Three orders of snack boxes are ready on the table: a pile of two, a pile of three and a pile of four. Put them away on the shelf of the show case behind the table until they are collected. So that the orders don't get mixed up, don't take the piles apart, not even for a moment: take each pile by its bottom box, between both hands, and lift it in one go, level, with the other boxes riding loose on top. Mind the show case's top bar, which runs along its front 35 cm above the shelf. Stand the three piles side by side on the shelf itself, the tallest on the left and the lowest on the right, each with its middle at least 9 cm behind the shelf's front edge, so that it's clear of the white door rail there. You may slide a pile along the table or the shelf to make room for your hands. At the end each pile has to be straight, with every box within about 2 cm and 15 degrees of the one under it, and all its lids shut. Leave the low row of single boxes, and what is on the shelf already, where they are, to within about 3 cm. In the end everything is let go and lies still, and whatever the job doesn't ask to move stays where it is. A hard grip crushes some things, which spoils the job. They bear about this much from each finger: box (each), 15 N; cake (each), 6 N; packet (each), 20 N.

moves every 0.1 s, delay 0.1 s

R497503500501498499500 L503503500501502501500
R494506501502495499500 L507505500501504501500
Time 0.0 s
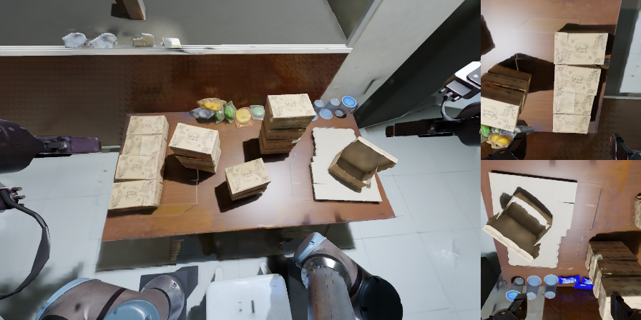C566 R599583308496588548400499493088 L416585295494589545400498491087

R486515502504487496491 L517514500503510503500
R478522503505480495491 L526521500504515504500
R466535505508470492480 L540532499506523507492
R457544506511461489480 L551541499508530509492
R447555507513453487475 L563551499510537511487
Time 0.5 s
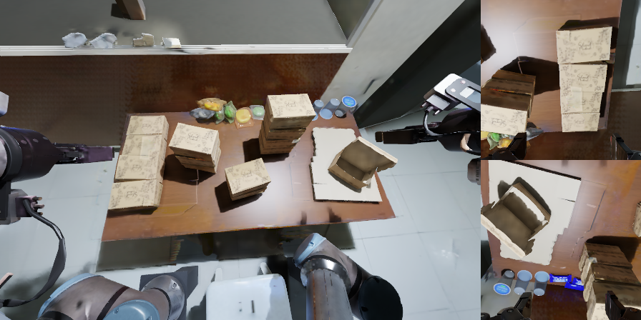C566 R594588309492586551403504477079 L422590295497588548400495502087

R440562507515446485476 L571558498512542512487
R435567507517442484472 L577562498513545513489
R432570507517440483473 L580565497513547513490
R430571507518439483473 L582566497513548514489
R430572506518439483473 L582566496513548514490
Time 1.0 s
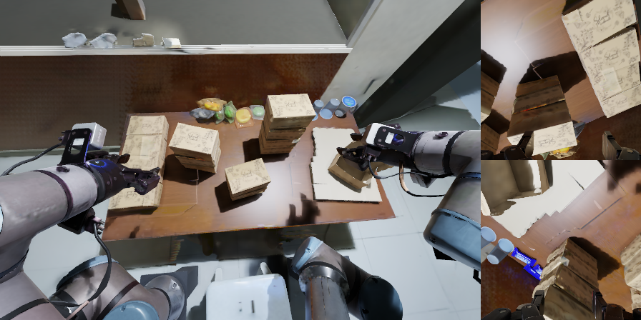C566 R577607312475580554431524432048 L444607295509582557412480543072

R430573506518439483473 L582567496513548514489
R430574506518438483474 L582568495514548514490
R433579505516442485476 L578574496513545513491
R436584504515446486478 L574579496512542512491
R444591502512456488485 L563587496510534510494
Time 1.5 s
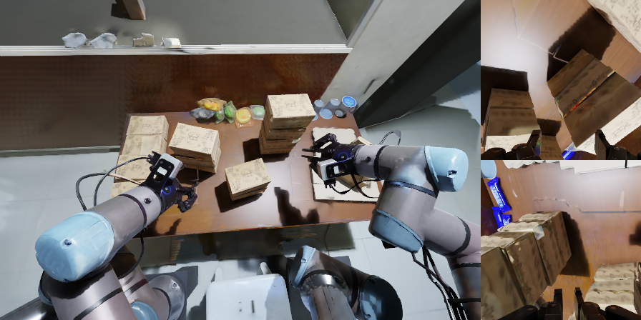C566 R556629314456577546489546412015 L469628294527576559446461575059

R451597501510465491486 L553593496508527508495
R462598499507476494495 L539595496505519505500
R471597498504485496495 L528595497503512503500
R479586497502492498500 L519585497502507502500
R484576496501496499500 L512575497501503501500
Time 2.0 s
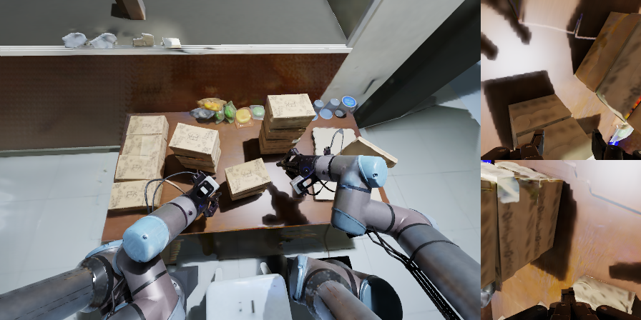C566 R543657315449578537523554419000 L485655294537574556470452583054

R489558497 L507557497
R492543497 L504542498
R495528498 L502526499
R497516498 L501515499
R499509499 L500508500
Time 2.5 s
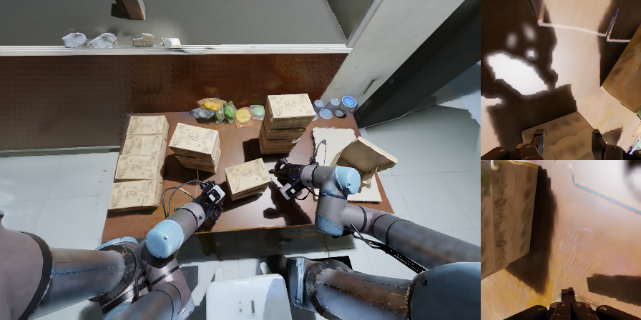C566 R539674315448578536526554420000 L487672293538574556472451583054

R499504499 L500504500
R500502500 L500502500
hold
hold
hold
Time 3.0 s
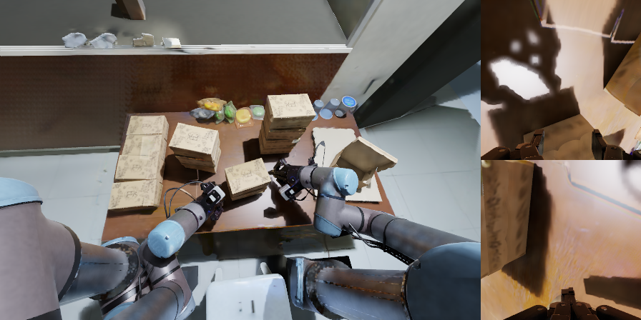C566 R539675315448578536526554420000 L488673293538574556472451583054

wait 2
R498502499 L502502500
R495504499 L505504501
R490510497 L511510503
R485515496 L517514504
R484515495 L518515505
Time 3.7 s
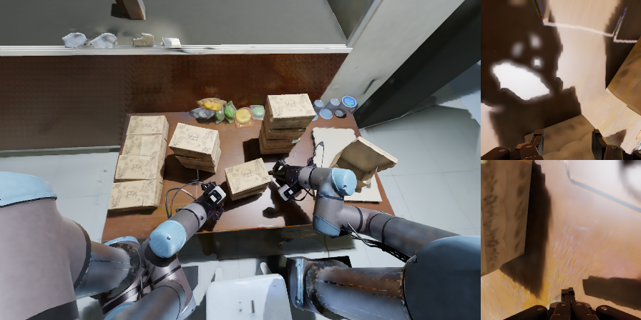C566 R538677314448578536526554420000 L489675293537574556472451583054

R485514496 L516514504
R489510497 L514510504
R493506498 L513506505
R496504498 L513503506
R498502499 L515501508
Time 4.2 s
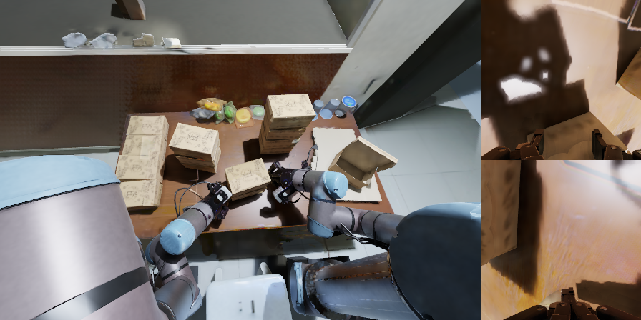C566 R534680313448578536526554420000 L493678295537574556472451583054

R496501498 L513500507
R494500497 L512499505
R494500497 L509498504
R496500497 L506498502
R497500498 L504498501
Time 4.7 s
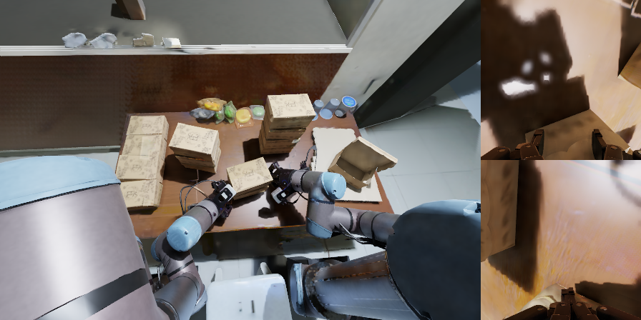C566 R533681313449578537526554420000 L496679296537574556472451583054

R497500498 L504498501
R497500498 L504498501
R497500498 L504498501
R497500497 L504498501
R497500497 L504498501
R497500497 L504498501
R497500497 L504498501
R497500497 L504498501
R497500497 L504498501
R497500497 L504498501
R497496498 L504494500
R497493498 L503491500
R497482499 L503480501
R497472500 L503470503
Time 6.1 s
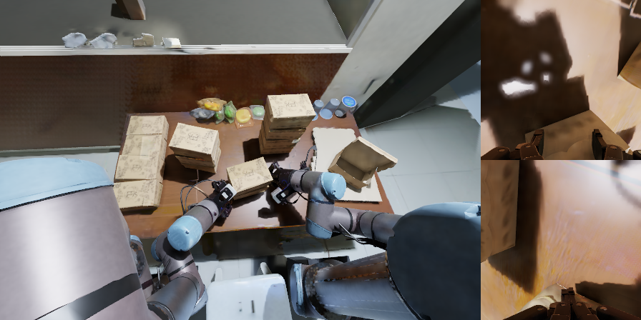C566 R533680313449578537526554420000 L496678296536575556473451583054

R497461502 L503459505
R497452504 L502450507
R496447505 L502445508
R496443506 L502441508
R496445506 L502443508
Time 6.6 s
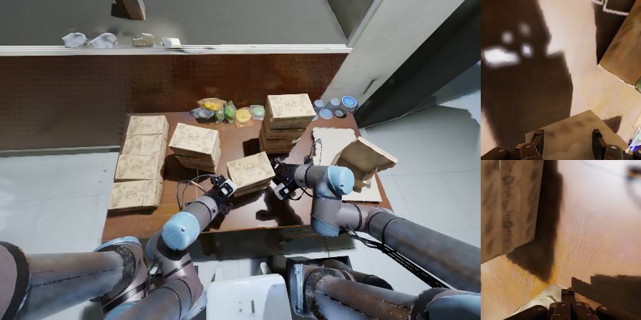C566 R533669314449578537526554420000 L496667297537575556473451583054

R496448505 L502446508
R496458504 L502456507
R496467503 L503466506
R496478502 L503476504
R496487501 L503485503
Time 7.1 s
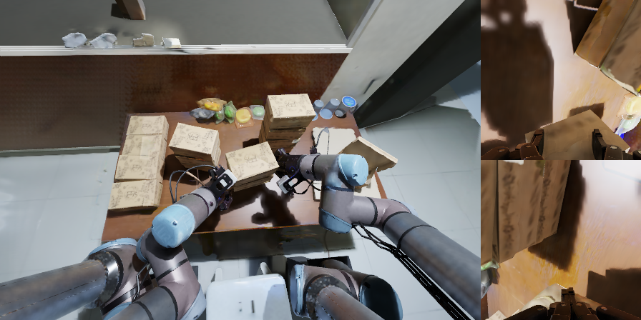C566 R533655316449578537526554420000 L496653300537574556472451583054

R496492500 L503490502
R497495499 L503493501
R497497499 L504495501
R497498498 L504495501
R497498498 L504496501
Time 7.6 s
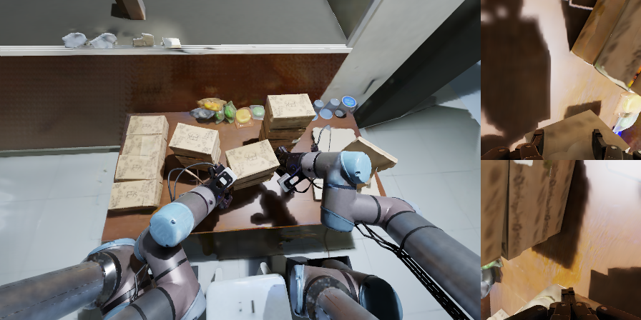C566 R533653317449578537526554420000 L496651300536574556472451583054

R497498498 L504496501
R497498498 L504496501
R497498498 L503496501
R496498498 L503496500
R496498498 L503496500
R496498498 L503496500
R496498498 L503496500
R496498498 L503496501
R497494499 L503492501
R497491500 L503489502
R497479501 L503477503
R497468502 L502466504
R496456504 L502454506
R496447505 L501446506
R496442505 L501440507
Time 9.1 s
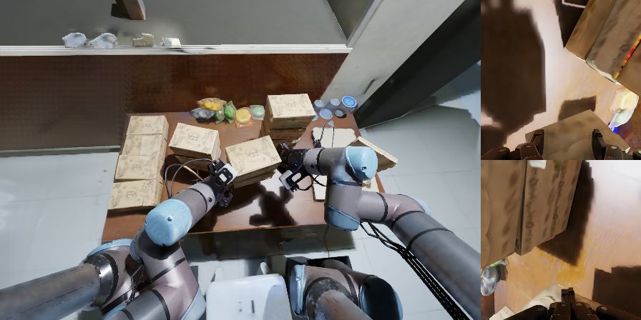C566 R533647318449578537526554420000 L496645301537574556472451583054

R496439505 L501437507
R496437505 L501436508
R496436506 L501435508
R496436506 L501435508
R496436507 L500435509
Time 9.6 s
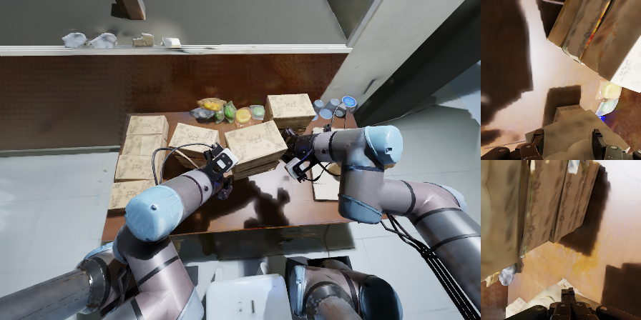C566 R533629320449578536526554420000 L496627303537574556472451583054

R496436509 L500436511500501499500
R496437511 L500437514
R496438515 L500438518500502499500
R495440518 L500440522
R495443524 L499443527
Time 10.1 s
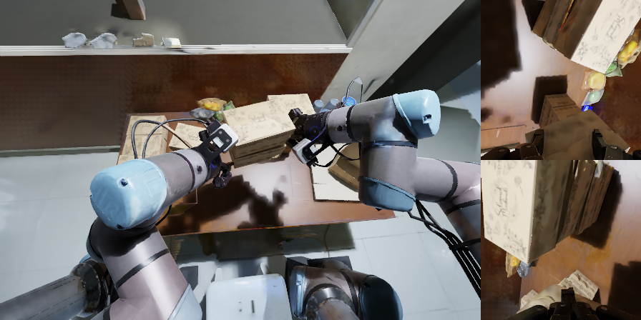C566 R533611324449578536526554420000 L496609307537574556473452583054

R495446528500501501500 L499446532500503499500
R494451533 L498451538500503499500
R494455537501502501500 L498455543500504499500
R494460544501502501500 L497461550500504499500
R493465549501503501500 L497466555501504500500
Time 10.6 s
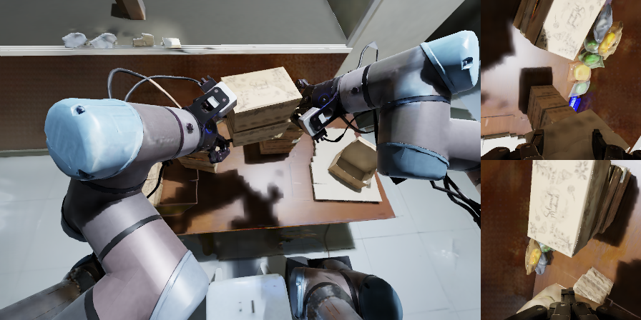C566 R532596333450578537524554420000 L495594317539574555474452584054

R492471559500504501500 L496472567501505500500
R492476568500504501500 L495478576501506500500
R491483576500505501500 L494485585500506499500
R490488581500505501500 L493490591500507499500
R490493584501505501500 L493495595500507499500
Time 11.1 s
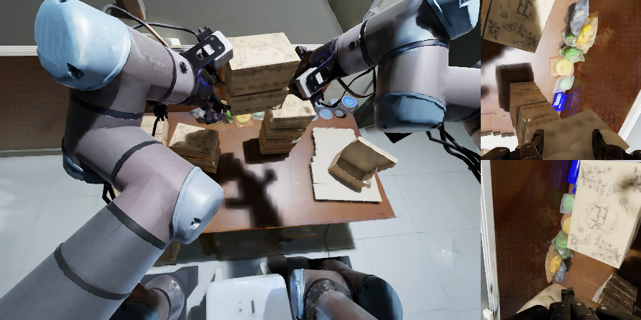C566 R531588352451578540520554418000 L493586337541574553478451585054

R490495586501506501500 L493497597500508499500
R490497587501506501500 L494499598500508499500
R489498587500506501500 L494500598500508499500
R489498587500506501500 L494500598500508499500
R489498587500506501500 L494500597500507499500
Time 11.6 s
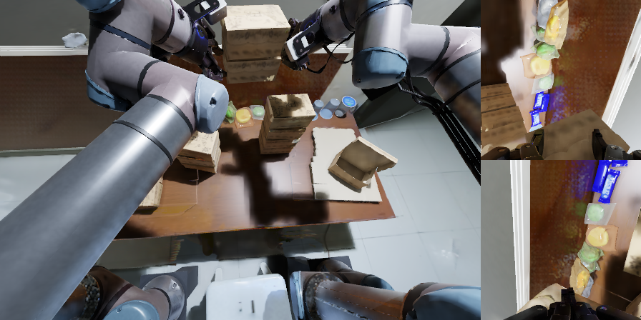C566 R530588378454578543514554417000 L491585366545574550484452586054

R488498587500505501500 L495500597500507500500
R488498586500505501500 L495500596500508500500
R488498586500505500500 L495501596501508500500
R487499586501505500500 L496501596501508499500
R487499584501506500500 L496502594501508499500
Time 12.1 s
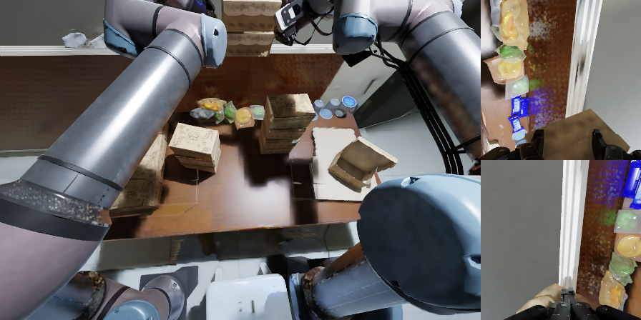C566 R528588405457578546509554416000 L489585396548574547490452587054

R487499583501506501500 L497502593500508499500
R487499576500505501500 L497502584500507499500
R488500568500504501500 L498503576500506499500
R488507553 L500510559500505499500
R489514540 L502517546500504499500
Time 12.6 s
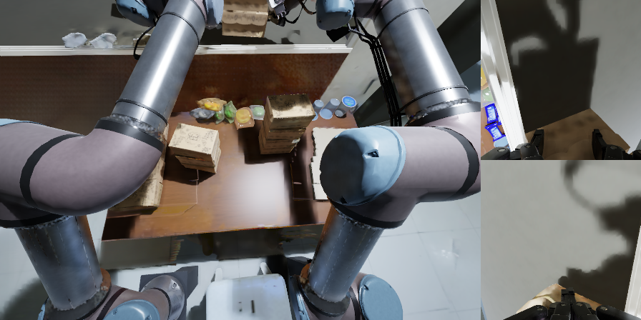C566 R527588430461578549503555416000 L487586424551574544496451587054

R490521525 L503523529500503499500
R491524514 L504526518
R491521506 L504523509
R492516502 L505518504
R492511499 L505513502
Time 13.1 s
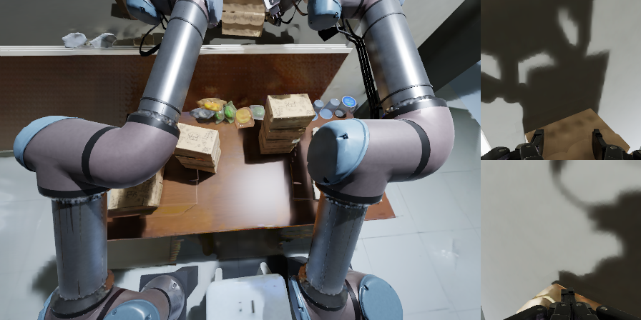C566 R526594439461578550502555416000 L486592433552574543498451587054

R492506498 L505508500
R494503498500500501500 L503504500
R496501498 L502501500
R496501498 L502500499
R496500498 L502500499
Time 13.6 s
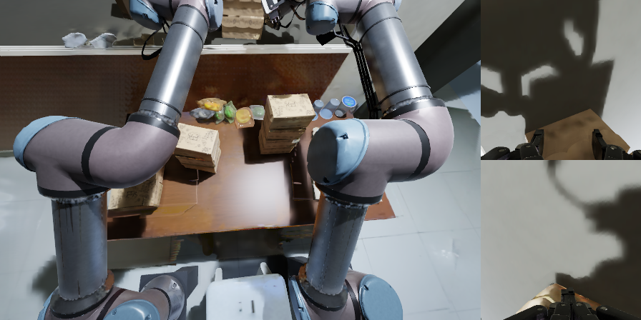C566 R526597439462578550502555416000 L486595434552574543498451587054

R496500498 L502500499
R496499498 L502500499
R496499498 L502500499
R496499498 L502500499
R496499498 L502500499
R496499498 L502500499
R496499498 L502500499
R496499498 L502500499
R496499498 L502500499
R496499498 L502500499
R496499498 L502500499
R500500498 L498500500500500501500
R504500498 L493499500
R506494486 L492499501508500501493
R508487473 L493498502515500501493
R511476454 L494496503527499502481
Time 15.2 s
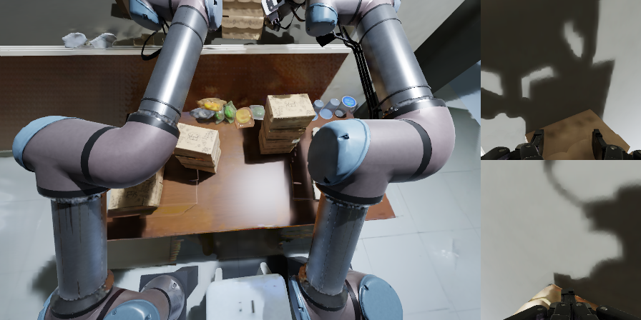C566 R526597438461578549502554416000 L485595434552574543498450587054

R512469439 L496493503537498502481
R511466431 L498493503542498503478
R510464427 L500492501544498503479
R509470437 L506492500536498502487
R509475448 L512493499528499502488
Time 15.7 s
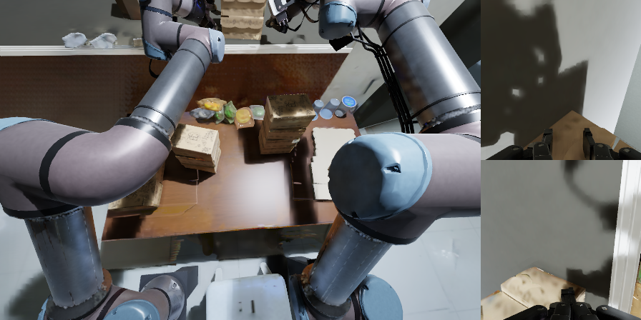C566 R529589421461578549502554416000 L484595436550555567499423564031

R508481460 L524494499518499501500
R508485469 L533495500511500501500
R508488475 L541496501506500500500
R508490478 L545498502
R508491479 L548501503
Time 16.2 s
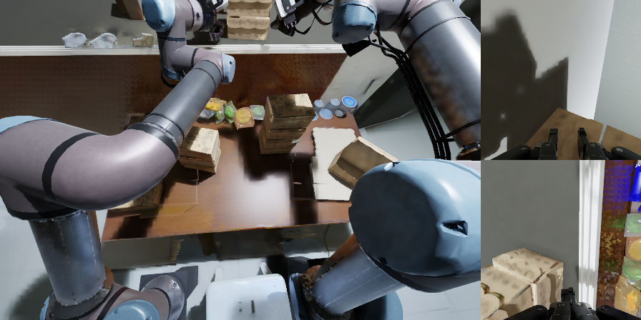C566 R531584409461578549502554416000 L492593436548541577499412548024

R508491480 L549500504
R508491480 L550500504
R508491481 L550500504
R508491481 L550500503
R508491481 L550500503
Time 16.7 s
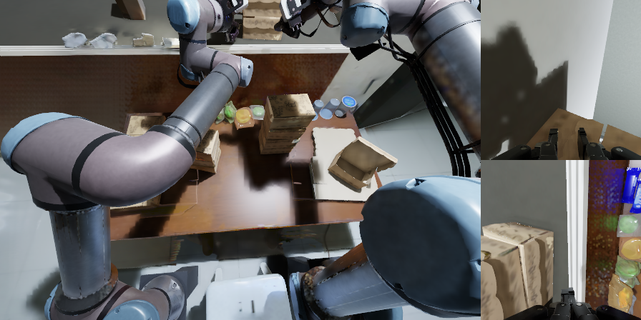C566 R533582403461578549502554416000 L506593437548540578499412547024

R508491480 L550500503
R508491480 L550500503
R508491480 L550500503
R508492480 L550500503
R508492480 L550500504
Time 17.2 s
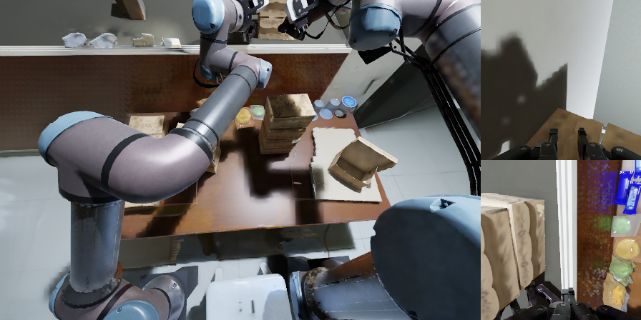C566 R535580398461578550502554416000 L521593438548540578499412547024

R508492480 L550500504
R508492480 L550500504
R508492481 L550500503
R508492481 L550501503
R508492480 L550501503
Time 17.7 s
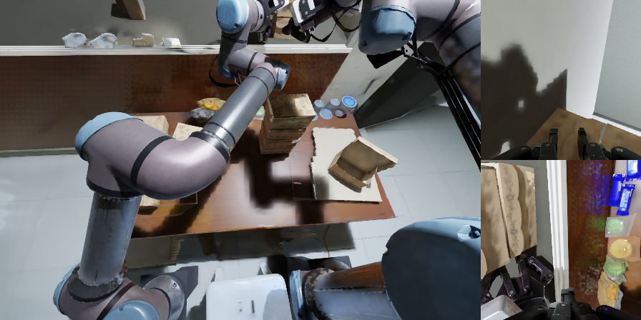C566 R537578392461578550502554416000 L536593439548540578499412547024

R508492480 L550501503
R508492480 L550501503
R508492481 L548500503
R507492481 L547500503
R507493483 L542500502
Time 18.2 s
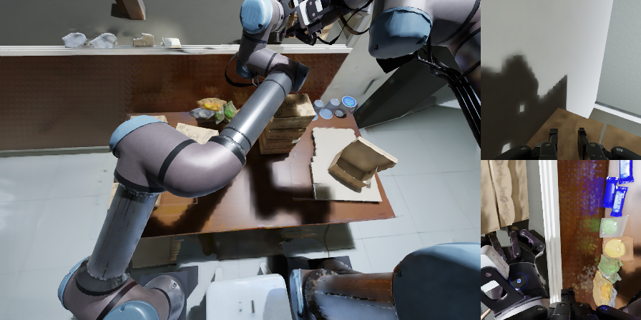C566 R540576387461578550502554416000 L551593440548540578499412547024

R506493485 L537501502
R505495488 L528501501
R504495491 L521501501
R503497494 L514501501
R502497496 L508501500
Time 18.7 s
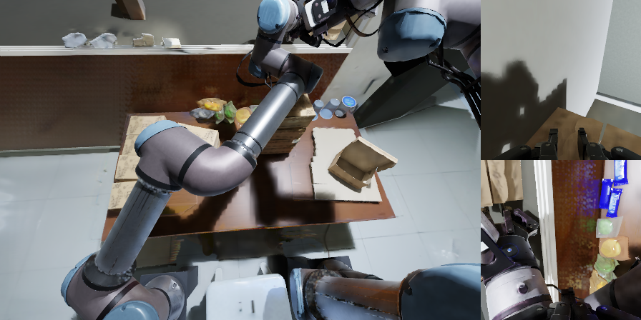C566 R541575383461578550502554416000 L561593441549540578499412547024

R501498497 L505500500
R501498498 L503500500
R501498498
R501498499
hold
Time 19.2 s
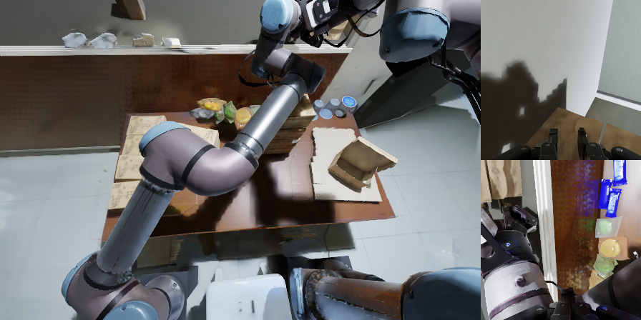C566 R541575382461577550502555416000 L562593441548540578499412547024

hold
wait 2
R500500497 L498499496
R500500495 L496497492
R501500487 L491492480
R501501479 L485482469
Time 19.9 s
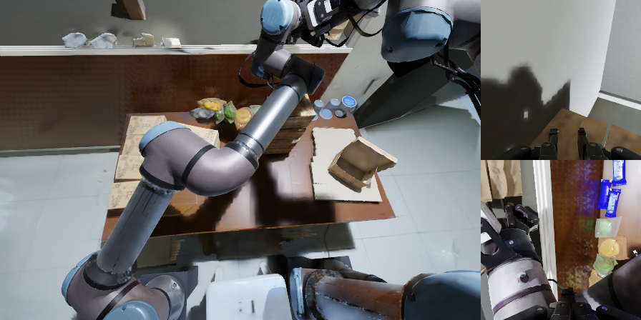C566 R542574381461577550502555416000 L562594440549541577499412547024

R502501468 L477475453
R503501458 L471470440
R500502451500501499500 L461467427
R498503446 L453466418500500500500
R488507448502502498500 L441474416499500501500
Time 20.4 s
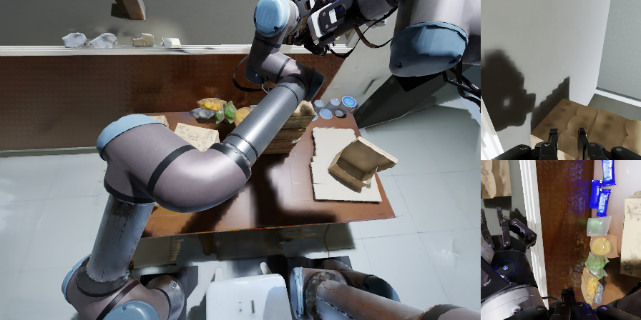C566 R542574371461577550502555416000 L556588426549541577499412547024

R480510451503503498500 L432481416498500501500
R471513456504504498500 L423491419497500502500
R465516460505505498500 L417498422496500502500
R461517463506505498500 L413502425496500503500
R459518464506505498500 L411505427495500503500
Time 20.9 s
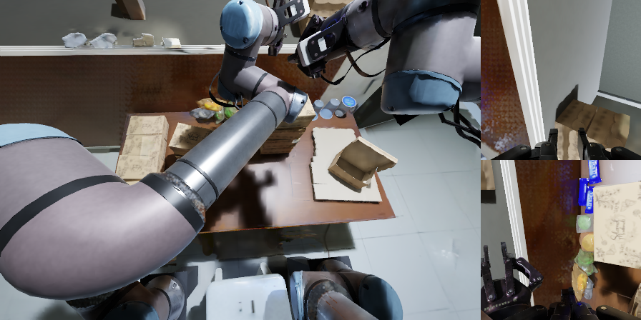C566 R536577357464577553500557418000 L536583402548544576501413550024

R457518465507505498500 L411506428495500503500
R457518465507505498500 L411507428495499502500
R457518466507505498500 L411507428495499502505
R457518466506505498500 L411507428496499502505
R457518466506505498500 L411507428496500503506
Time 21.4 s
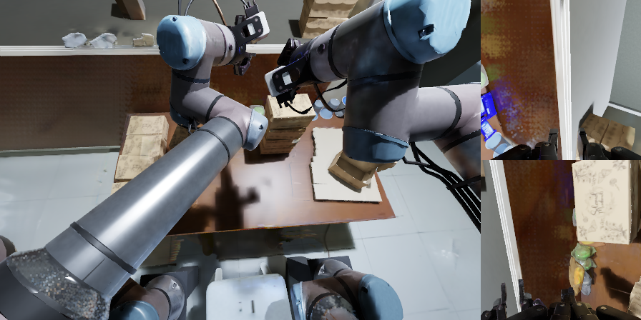C566 R523582347469574560497563422000 L510585380547549573503416554024

R457518465506505498500 L411508427496500503506
R457518465506505498500 L411508427495500503500
R457518465507506498500 L411509427495500503500
R457517465507506497500 L411509428495500503500
R456518466506506497500 L412509428495500502500
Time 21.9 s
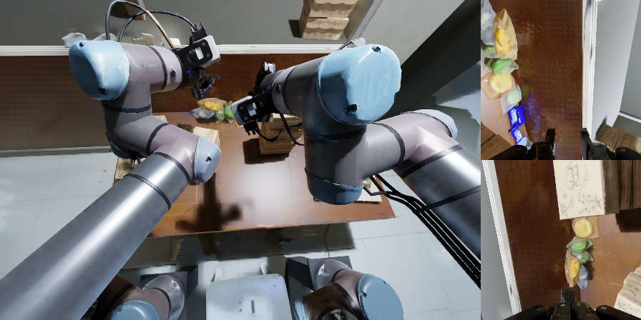C566 R510587336474570566495568427000 L484587359545554571506419559030

R456519466506505497500 L412509428495500502500
R456519466506505498500 L413509427495500502500
R457525465506505498500 L414515427495500503500
R458531464506505498500 L416521427496500503500
R462545464506505498500 L423537430496499502500
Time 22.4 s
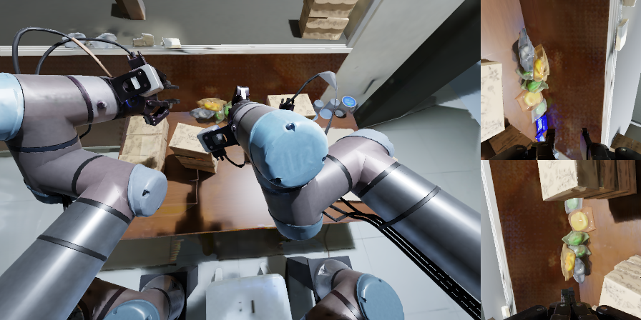C566 R497593326480566572492572431000 L457590338544559567508423563030

R465557464505504498500 L430550433497499502500
R472573466504503498500 L443568441497499502500
R478585468503503499500 L455581447
R486594471502502499500 L470592457
R492600474 L481600465
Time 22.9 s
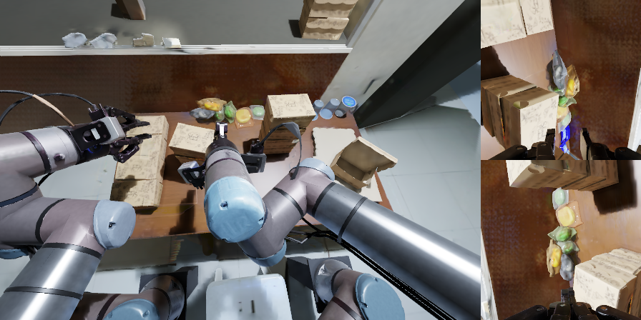C566 R487610316484563576491576435000 L438607319543563565509425566030

R497600477 L490601471
R500599479 L495600475
R501588482 L497588479
R502577484 L498577482
R502559487 L499558486
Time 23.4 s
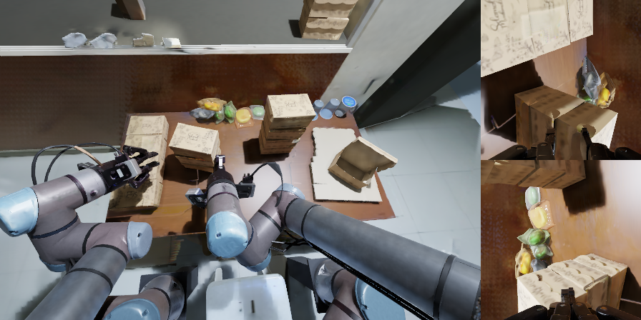C566 R486639310485562577491576436000 L435636311542563565509426566030

R501544490 L499543489
R501529493 L499527493
R501517496 L499516495
R500510497 L499508497
R500505498 L499504498
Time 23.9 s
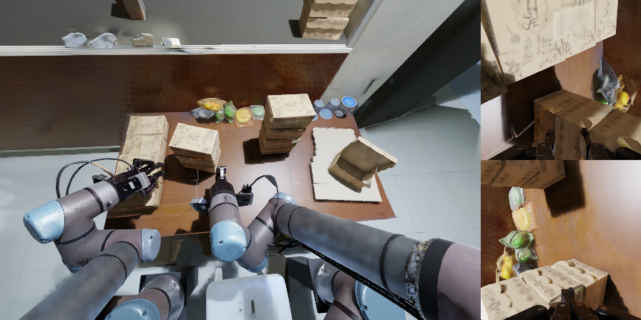C566 R486651307485562577491576436000 L435649309542563565509426566030

R500503499 L499501499
R500503499
R500502499
hold
hold
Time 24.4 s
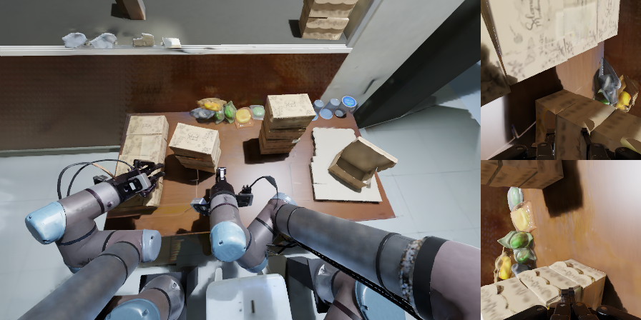C566 R486652307485562577491576436000 L435650308542563565509426566030

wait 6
R501503503 L501504502
R501506506 L502507505
R502515515 L504516513
R502523522 L507523520
R503536534 L510536532
R504546544 L513546540
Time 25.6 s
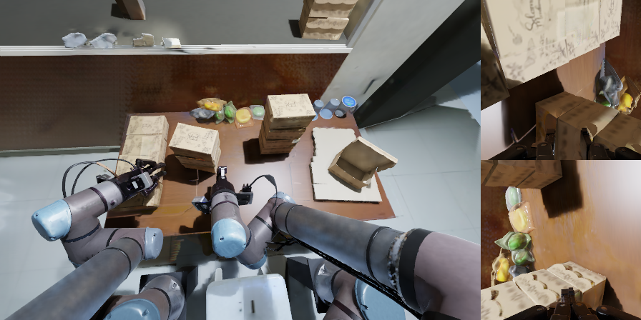C566 R486656310485562577491576436000 L435653311542563565509425566030

R505554551 L515554547
R506559555 L517560551
R505555551 L516556547
R505551547 L515552543
R504539536 L512541533
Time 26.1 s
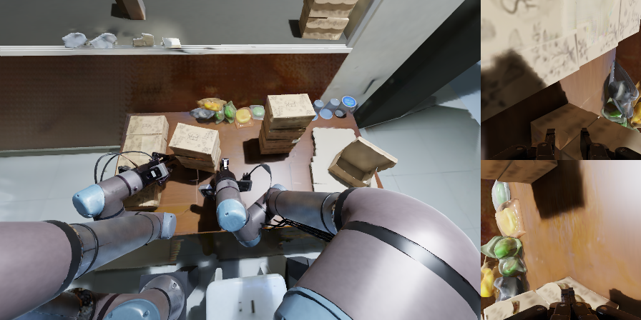C566 R488671324485562577491576436000 L439668324542563565509425566030

R503530527 L509531525
R502519518 L509520516
R501511511 L510512510
R500506506 L513506506
R500503503 L516503503
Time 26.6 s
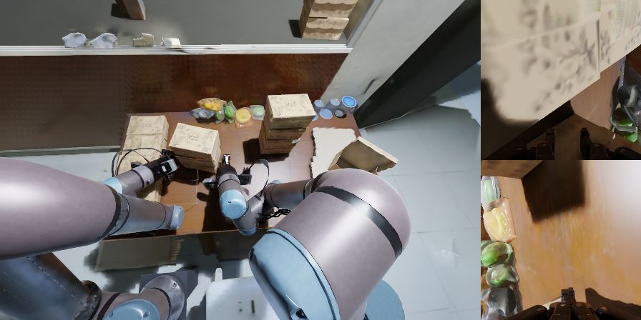C566 R488680332485562577491576436000 L442677331542563565509425566030

R496501502 L515501502
R493500501500499501500 L515501501499501499500
R493499500 L510501500
R494499499 L507501499
R495499499 L506501499
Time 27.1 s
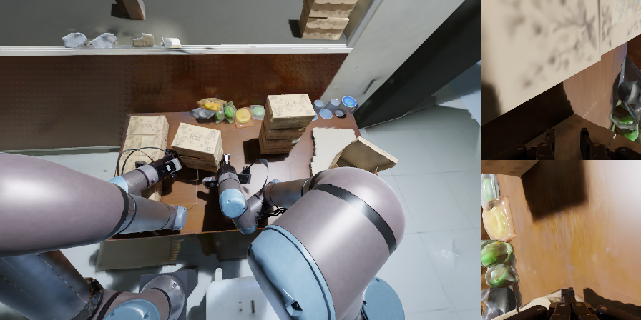C566 R488680333485562577491577436000 L445677332542563565509425566030

R495499498 L506501499
R495499498 L506501499
R495499498 L505501499
R495499498 L505501499
R495499498 L505501499
R495499498 L506501499
R495499498 L506501499
R495499498 L506500499
R495499498 L506500499
R495499498 L506500499
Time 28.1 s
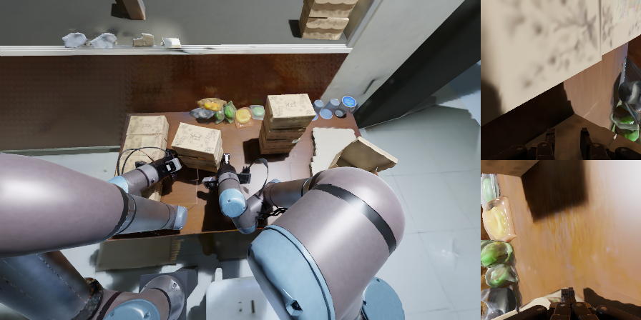C566 R488680333485562577491576436000 L445677332542563565509426566030

R496495498 L505496499
R496490498 L504492499
R496479499 L505481500
R496467500 L504469502
R496451503 L504454504
R496440504 L504442506
R496429506 L504432507501502499500
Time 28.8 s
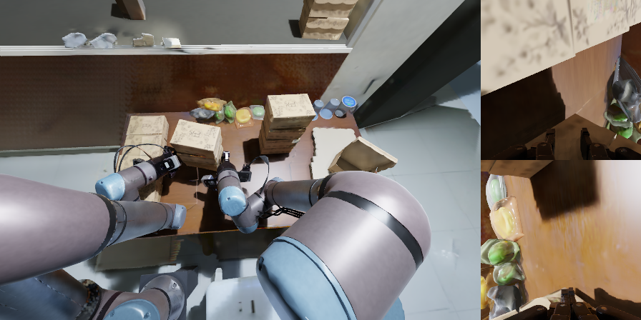C566 R488674333485563577491576436000 L445671333542564565509426567030

R496423507 L503425508
R495419508 L503421509
R495417509 L503419509
R495416509 L503418509
R496415509 L503418509
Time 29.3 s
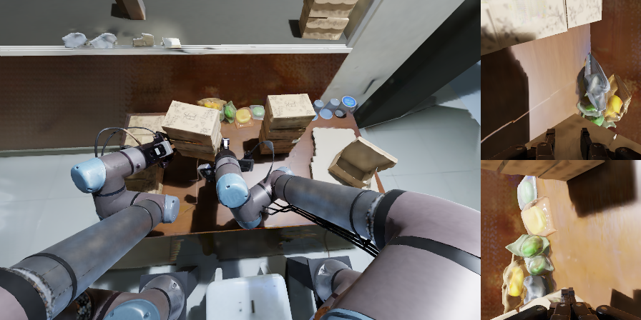C566 R488653336485563576491576436000 L445649336542563565509426566030

R496415508 L503417509
R496415508 L503418509
R496415509 L503418510
R496415509 L504418510
R498416512 L506419513
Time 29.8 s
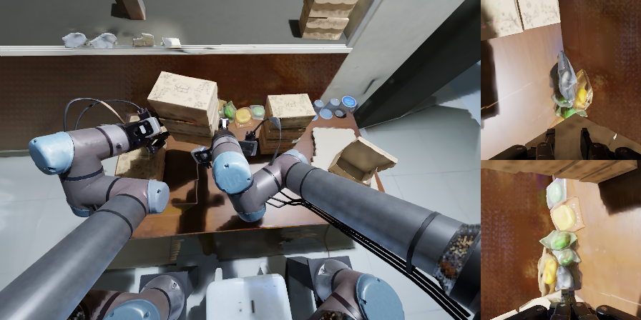C566 R488629339485563576491576436000 L445625339542563565509426566030

R500416515 L508419516
R504419521501498501500 L512422522501500500500
R508421526 L515425527
R513428534 L521431534500499500500
R517433540501497501500 L525437540
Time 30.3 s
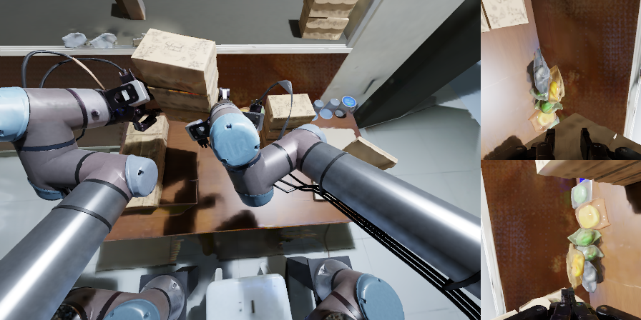C566 R489606346485563576491576436000 L446602345542563565509426566030

R523442549501497501500 L532446548500499499500
R528450556501496501500 L537455555
R534461564501496501500 L543466563500498499500
R538470570501496501500 L548475568
R542481575501495501500 L552485572500497499500
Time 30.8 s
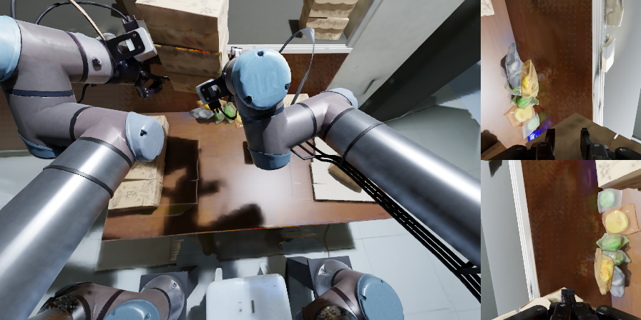C566 R497590361483562576493577436000 L455586360541563566508425566030

R544487577501495501500 L554491574500497499500
R545492579501495501500 L555496575500497499500
R545495579500495500500 L556499576500497499500
R545497580500495500500 L556500576500497500500
R545497580500495500500 L557501576500497500500
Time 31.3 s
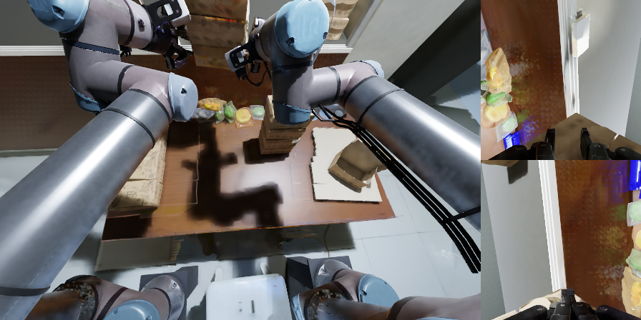C566 R511587385480562576495577436000 L469583382538563568505425566030

R545498580500495501500 L557501576500497500500
R545498580500495501500 L557502576500497499500
R544498579500495501500 L557502575500497499500
R544498579501495501500 L557502575500497499500
R543498578501495501500 L556502574500497499500
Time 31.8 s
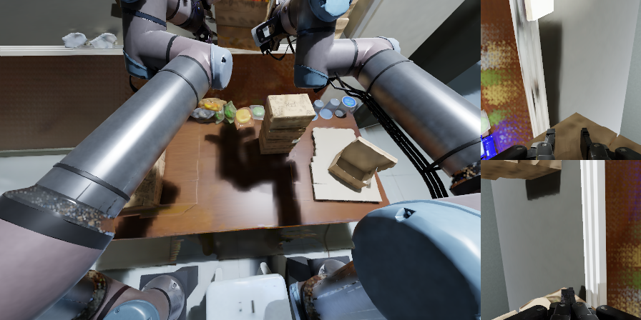C566 R526587410477562575498577436000 L484584405535563569502425567030

R542498577501495500500 L555502572
R537499569500495500500 L551503566500498500500
R533501562500496500500 L547504559500498500500
R524508548500497501500 L538512546
R516515536 L530519534
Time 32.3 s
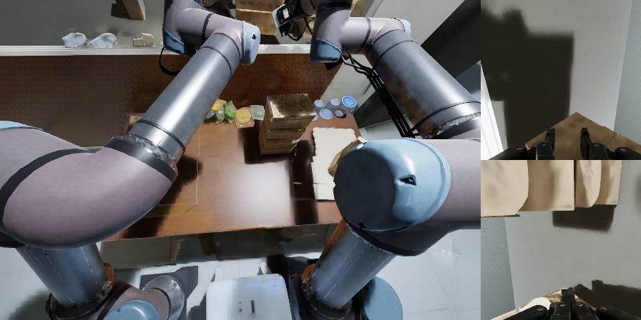C566 R540587433474562574500577436000 L498584426533563570500425567030

R507521522 L522525522
R501524512 L516528512
R498520506 L512524506
R496515502 L510520503
R494511500 L508515501
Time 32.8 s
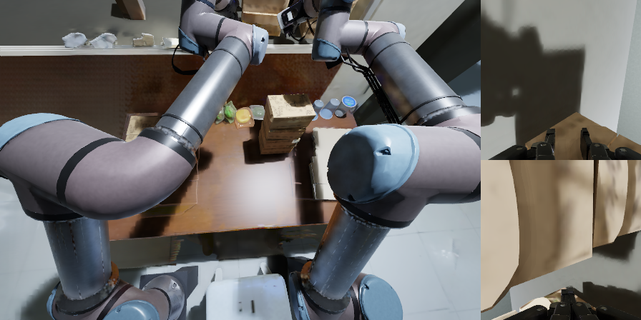C566 R544594440473562574500577436000 L502590433532563571500425567030

R494506499 L508510500
R496503498 L506507500
R498502498500499500500 L504505500500500500500
R498502498 L504505500
R498501498 L504504500
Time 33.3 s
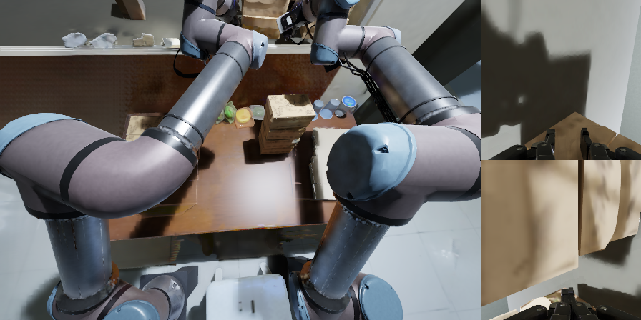C566 R545596441473562574500577436000 L503593434532563571499425567030

R498500499 L504504499
R498500499 L504503499
R498500499 L504503499
R498500499 L505502499
R498500499 L505501499
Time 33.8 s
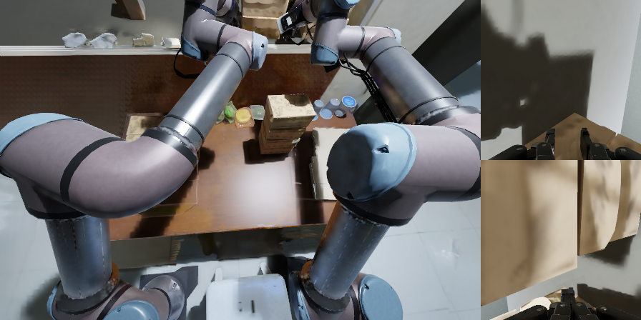C566 R544596441473562574501577436000 L502593434531563571499425567030

R498500499 L505501499
R498500499 L505501499
R498500499 L505501499
R498500499 L505501499
R498499499 L505501499
R498499499 L505501499
R502500499 L500500500
R506500499 L496500500
R508495488 L493495488
R510489477 L491490477
R512479458 L490480457
R512471442 L490472441
R515467425 L494468424499500499505
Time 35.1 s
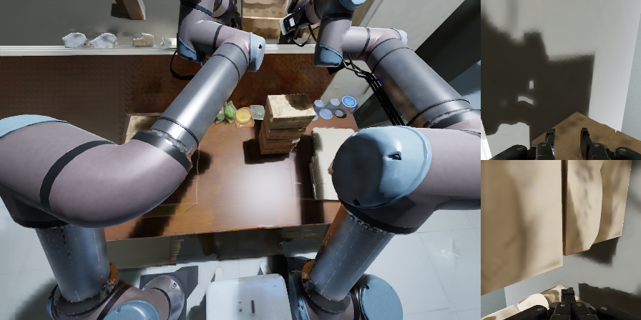C566 R546595436472562573501576435000 L500591429532563571500426567030

R517465413 L499466411499500498505
R523472406500499500500 L509472403498501497507
R528479402500498500500 L519479398497502495507
R532488401500496501500 L529488396496502494505
R535495401500495501500 L537495395495503493505
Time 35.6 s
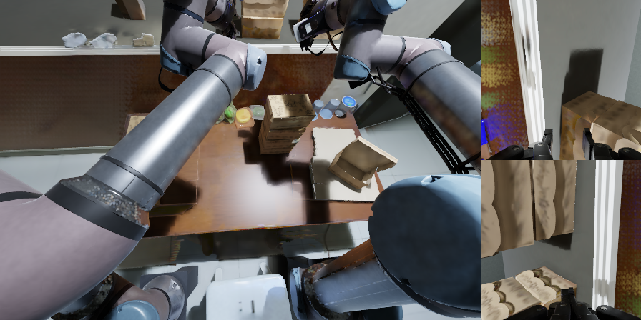C566 R551586410471562573501576435000 L501582403533564569498427568035

R537499401501495501500 L541499396494503492505
R538502401501495501500 L544501396494504492505
R539503402501495502500 L545502396494504491506
R539505402500495502500 L546502396494504491505
R539509403500495502500 L545507397494504491506
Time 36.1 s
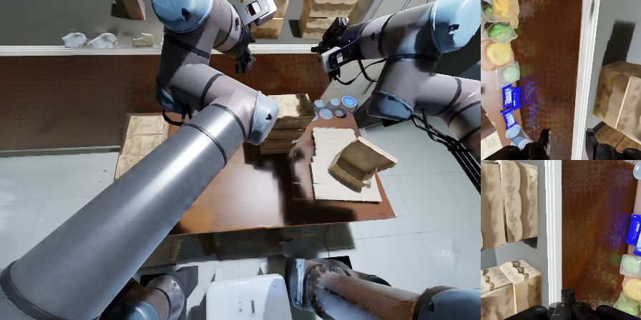C566 R562585380467562571504576436000 L513582371541565564495431572041

R538513403500495502500 L545511398494504492505
R535526410500495501500 L541524405494503492500
R531537417500495501500 L538536412495503493500
R525556432501496501500 L531556427496502494500
R520572444501497501500 L524572440497502495500
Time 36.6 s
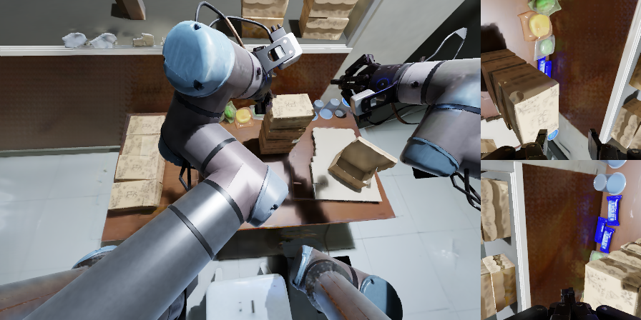C566 R573591352461561569506576436000 L526587342549565559492436577046

R514586460 L516588457498501497500
R509596471 L510598470
R505602480 L506605479
R503605485 L503610485
R502604488 L502607488
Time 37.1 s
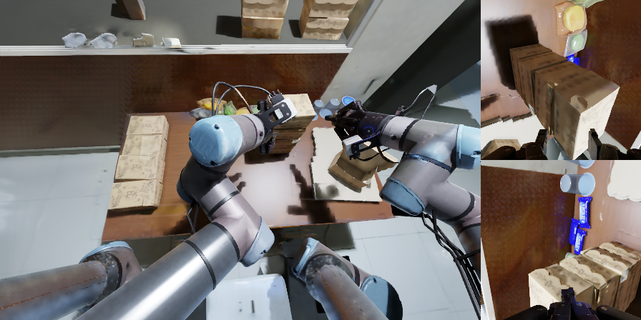C566 R577617341459561568507577436000 L531612329551564557491438578046

R501600490 L501604489
R501588491 L500591491
R501577492 L500580492
R500558493 L500561494
R501543495 L500546495
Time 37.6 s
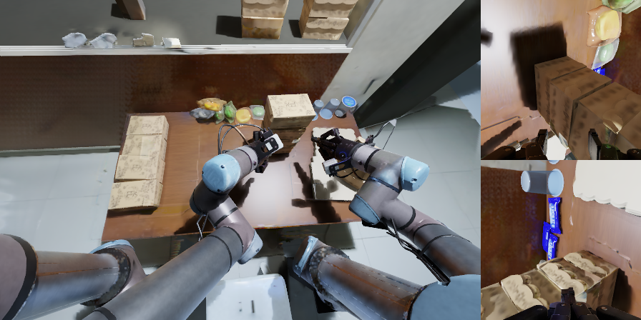C566 R577645338459560568507577436000 L531641327551564557491438578046

R501527497 L500530496
R501516498 L500518497
R501508499 L500510498
R501504499 L501505499
R501502500 L501503499
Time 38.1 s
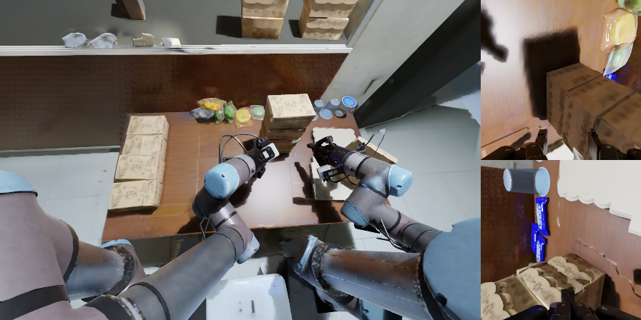C566 R577654337459560568507577436000 L531650326551564557491438578046

L501502499
hold
hold
hold
hold
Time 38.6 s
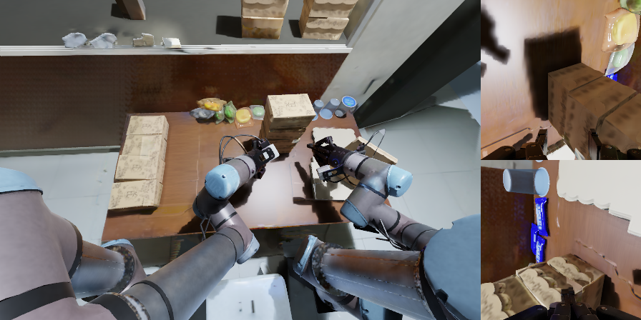C566 R577654337459560569507577436000 L531651326551564557491438578046

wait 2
R500503503 L499502503
R499506505 L499505506
R498515514 L499514514
R496522522 L498522522
R494535533 L497535533
R492546543 L496546542
R490554550 L495554549
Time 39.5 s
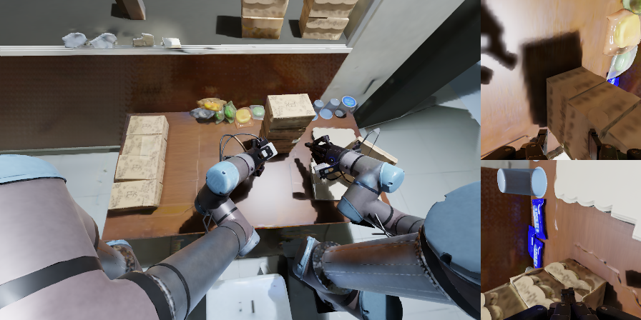C566 R577659342460561569507577436000 L531656330551565557491438578046

R489559554 L495559553
R489556551 L495556550
R490551546 L495551546
R492540535 L496540535
R494530527 L496530527
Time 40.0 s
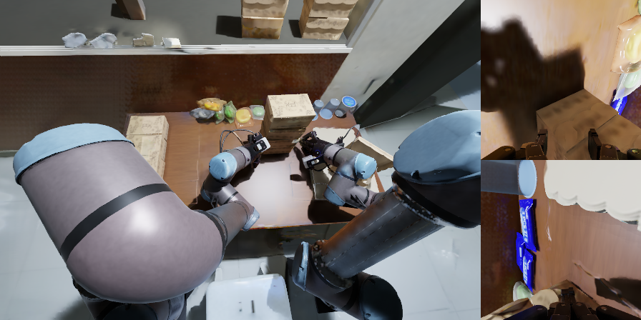C566 R575675357460561569507577436000 L530672345551565557491438578046

R495520517 L500519518
R497512510 L504511512
R497506505 L510506509
R497503502 L514502508
R494501500 L515501506
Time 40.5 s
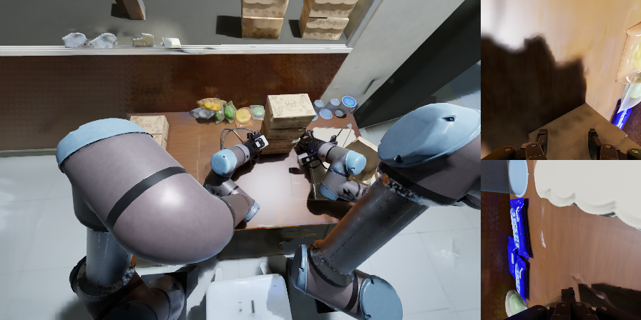C566 R574681362460561569507577436000 L530678350551564557491438578046

R491500499500499501500 L514500504
R492500499 L510500502
R493500499 L507500501
R495500500 L504500501
R495500499 L504500500
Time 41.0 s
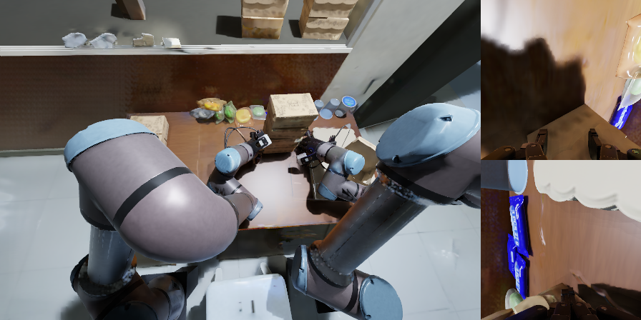C566 R572681362459560569507577436000 L533678351551565557491438578046

R495500499 L504500500
R495500499 L504499500
R495500499 L504499500
R495500499 L504499500
R495500499 L504499499
R495500499 L504499499
R495500499 L504499499
R495500499 L504499499
R495500499 L504499499
R495496499 L504494499
R495491499 L504490500500501499500
R495479500 L504477500
R494467500 L504465501
R491453502 L501450503
R488442502 L496439504
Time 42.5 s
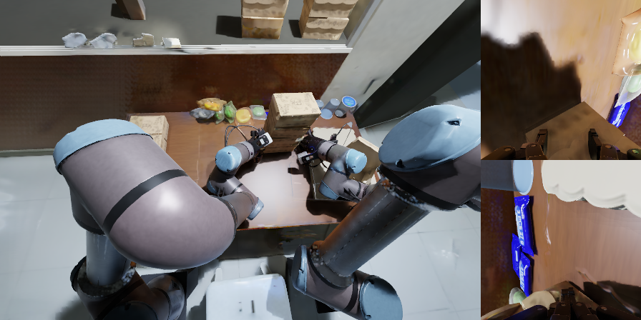C566 R572678362460561568507577436000 L534675352551565557491439578046

R500500500500500500500 L500500500500500500500
R500500500 L500500500
R502517499 L501511500
R503517499 L501513499
R502512499 L501508499
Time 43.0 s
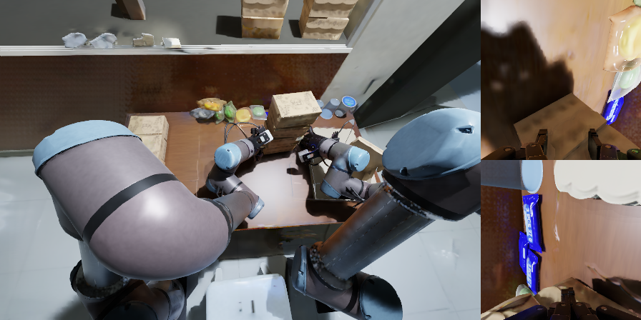C566 R572676362460561568506577436000 L533672352551565556491439578046

R501507499 L501504500
R500504499 L500502500
hold
hold
hold
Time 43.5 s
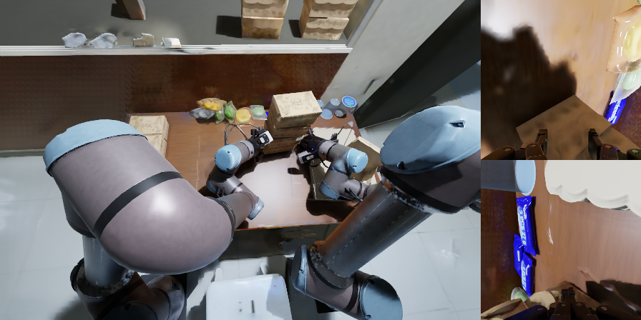C566 R573678362460561568506576436000 L534673352551564557491438578046

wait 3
R502499501 L498500499
R504499501 L497500499
R506499503501498501500 L495501498499499500500
R508499506502497501500 L493502496499498500500
R507499509504493502500 L493506495499496500500
R505501511505490503500 L494509494499494501500
R503501511505490503500 L497508495500494500500
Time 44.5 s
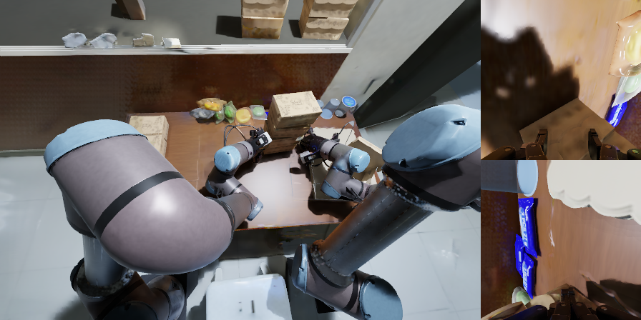C566 R574678363457559568508578437000 L532675351550565557490439578046

R502501510505491503500 L498508495500495500500
R501500507504494502500 L499505497500496500500
R501500504502496502500 L499502498
R501500503
hold
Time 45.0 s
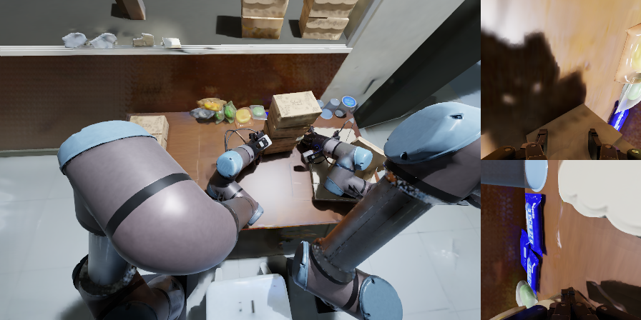C566 R575678365450555567510581442000 L532677350547565560486439578046

hold
hold
hold
hold
hold
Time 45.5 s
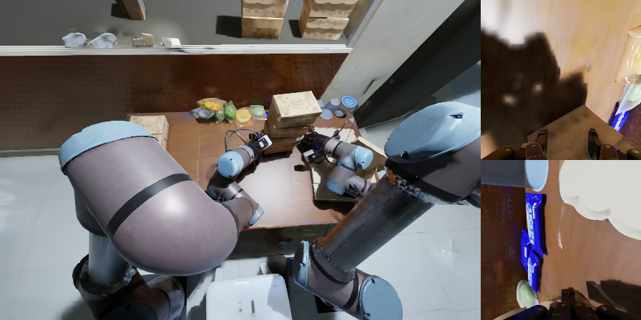C566 R575678366449554566510581442000 L532677350547565560486439578046

hold
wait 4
R499500499 L501504501
R499500499501500499500 L502507501
R498500499 L505508503
R498501499 L508508504
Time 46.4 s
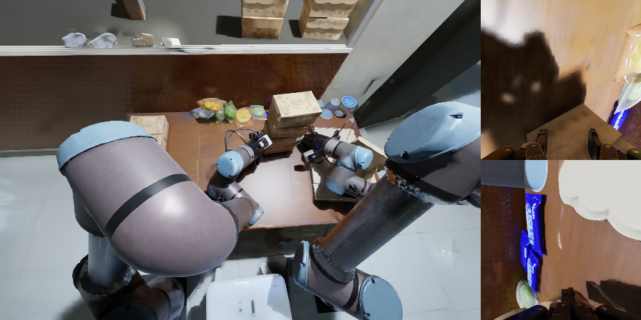C566 R575678366449555567511581442000 L532677350547565560486439578046

R498502499 L511506505
R498503499 L514503505
R495503498 L513502504
R493503498500499501500 L512501502501501500500
R494502498 L508501501
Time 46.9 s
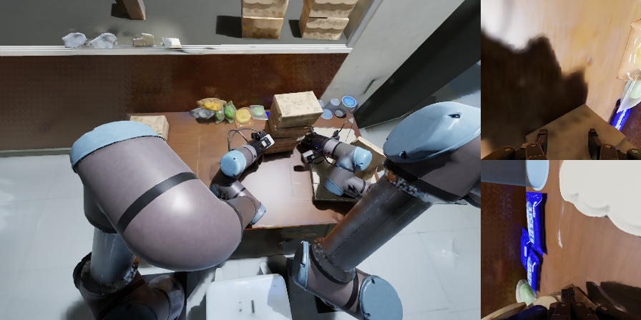C566 R574678366450554567511581443000 L535678351547565560485439578046

R495502498 L506501500
R496501499 L504501500
R496501499 L504501500
R496501499 L504501499
R496501499 L504501499
R496501499 L504501499
R496501499 L504501499
R496501499 L504501499
R496501499 L504501499
R496501499 L504501499
R496501499 L504501499
R496501499 L504501499
R496499499 L505497499
R495496498 L506494499
R495492499 L506490499
R495488499 L506485500500501499500
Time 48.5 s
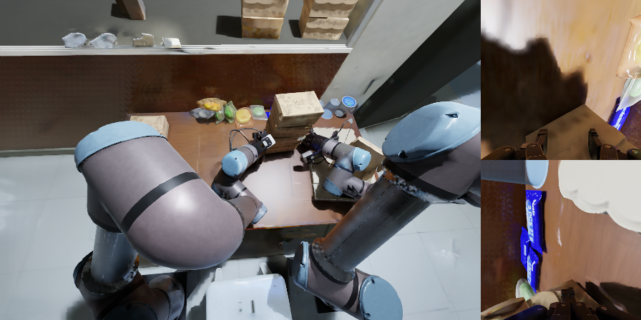C566 R574679365450554567511581443000 L535678352547565560486438577046

R495486499 L506484500
R495487499 L506485500
R494490499 L506488499
R494493499 L505491499
R494496499 L505493499
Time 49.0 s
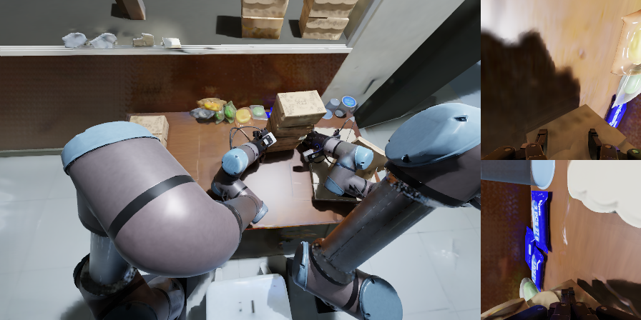C566 R574676366450555567511581442000 L536675352547565560486438577046

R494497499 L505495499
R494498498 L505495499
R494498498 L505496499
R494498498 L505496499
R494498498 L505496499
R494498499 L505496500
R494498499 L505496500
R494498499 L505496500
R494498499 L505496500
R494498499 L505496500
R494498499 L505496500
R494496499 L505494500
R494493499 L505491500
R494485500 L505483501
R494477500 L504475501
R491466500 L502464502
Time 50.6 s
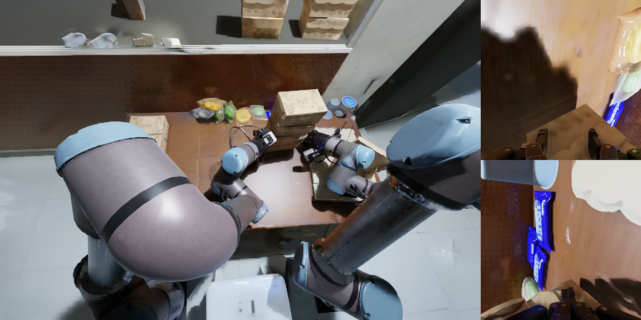C566 R574674366450555567511581442000 L536673352547565560486438577046

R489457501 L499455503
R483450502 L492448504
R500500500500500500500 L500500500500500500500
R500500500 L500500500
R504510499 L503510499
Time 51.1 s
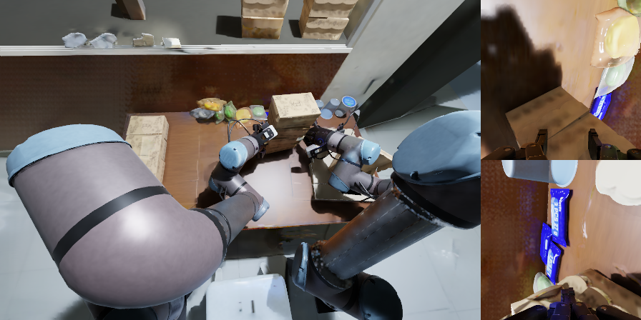C566 R573666366450554567511581443000 L535665353547564560486438577046

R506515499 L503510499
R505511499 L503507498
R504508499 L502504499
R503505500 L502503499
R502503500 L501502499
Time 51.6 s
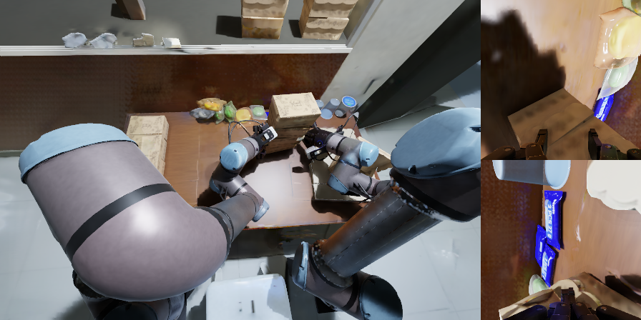C566 R574670366450555567511581442000 L535667353547564560486438577046

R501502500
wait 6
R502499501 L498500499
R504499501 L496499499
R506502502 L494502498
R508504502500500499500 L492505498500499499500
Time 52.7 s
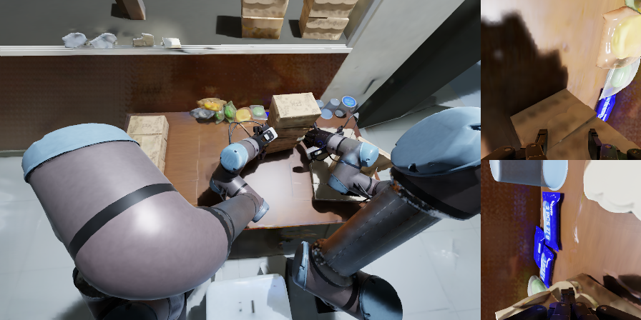C566 R574670366450555567511581442000 L535668352547565560486438578046

R506504502 L492504499
R505507501499500498500 L494507499
R503508501 L496510499
R502509501499501498500 L497511499500498499500
R500509501 L498511499
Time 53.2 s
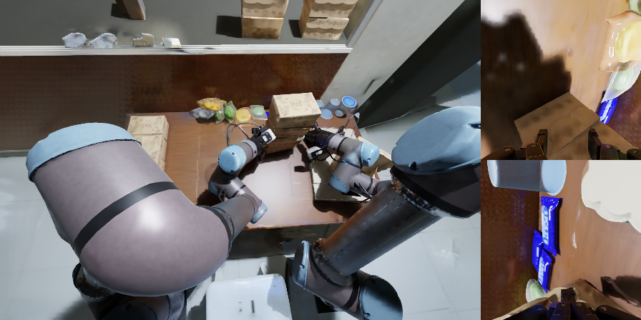C566 R576672366451555567512581442000 L534669351548564560485439577046

R499509501499501498500 L499511499
R499507501 L500509499
R499507501 L500508499501498500500
R499506501500500498500 L500508499
R499506500 L500508499
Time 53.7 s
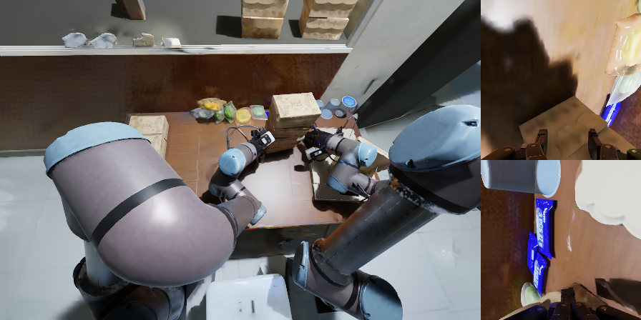C566 R576674367452557567513580441000 L534672351547564561483439577046

R499506500 L499507499
R499505500 L499507499500499499500
R499505500500500498500 L499506499
R499504500 L499505500
R500504500 L500505500
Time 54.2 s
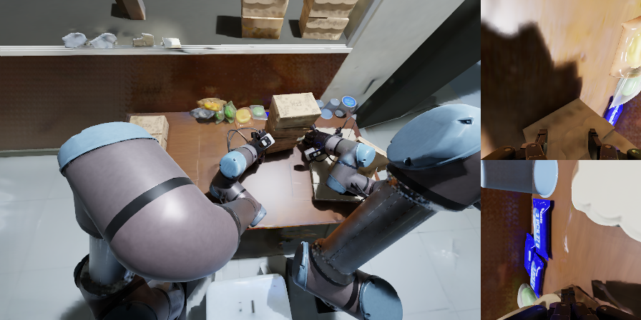C566 R576676367453557567514580441000 L534674350547563562482438577046

R500504500 L500505500
R500504501 L500505500500499500500
R499503501 L500504500
R499502501 L499503500
R499502500499500499500 L499503500
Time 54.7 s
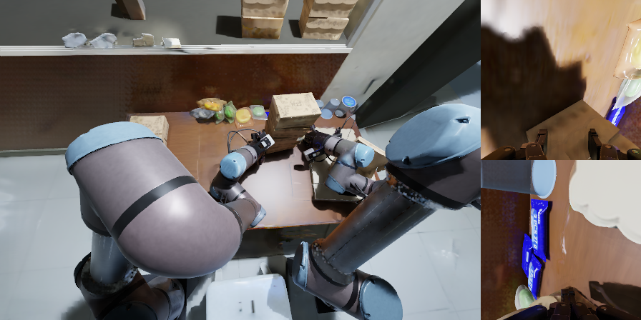C566 R576677367453558567515580441000 L534676350547563562482439577046

R499503500 L499503500
R499503500 L499504500
R499503500 L499504500500499500500
R500503500 L499504500
R500503500 L499504500
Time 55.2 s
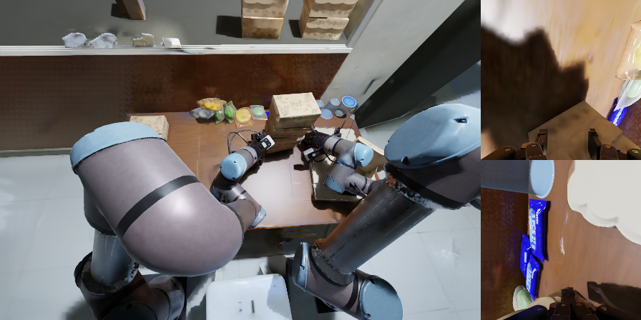C566 R576678367454559567515579441000 L535677350547563562482439577046

R500502500 L499503500
L499502501
hold
hold
hold
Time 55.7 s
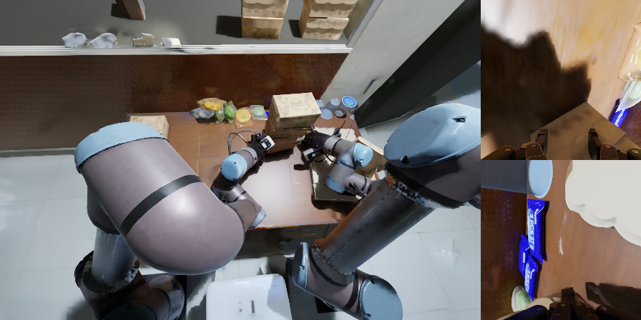C566 R576678367454559566515579441000 L535678350546563562481439577046

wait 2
R499501500 L501501501501499499500
R499502500 L502503501
R499502500 L505503502
R499503500 L509502503
R499502500 L511501504
R498502500 L513500504
R496502499 L511500503
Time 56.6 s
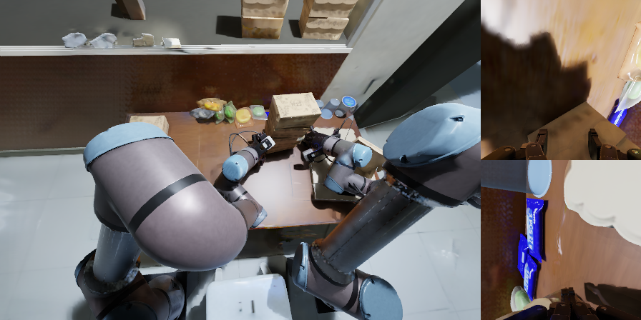C566 R576679367454559566515579441000 L536678351546562563480438576046

R493501498 L510499501
R494501498 L508499500
R495501498 L505500499
R497501498 L504500499
R496501498 L504500499
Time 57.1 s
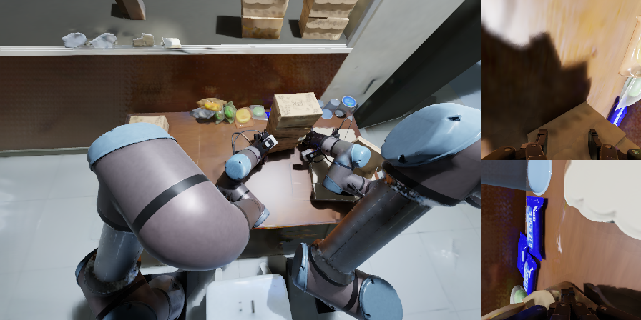C566 R575679367454559567515579441000 L538678352546562563480438576046

R496501498 L504500499
R496501498 L504500498
R496501498 L504500498
R496501498 L504500498
R496501498 L504500498
R496501498 L504500498
R496501498 L504500498
R496501498 L504500498
R496501498 L504500498
R496499498 L504498498
R495498498 L505495499
R495495498 L505492499
R495492498 L505488499500501499500
R495489498 L505485499
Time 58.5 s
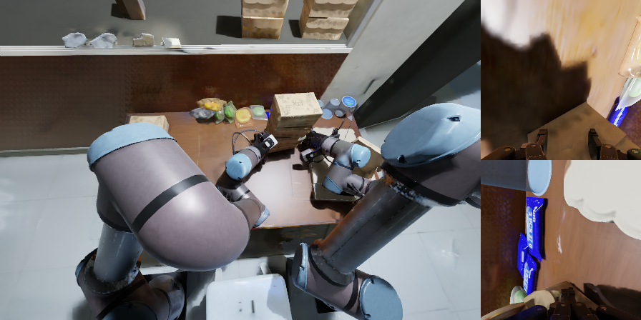C566 R575679367455559567515579441000 L538678352545563563480438576046

R495486499 L505483500
R495488499 L505484499
R495490498 L505487499
R494493498 L505489499
R494495498 L504492499
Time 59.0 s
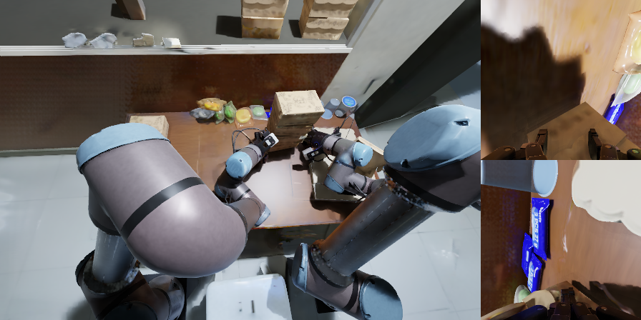C566 R575676367455559567515579440000 L538675352546563563480438576046

R494497498 L504493499
R494497498 L504494499
R494498498 L504494499
R494498498 L504495499
R494498498 L504495499
R494498498 L504495499
R494498498 L504495499
R494498498 L504495499
R494498498 L504495499
R494498498 L504495499
R494498498 L504495499
R493498498 L503495499
R492498498 L502495499
R489498497 L498495499
R485498496 L495495498
R480498495 L490494498
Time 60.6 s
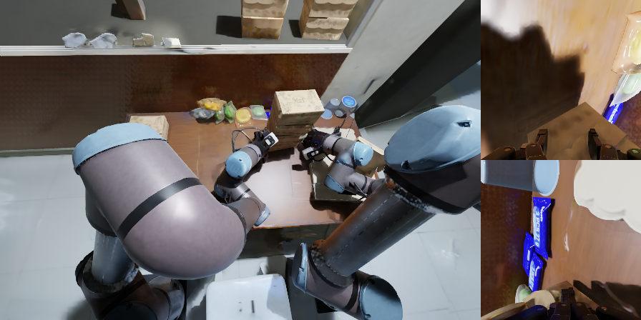C566 R575676367455559567515579440000 L537675352546563563480438576046

R476498495 L486494497501502499500
R479498495 L488494498
R477498495 L487494498
R476499494500500501500 L485495497
R479499495 L488495497
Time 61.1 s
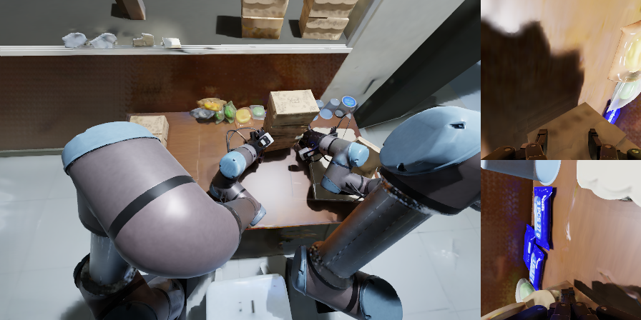C566 R570675366455559567515579441000 L533675351546563563480438576046

R477499494 L486495497501502499500
R475499494500501501500 L485495497
R478499495 L487495498
R476499494 L486495498500503499500
R475499494 L485494498500503499500
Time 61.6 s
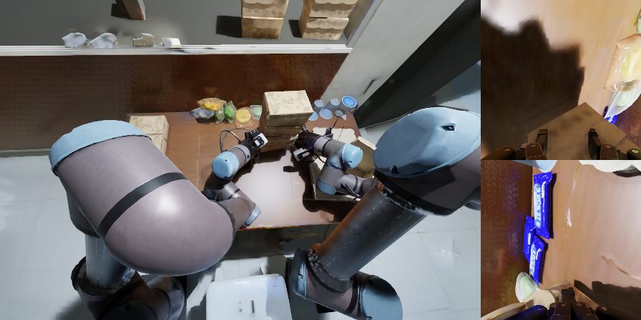C566 R565675365456559568514579440000 L527675351546563563481438576046

R478499495 L488494498500503499500
R476499494 L486494497
R475499494500500501500 L485495497
R478499495 L487495497
R476499494 L486495497501502499500
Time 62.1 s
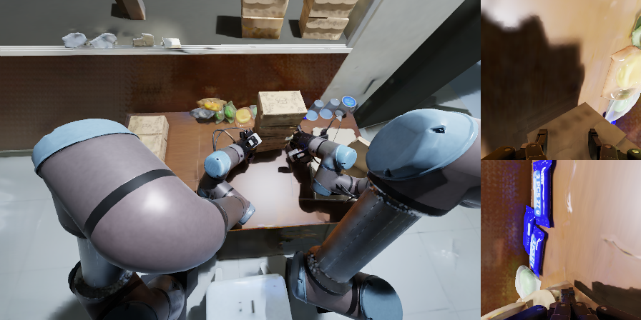C566 R560675364457559568514579440000 L522674351547563562482438577046

R475499494500501501500 L484495497501503499500
R478499494 L487495497
R476499494 L486495497501503499500
R475499494 L485495497501503499500
R478499495 L488495498
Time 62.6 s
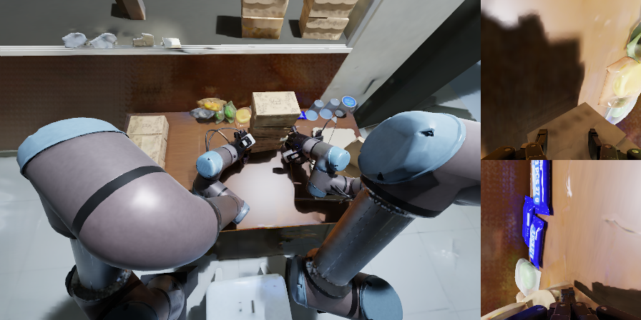C566 R555675363458559569513579440000 L516674350548563561483438577046

R477499494 L486495497
R475499494500500501500 L485495497
R478499495 L488495497
R476499494 L486495497
R475498494 L485495498501502499500
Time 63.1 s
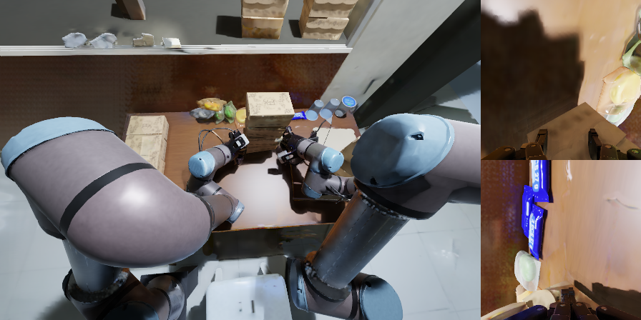C566 R549675362458559569512579440000 L511674349549563561484438577046

R478498495500500501500 L487495498
R476498495 L486494498501503499500
R475498494 L485494498501503499500
R478499495 L488494498
R476499494500500501500 L486495498
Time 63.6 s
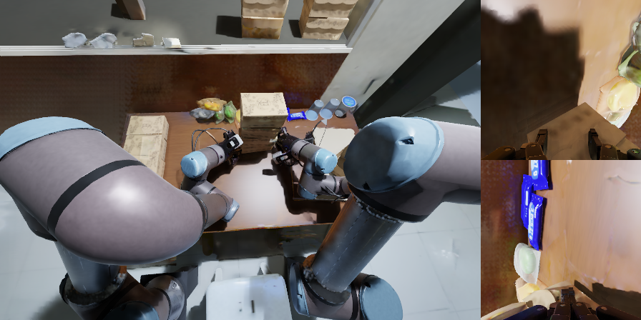C566 R544675361459559569511579440000 L506674349550563560485438577046

R475499494 L485495497
R478499495 L488495498
R476498494500500500500 L486495497500502499500
R475498494 L485495498500503499500
R478498495500500500500 L487494498501503499500
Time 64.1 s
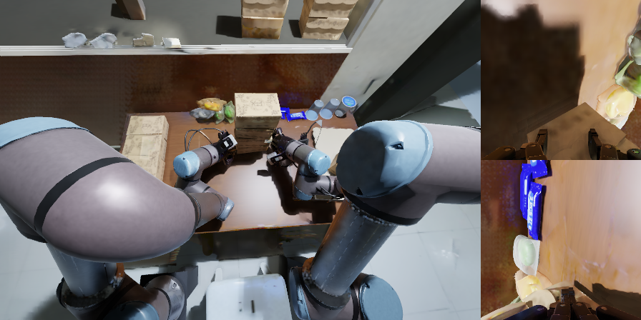C566 R539675361460559570511579439000 L500675349550563559486438577046

R476498494500501501500 L486495498501503499500
R475498494 L484495497501503499500
R478498495 L487495498
R476498495 L486495497
R475498495 L485495497
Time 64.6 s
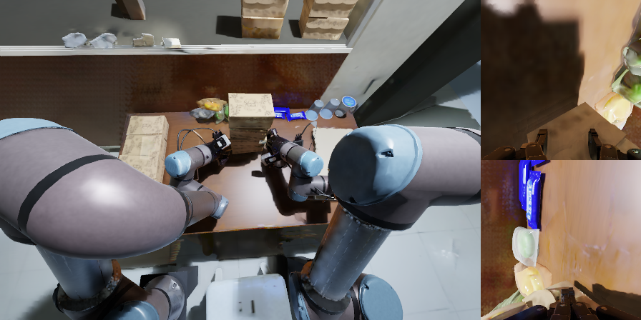C566 R534675359461559570510579439000 L495674348551563559487438578046

R478498495501500501500 L488495498
R476498495 L486495497501502499500
R475498494 L485495497501503499500
R478498495 L487495498501503499500
R476498494500500500500 L486495498501503499500
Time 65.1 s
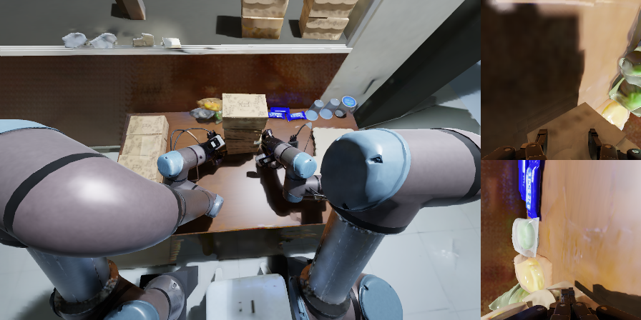C566 R528675359462559571509579439000 L489674348552563558488438578046

R475498494 L485495498
R478499495 L488495498
R476499494500500501500 L486496497
R475499494 L485496497
R478499494 L487496497
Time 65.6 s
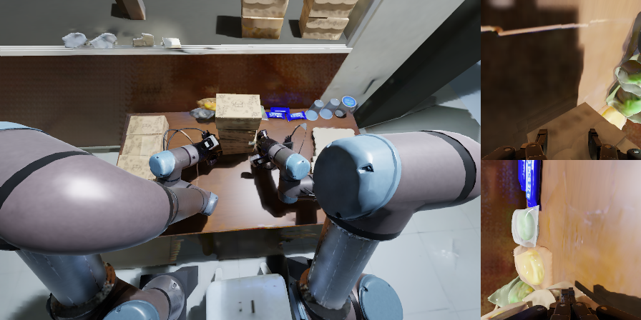C566 R523675358463559572509579439000 L484674347553563558489438578046

R476498494 L486495498501503499500
R475498494500500501500 L485495498501503499500
R477498495 L487495498501503499500
R477498495 L487495498
R478499495 L488495498
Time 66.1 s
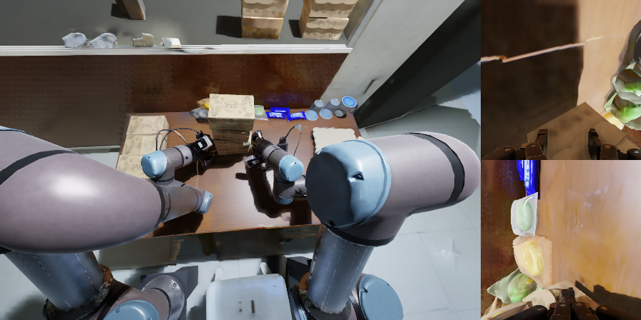C566 R518675357463559572508579439000 L478674347553562557489438578047

R478499495500500501500 L488496497
R481499495 L491496498
R482497495 L492494498500502499500
R483496495 L493493498
R484495495 L493492498
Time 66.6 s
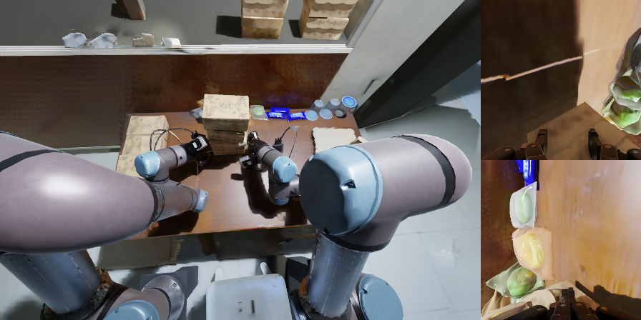C566 R513675356464559573507579439000 L474674346554562557490438578047

R484495496 L494492498
R485494496 L495492499
R485490496500500501500 L495489499501502500500
R485487496 L495486499
R487484496 L497483499
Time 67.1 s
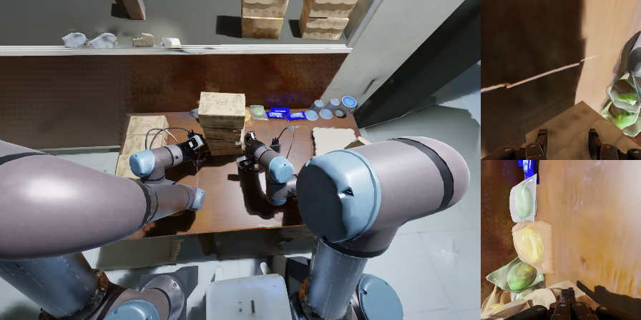C566 R511674355464559572507579439000 L471673346554563556490438578047

R489482497 L499481499
R491484497 L501483499
R492486498 L502485499
R493490498 L503489499
R493492498 L503492499
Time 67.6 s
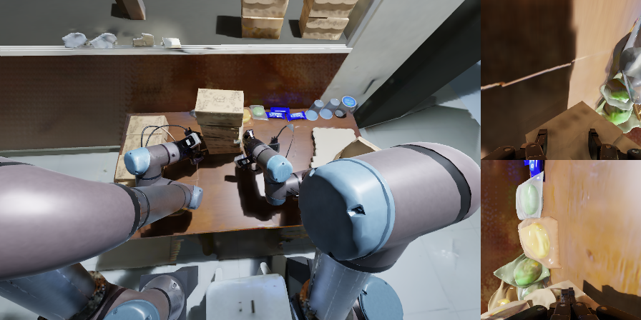C566 R509670355465559573506579439000 L470669346554563556491438578047

R494494498 L504494499
R494495498 L504495499
R494496498 L504495499
R494496498 L504496499
R494496498 L504496499
R494496498 L504496499
R494496498 L504496499
R494496498 L504496499
R494496498 L504496499
R494496498 L504496499
R494496498 L504496499
R494495498 L504495499
R494494499 L504494500
R494491500 L504490501
R493488501 L503487502
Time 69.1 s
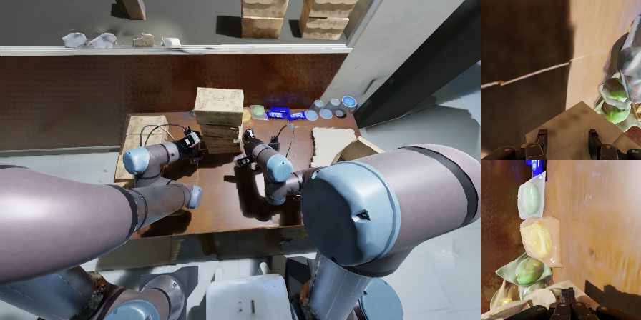C566 R509669355465559573506579439000 L469668346554563556491438578047

R493484503 L503483504
R493480504 L502480506
R492478505 L502478507501502499500
R492476506 L502476507
R492475506 L502475508
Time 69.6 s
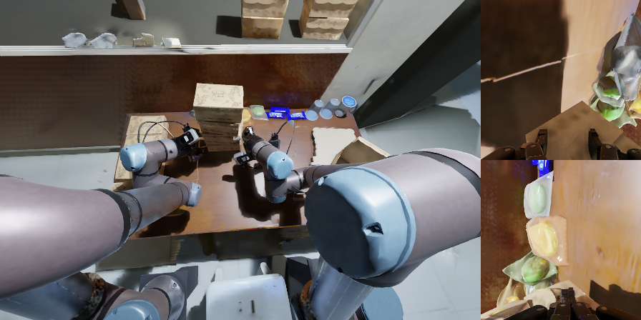C566 R508666356465559573506579439000 L469665347554563556491438578047

R492475506 L502474508
R492474506 L502474508
R492474506501500501500 L501474507
R492474506 L501474507
R492474506 L501474507500502499500
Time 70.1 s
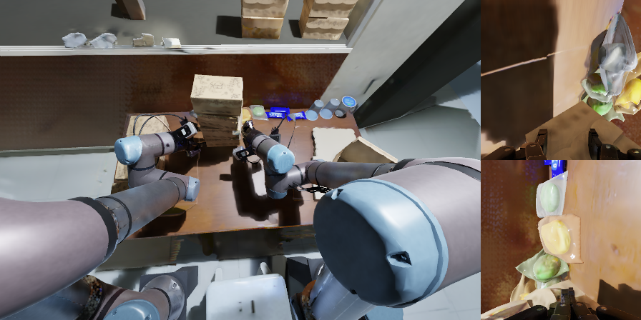C566 R508659359465559573506579439000 L468658350555563556492438578047

R492474506 L502474508
R492474506 L502474508
R492474506 L502475508
R492474506 L501475508
R492474506 L501475507
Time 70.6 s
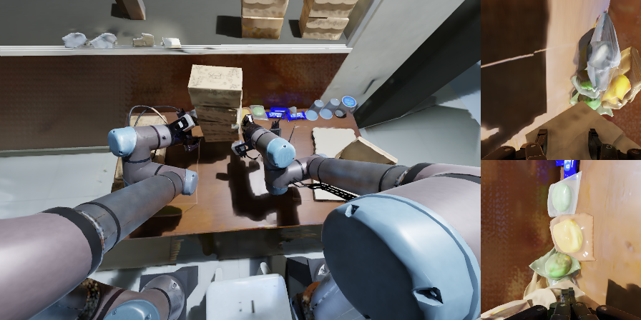C566 R507653361466559573505579439000 L467652352555563555492439578047

R491474506 L501474507
R491474506 L501474507501502499500
R492474506 L502474507
R492474506500500500500 L502474508
R492474506 L502474508
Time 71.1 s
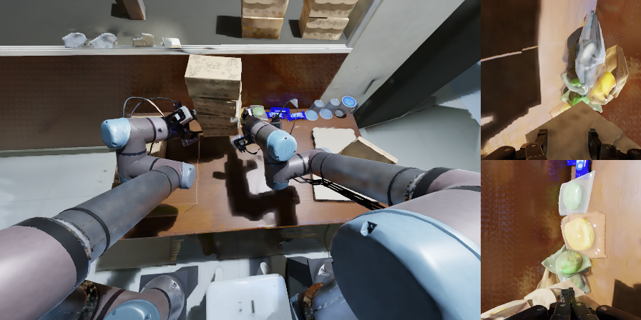C566 R506647363466559573505579439000 L466645355555563555492438578047

R492474506 L502474508
R492474505 L502474507
R492474505 L502474507501502499500
R492474505 L502474507
R491474505 L501474507
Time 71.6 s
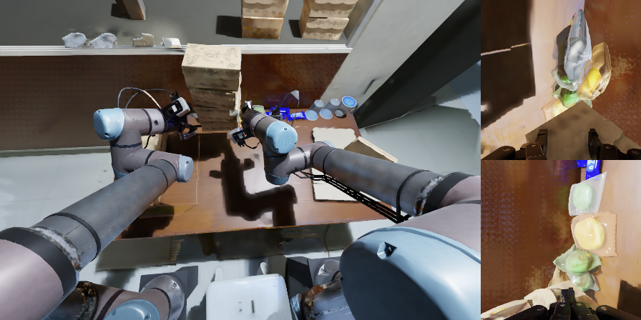C566 R505640366467560573505579438000 L466639357556563555492438578047

R491474506 L501474507
R491474506 L501474507
R492474506 L502474507501502500500
R492473505 L502474507
R492473505 L502474507
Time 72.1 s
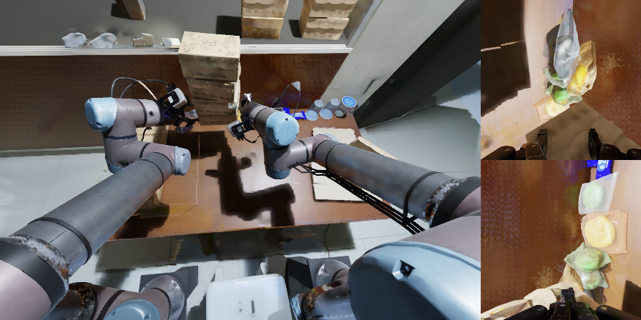C566 R504634368467560573505579438000 L465633360556563555493438578047

R492473505 L502474507
R492473505501500501500 L502474507500502499500
R492473505 L502474507
R491473505 L502474507
R491473505 L502474507
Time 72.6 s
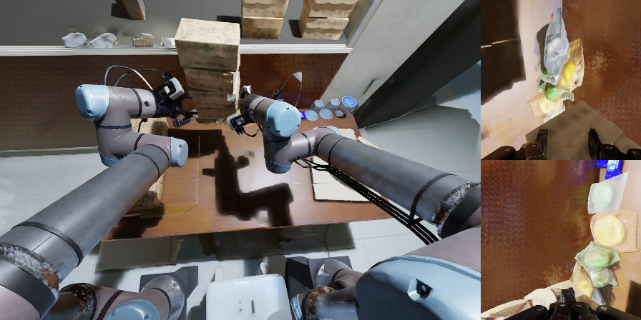C566 R504627371468560574505579438000 L464626362556563554493438578047

R491473505 L502474507
R491473505 L502474507
R492474505 L502474507
R492474505 L502474507501502499500
R491474505 L502474507
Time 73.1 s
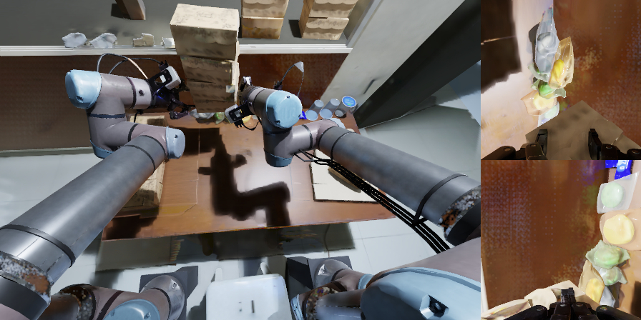C566 R503621373468559574505579439000 L463620365556563554493439579047

R491473505 L502474507
R491473505 L502474507
R491473505 L502474507
R491473505501500501500 L502474507501503499500
R491473505 L502474507
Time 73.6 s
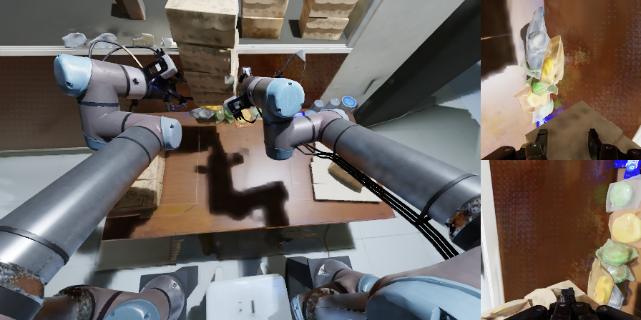C566 R502615375468559574504579439000 L462614368557563554494438579047

R491473505 L502474507
R492473505 L502474506
R492473504 L502474506
R492473504 L502474506
R492473504 L502474506
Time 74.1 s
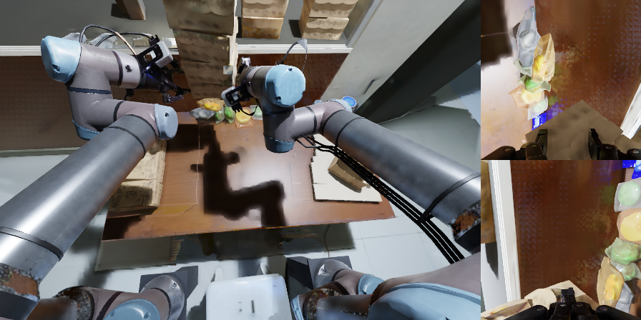C566 R501608378469559574504579439000 L462607370557562553495438578047

R491473505 L502474507
R491473505 L502475507
R492475504 L502476506
R492477503 L502478505
R492481501 L503482503
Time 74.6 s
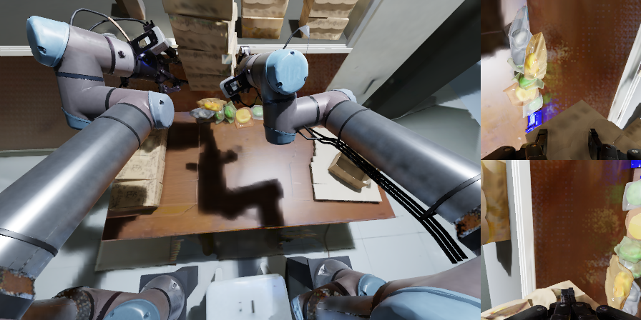C566 R501602380469559574504579439000 L461601373557562553495438578047

R493484500 L503486502
R493488499 L504489501
R494491498 L504492500
R494493497 L504494499
R494494497 L505495499
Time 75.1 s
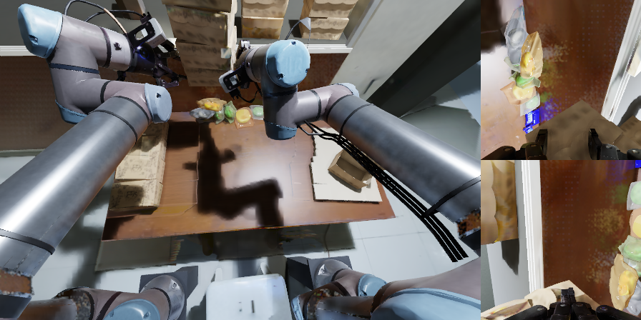C566 R500599381469559574504579439000 L460598374557562553495438578047

R494494497 L505496499
R494494497 L505496499
R494494497 L505496499
R494495497 L505496498
R494495497 L505496498
R494495497 L505496498
R494495497 L505496498
R494495497 L505496498
R494495496 L505496498
R494494497 L505495499
R493493497 L505494499
R493490499 L504491501
R493487500 L504488502
R492483502 L503484504
R491480504500499501500 L503482506500502500500
R491478505 L502480508
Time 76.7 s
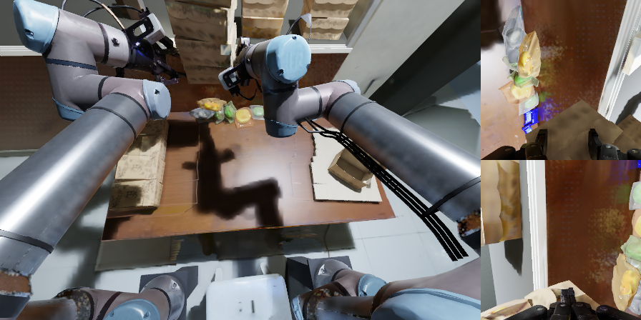C566 R500597382469559575504579439000 L460595374557562553495438578047

R491477507 L502479509
R491478508 L502479510
R490478509 L502480511
R490479511 L502481513
R490480512500500501500 L501482514
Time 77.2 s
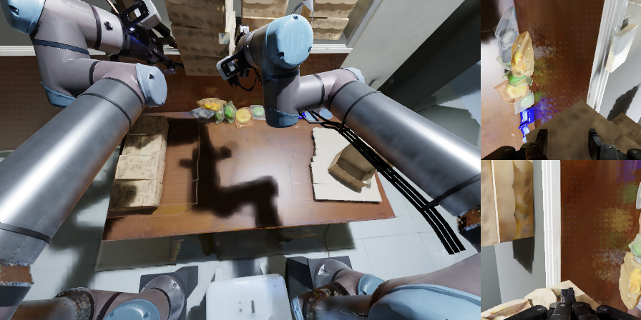C566 R499591385469559574503579439000 L459590378557563553495438579047

R490482514 L501484516500502499500
R489484515 L501486517
R489486517 L501488519
R489488518 L501489520
R489490514 L502492516
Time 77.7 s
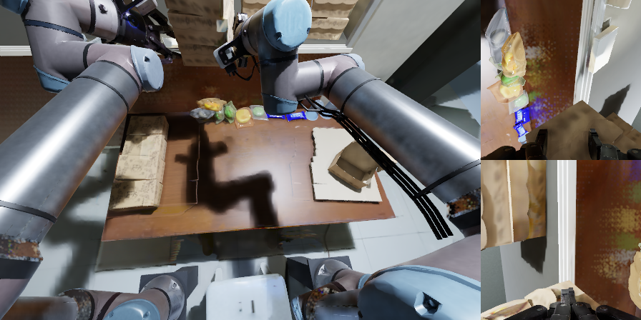C566 R498587390470559575503579438000 L458586383558563552496438579047

R489492515 L502494517
R489493516 L502495518
R490494514 L502496516
R489495516 L502497517501503499500
R489496517 L502497518
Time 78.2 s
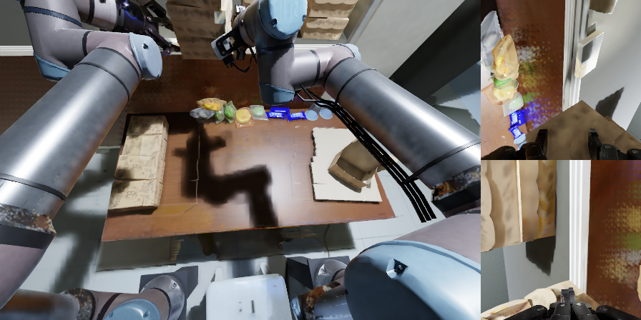C566 R497586396470559575503579438000 L457585389558563552496438579047

R490496515 L502498516
R489496516 L502498518
R489496517 L502498519
R489496515 L502498517
R489496516 L502498518
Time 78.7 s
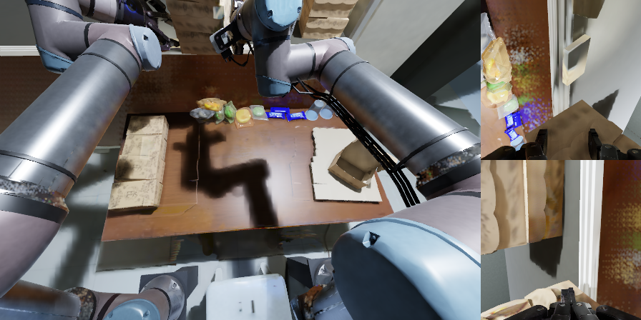C566 R495586401470560575502579438000 L455584395558562552496438578047

R489497517 L502498519
R489497515 L503499516
R489497516501499501500 L502499518
R489497517 L502498518
R489496514 L503498516
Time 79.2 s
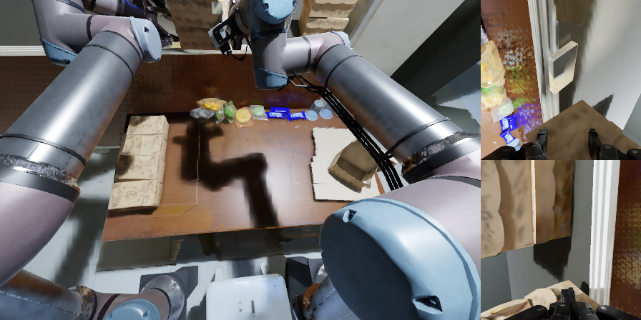C566 R494586407470559575502579438000 L454585400558562552497438578047

R489496516 L503498518
R489496517 L503498519
R489496515 L503498517
R489496516 L503498518
R488497516 L502498519
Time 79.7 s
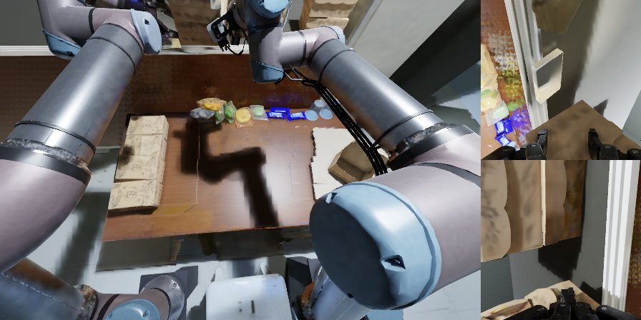C566 R493586413471559575502579439000 L453585406558562552496438578047

R489497514 L503498516
R489497515 L503498518500503499500
R488497516 L503498519
R489497514 L503498517
R488497516 L503498518
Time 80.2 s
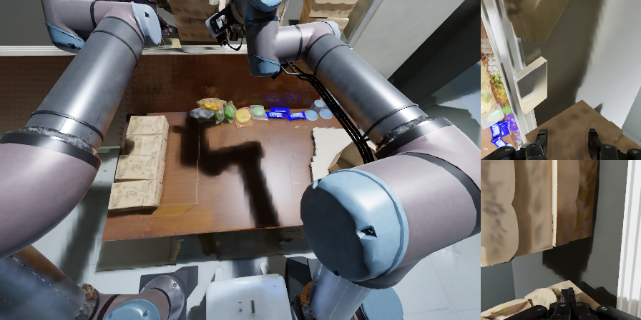C566 R492586418471559575502579439000 L452585412559562552497438578047

R488497517500499501500 L503498518
R489496515 L503498516
R488496516 L503498517
R488496517 L503498519
R489496514 L504498517
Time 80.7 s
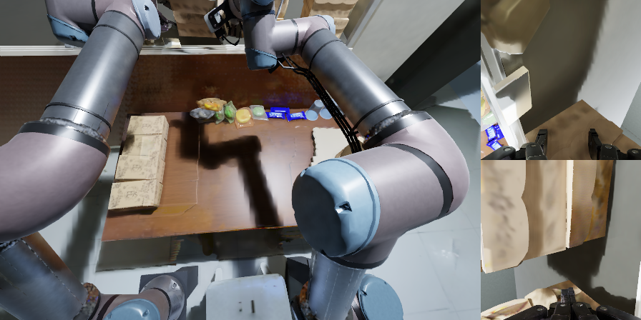C566 R490586424471559575502579439000 L450585418559562551497438578047

R489496516 L504498518
R488496516 L504498519
R489496514 L504499516
R488498515 L504500517
R488499515 L503501517
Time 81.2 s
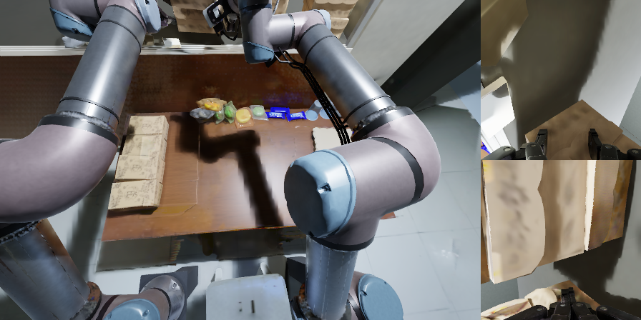C566 R489586430471559575502579439000 L449585424559562551497438578047

R488499514 L504501516
R489502512 L504504514
R489504510 L505506512
R490506508 L505508510
R490505505 L506507507
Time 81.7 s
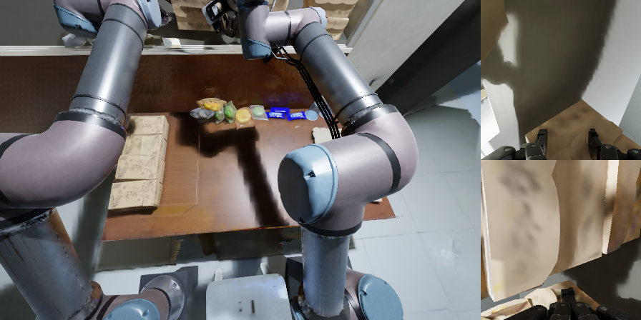C566 R488587435471559575502579439000 L448586429559562551497438578047

R491506502 L507507505
R491506500 L507508503
R491506499 L507508501
R491506498 L507507501
R492506498 L507508500
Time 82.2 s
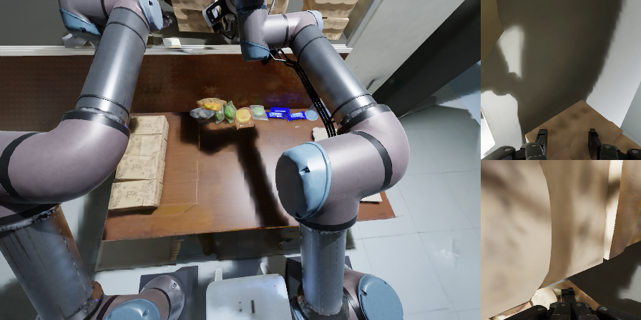C566 R488590437471559575502579439000 L448589430559562551497438578047

R492506497 L508507500
R492505497 L508506499
R492505497 L508506499
R492504497 L508506499
R492504497 L508505499
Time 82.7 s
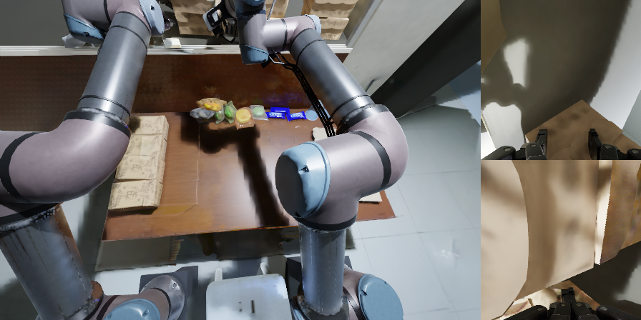C566 R488592437471559575502579439000 L448591431559562551497438578047

R492503496 L508504499
R492502496 L508503498
R492502496 L508503498
R492501496 L508502498
R492500496 L508501498
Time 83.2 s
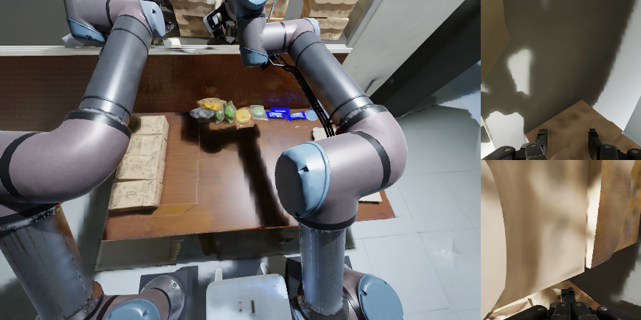C566 R488594437471559575502579439000 L448593431559562551497438578047

R492500496 L508500498
R493499497500499501500 L507499498
R493500497 L507499498
R494500497 L506499498
R495501497 L505499499
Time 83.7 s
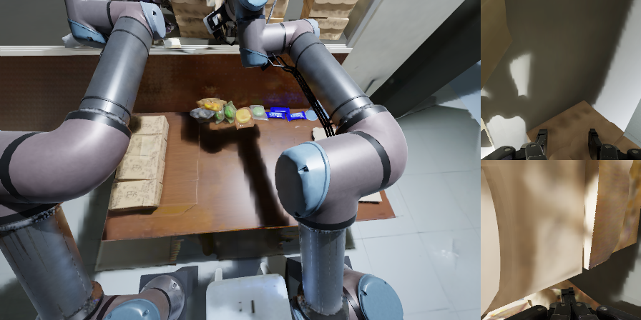C566 R488594437471559576501579439000 L448594431559562551497438578046

R495501498 L505500499
R496502498499500500500 L504500499
R497502498 L504501499499501500500
R497502498 L504501499
R497502498 L504500499
R497502498 L504500499
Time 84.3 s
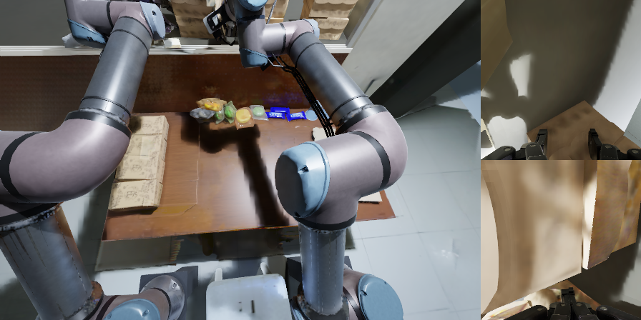C566 R488594437472559576501579439000 L447594431559562551498438579046

R497502498 L504500499
R497502498 L504500499
R497502498 L504500499
R497502498 L504500499
R497502498 L504500499
R497502498 L504500499
R497502498 L504500499
R497502498 L504500499
R497502498 L504500499
R497502499 L504500499
R497502499 L504500499
R501502499 L499500499
R505501500 L494500499
R507497488 L491494488
R509492477 L489489476
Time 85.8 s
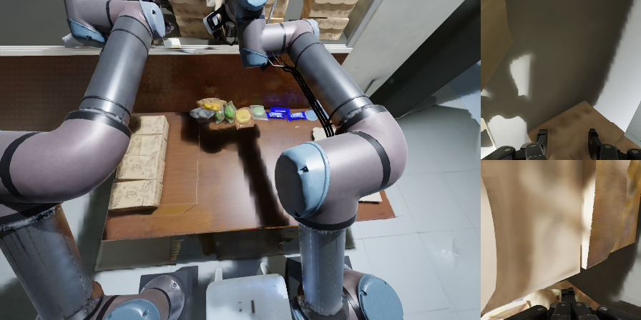C566 R488595437472559575501579438000 L447594431559563550498439579046

R511481459 L487481457
R511474444 L488471442
R512471432 L488467430
R512468425 L489465423
R516468420 L490466417
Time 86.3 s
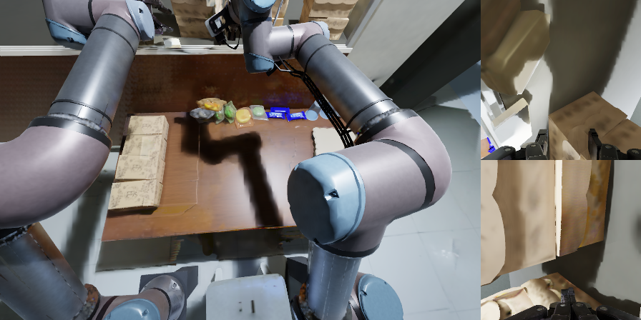C566 R491590424471560575501579438000 L444589418560563550498439579046

R521468417 L491467414
R525468415 L492470412
R529469414 L492471411
R528472421 L493475419
R527475429 L494478426
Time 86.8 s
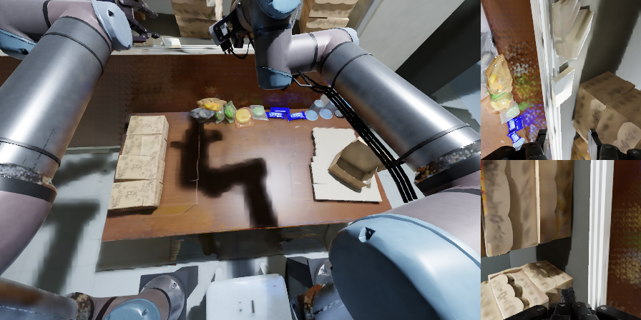C566 R496581400471560575501579438000 L441579393560563550498439579046

R522481445 L496483442
R517485458 L497487456
R511490473 L498491471
R507494484 L499495482
R504497491 L500497490
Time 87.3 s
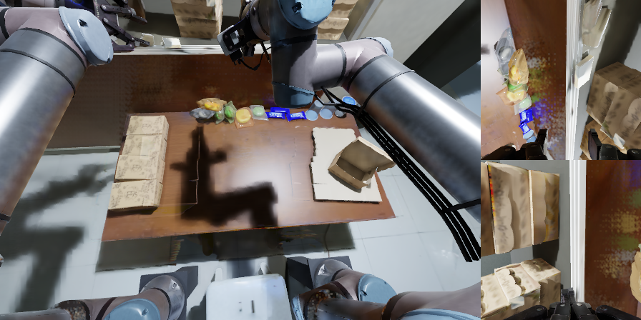C566 R502575384471559575501579438000 L439574377559563550498439579046

R503498495 L500498494
R502499498 L500498496
L500498497
L500499498
hold
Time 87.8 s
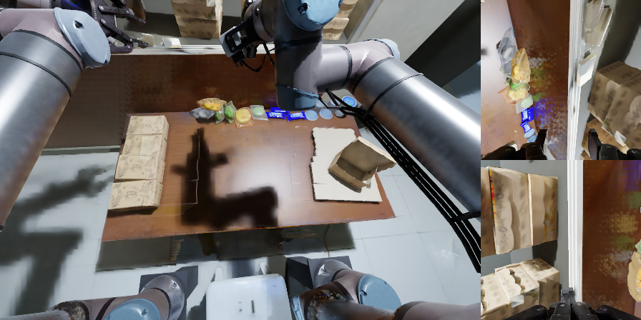C566 R503575382471559575501579438000 L439574375560563550498439579046

hold
hold
hold
hold
hold
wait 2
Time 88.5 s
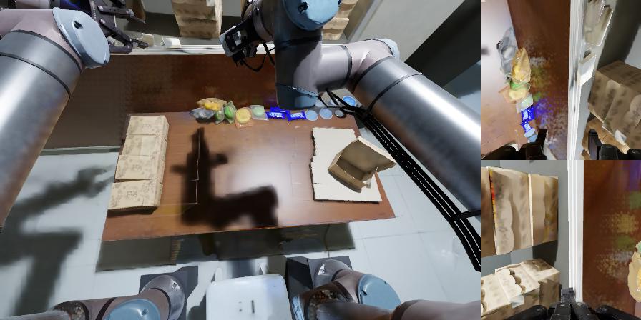C566 R503575383471559575501579438000 L439574375560563550498439579046

hold
hold
hold
hold
hold
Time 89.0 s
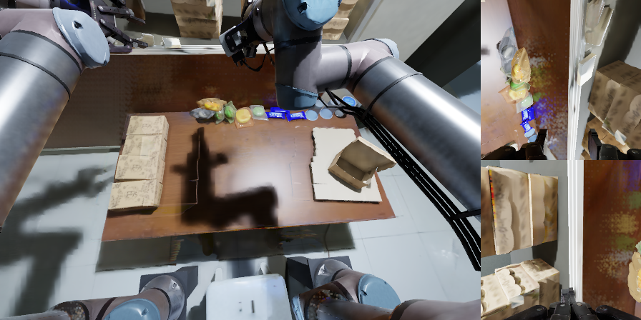C566 R503575383471559575501579438000 L439574375560563550498439579046

hold
hold
hold
hold
hold
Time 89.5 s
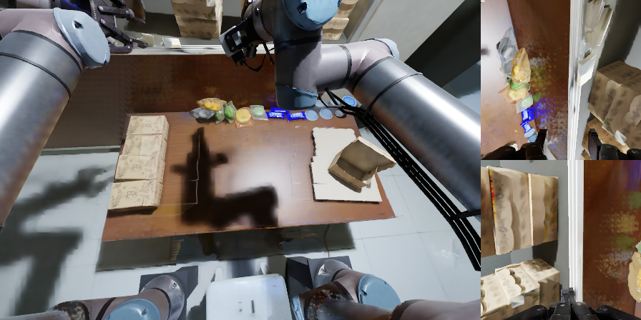C566 R503575383471559575501579438000 L439574375560563550498439579046

done
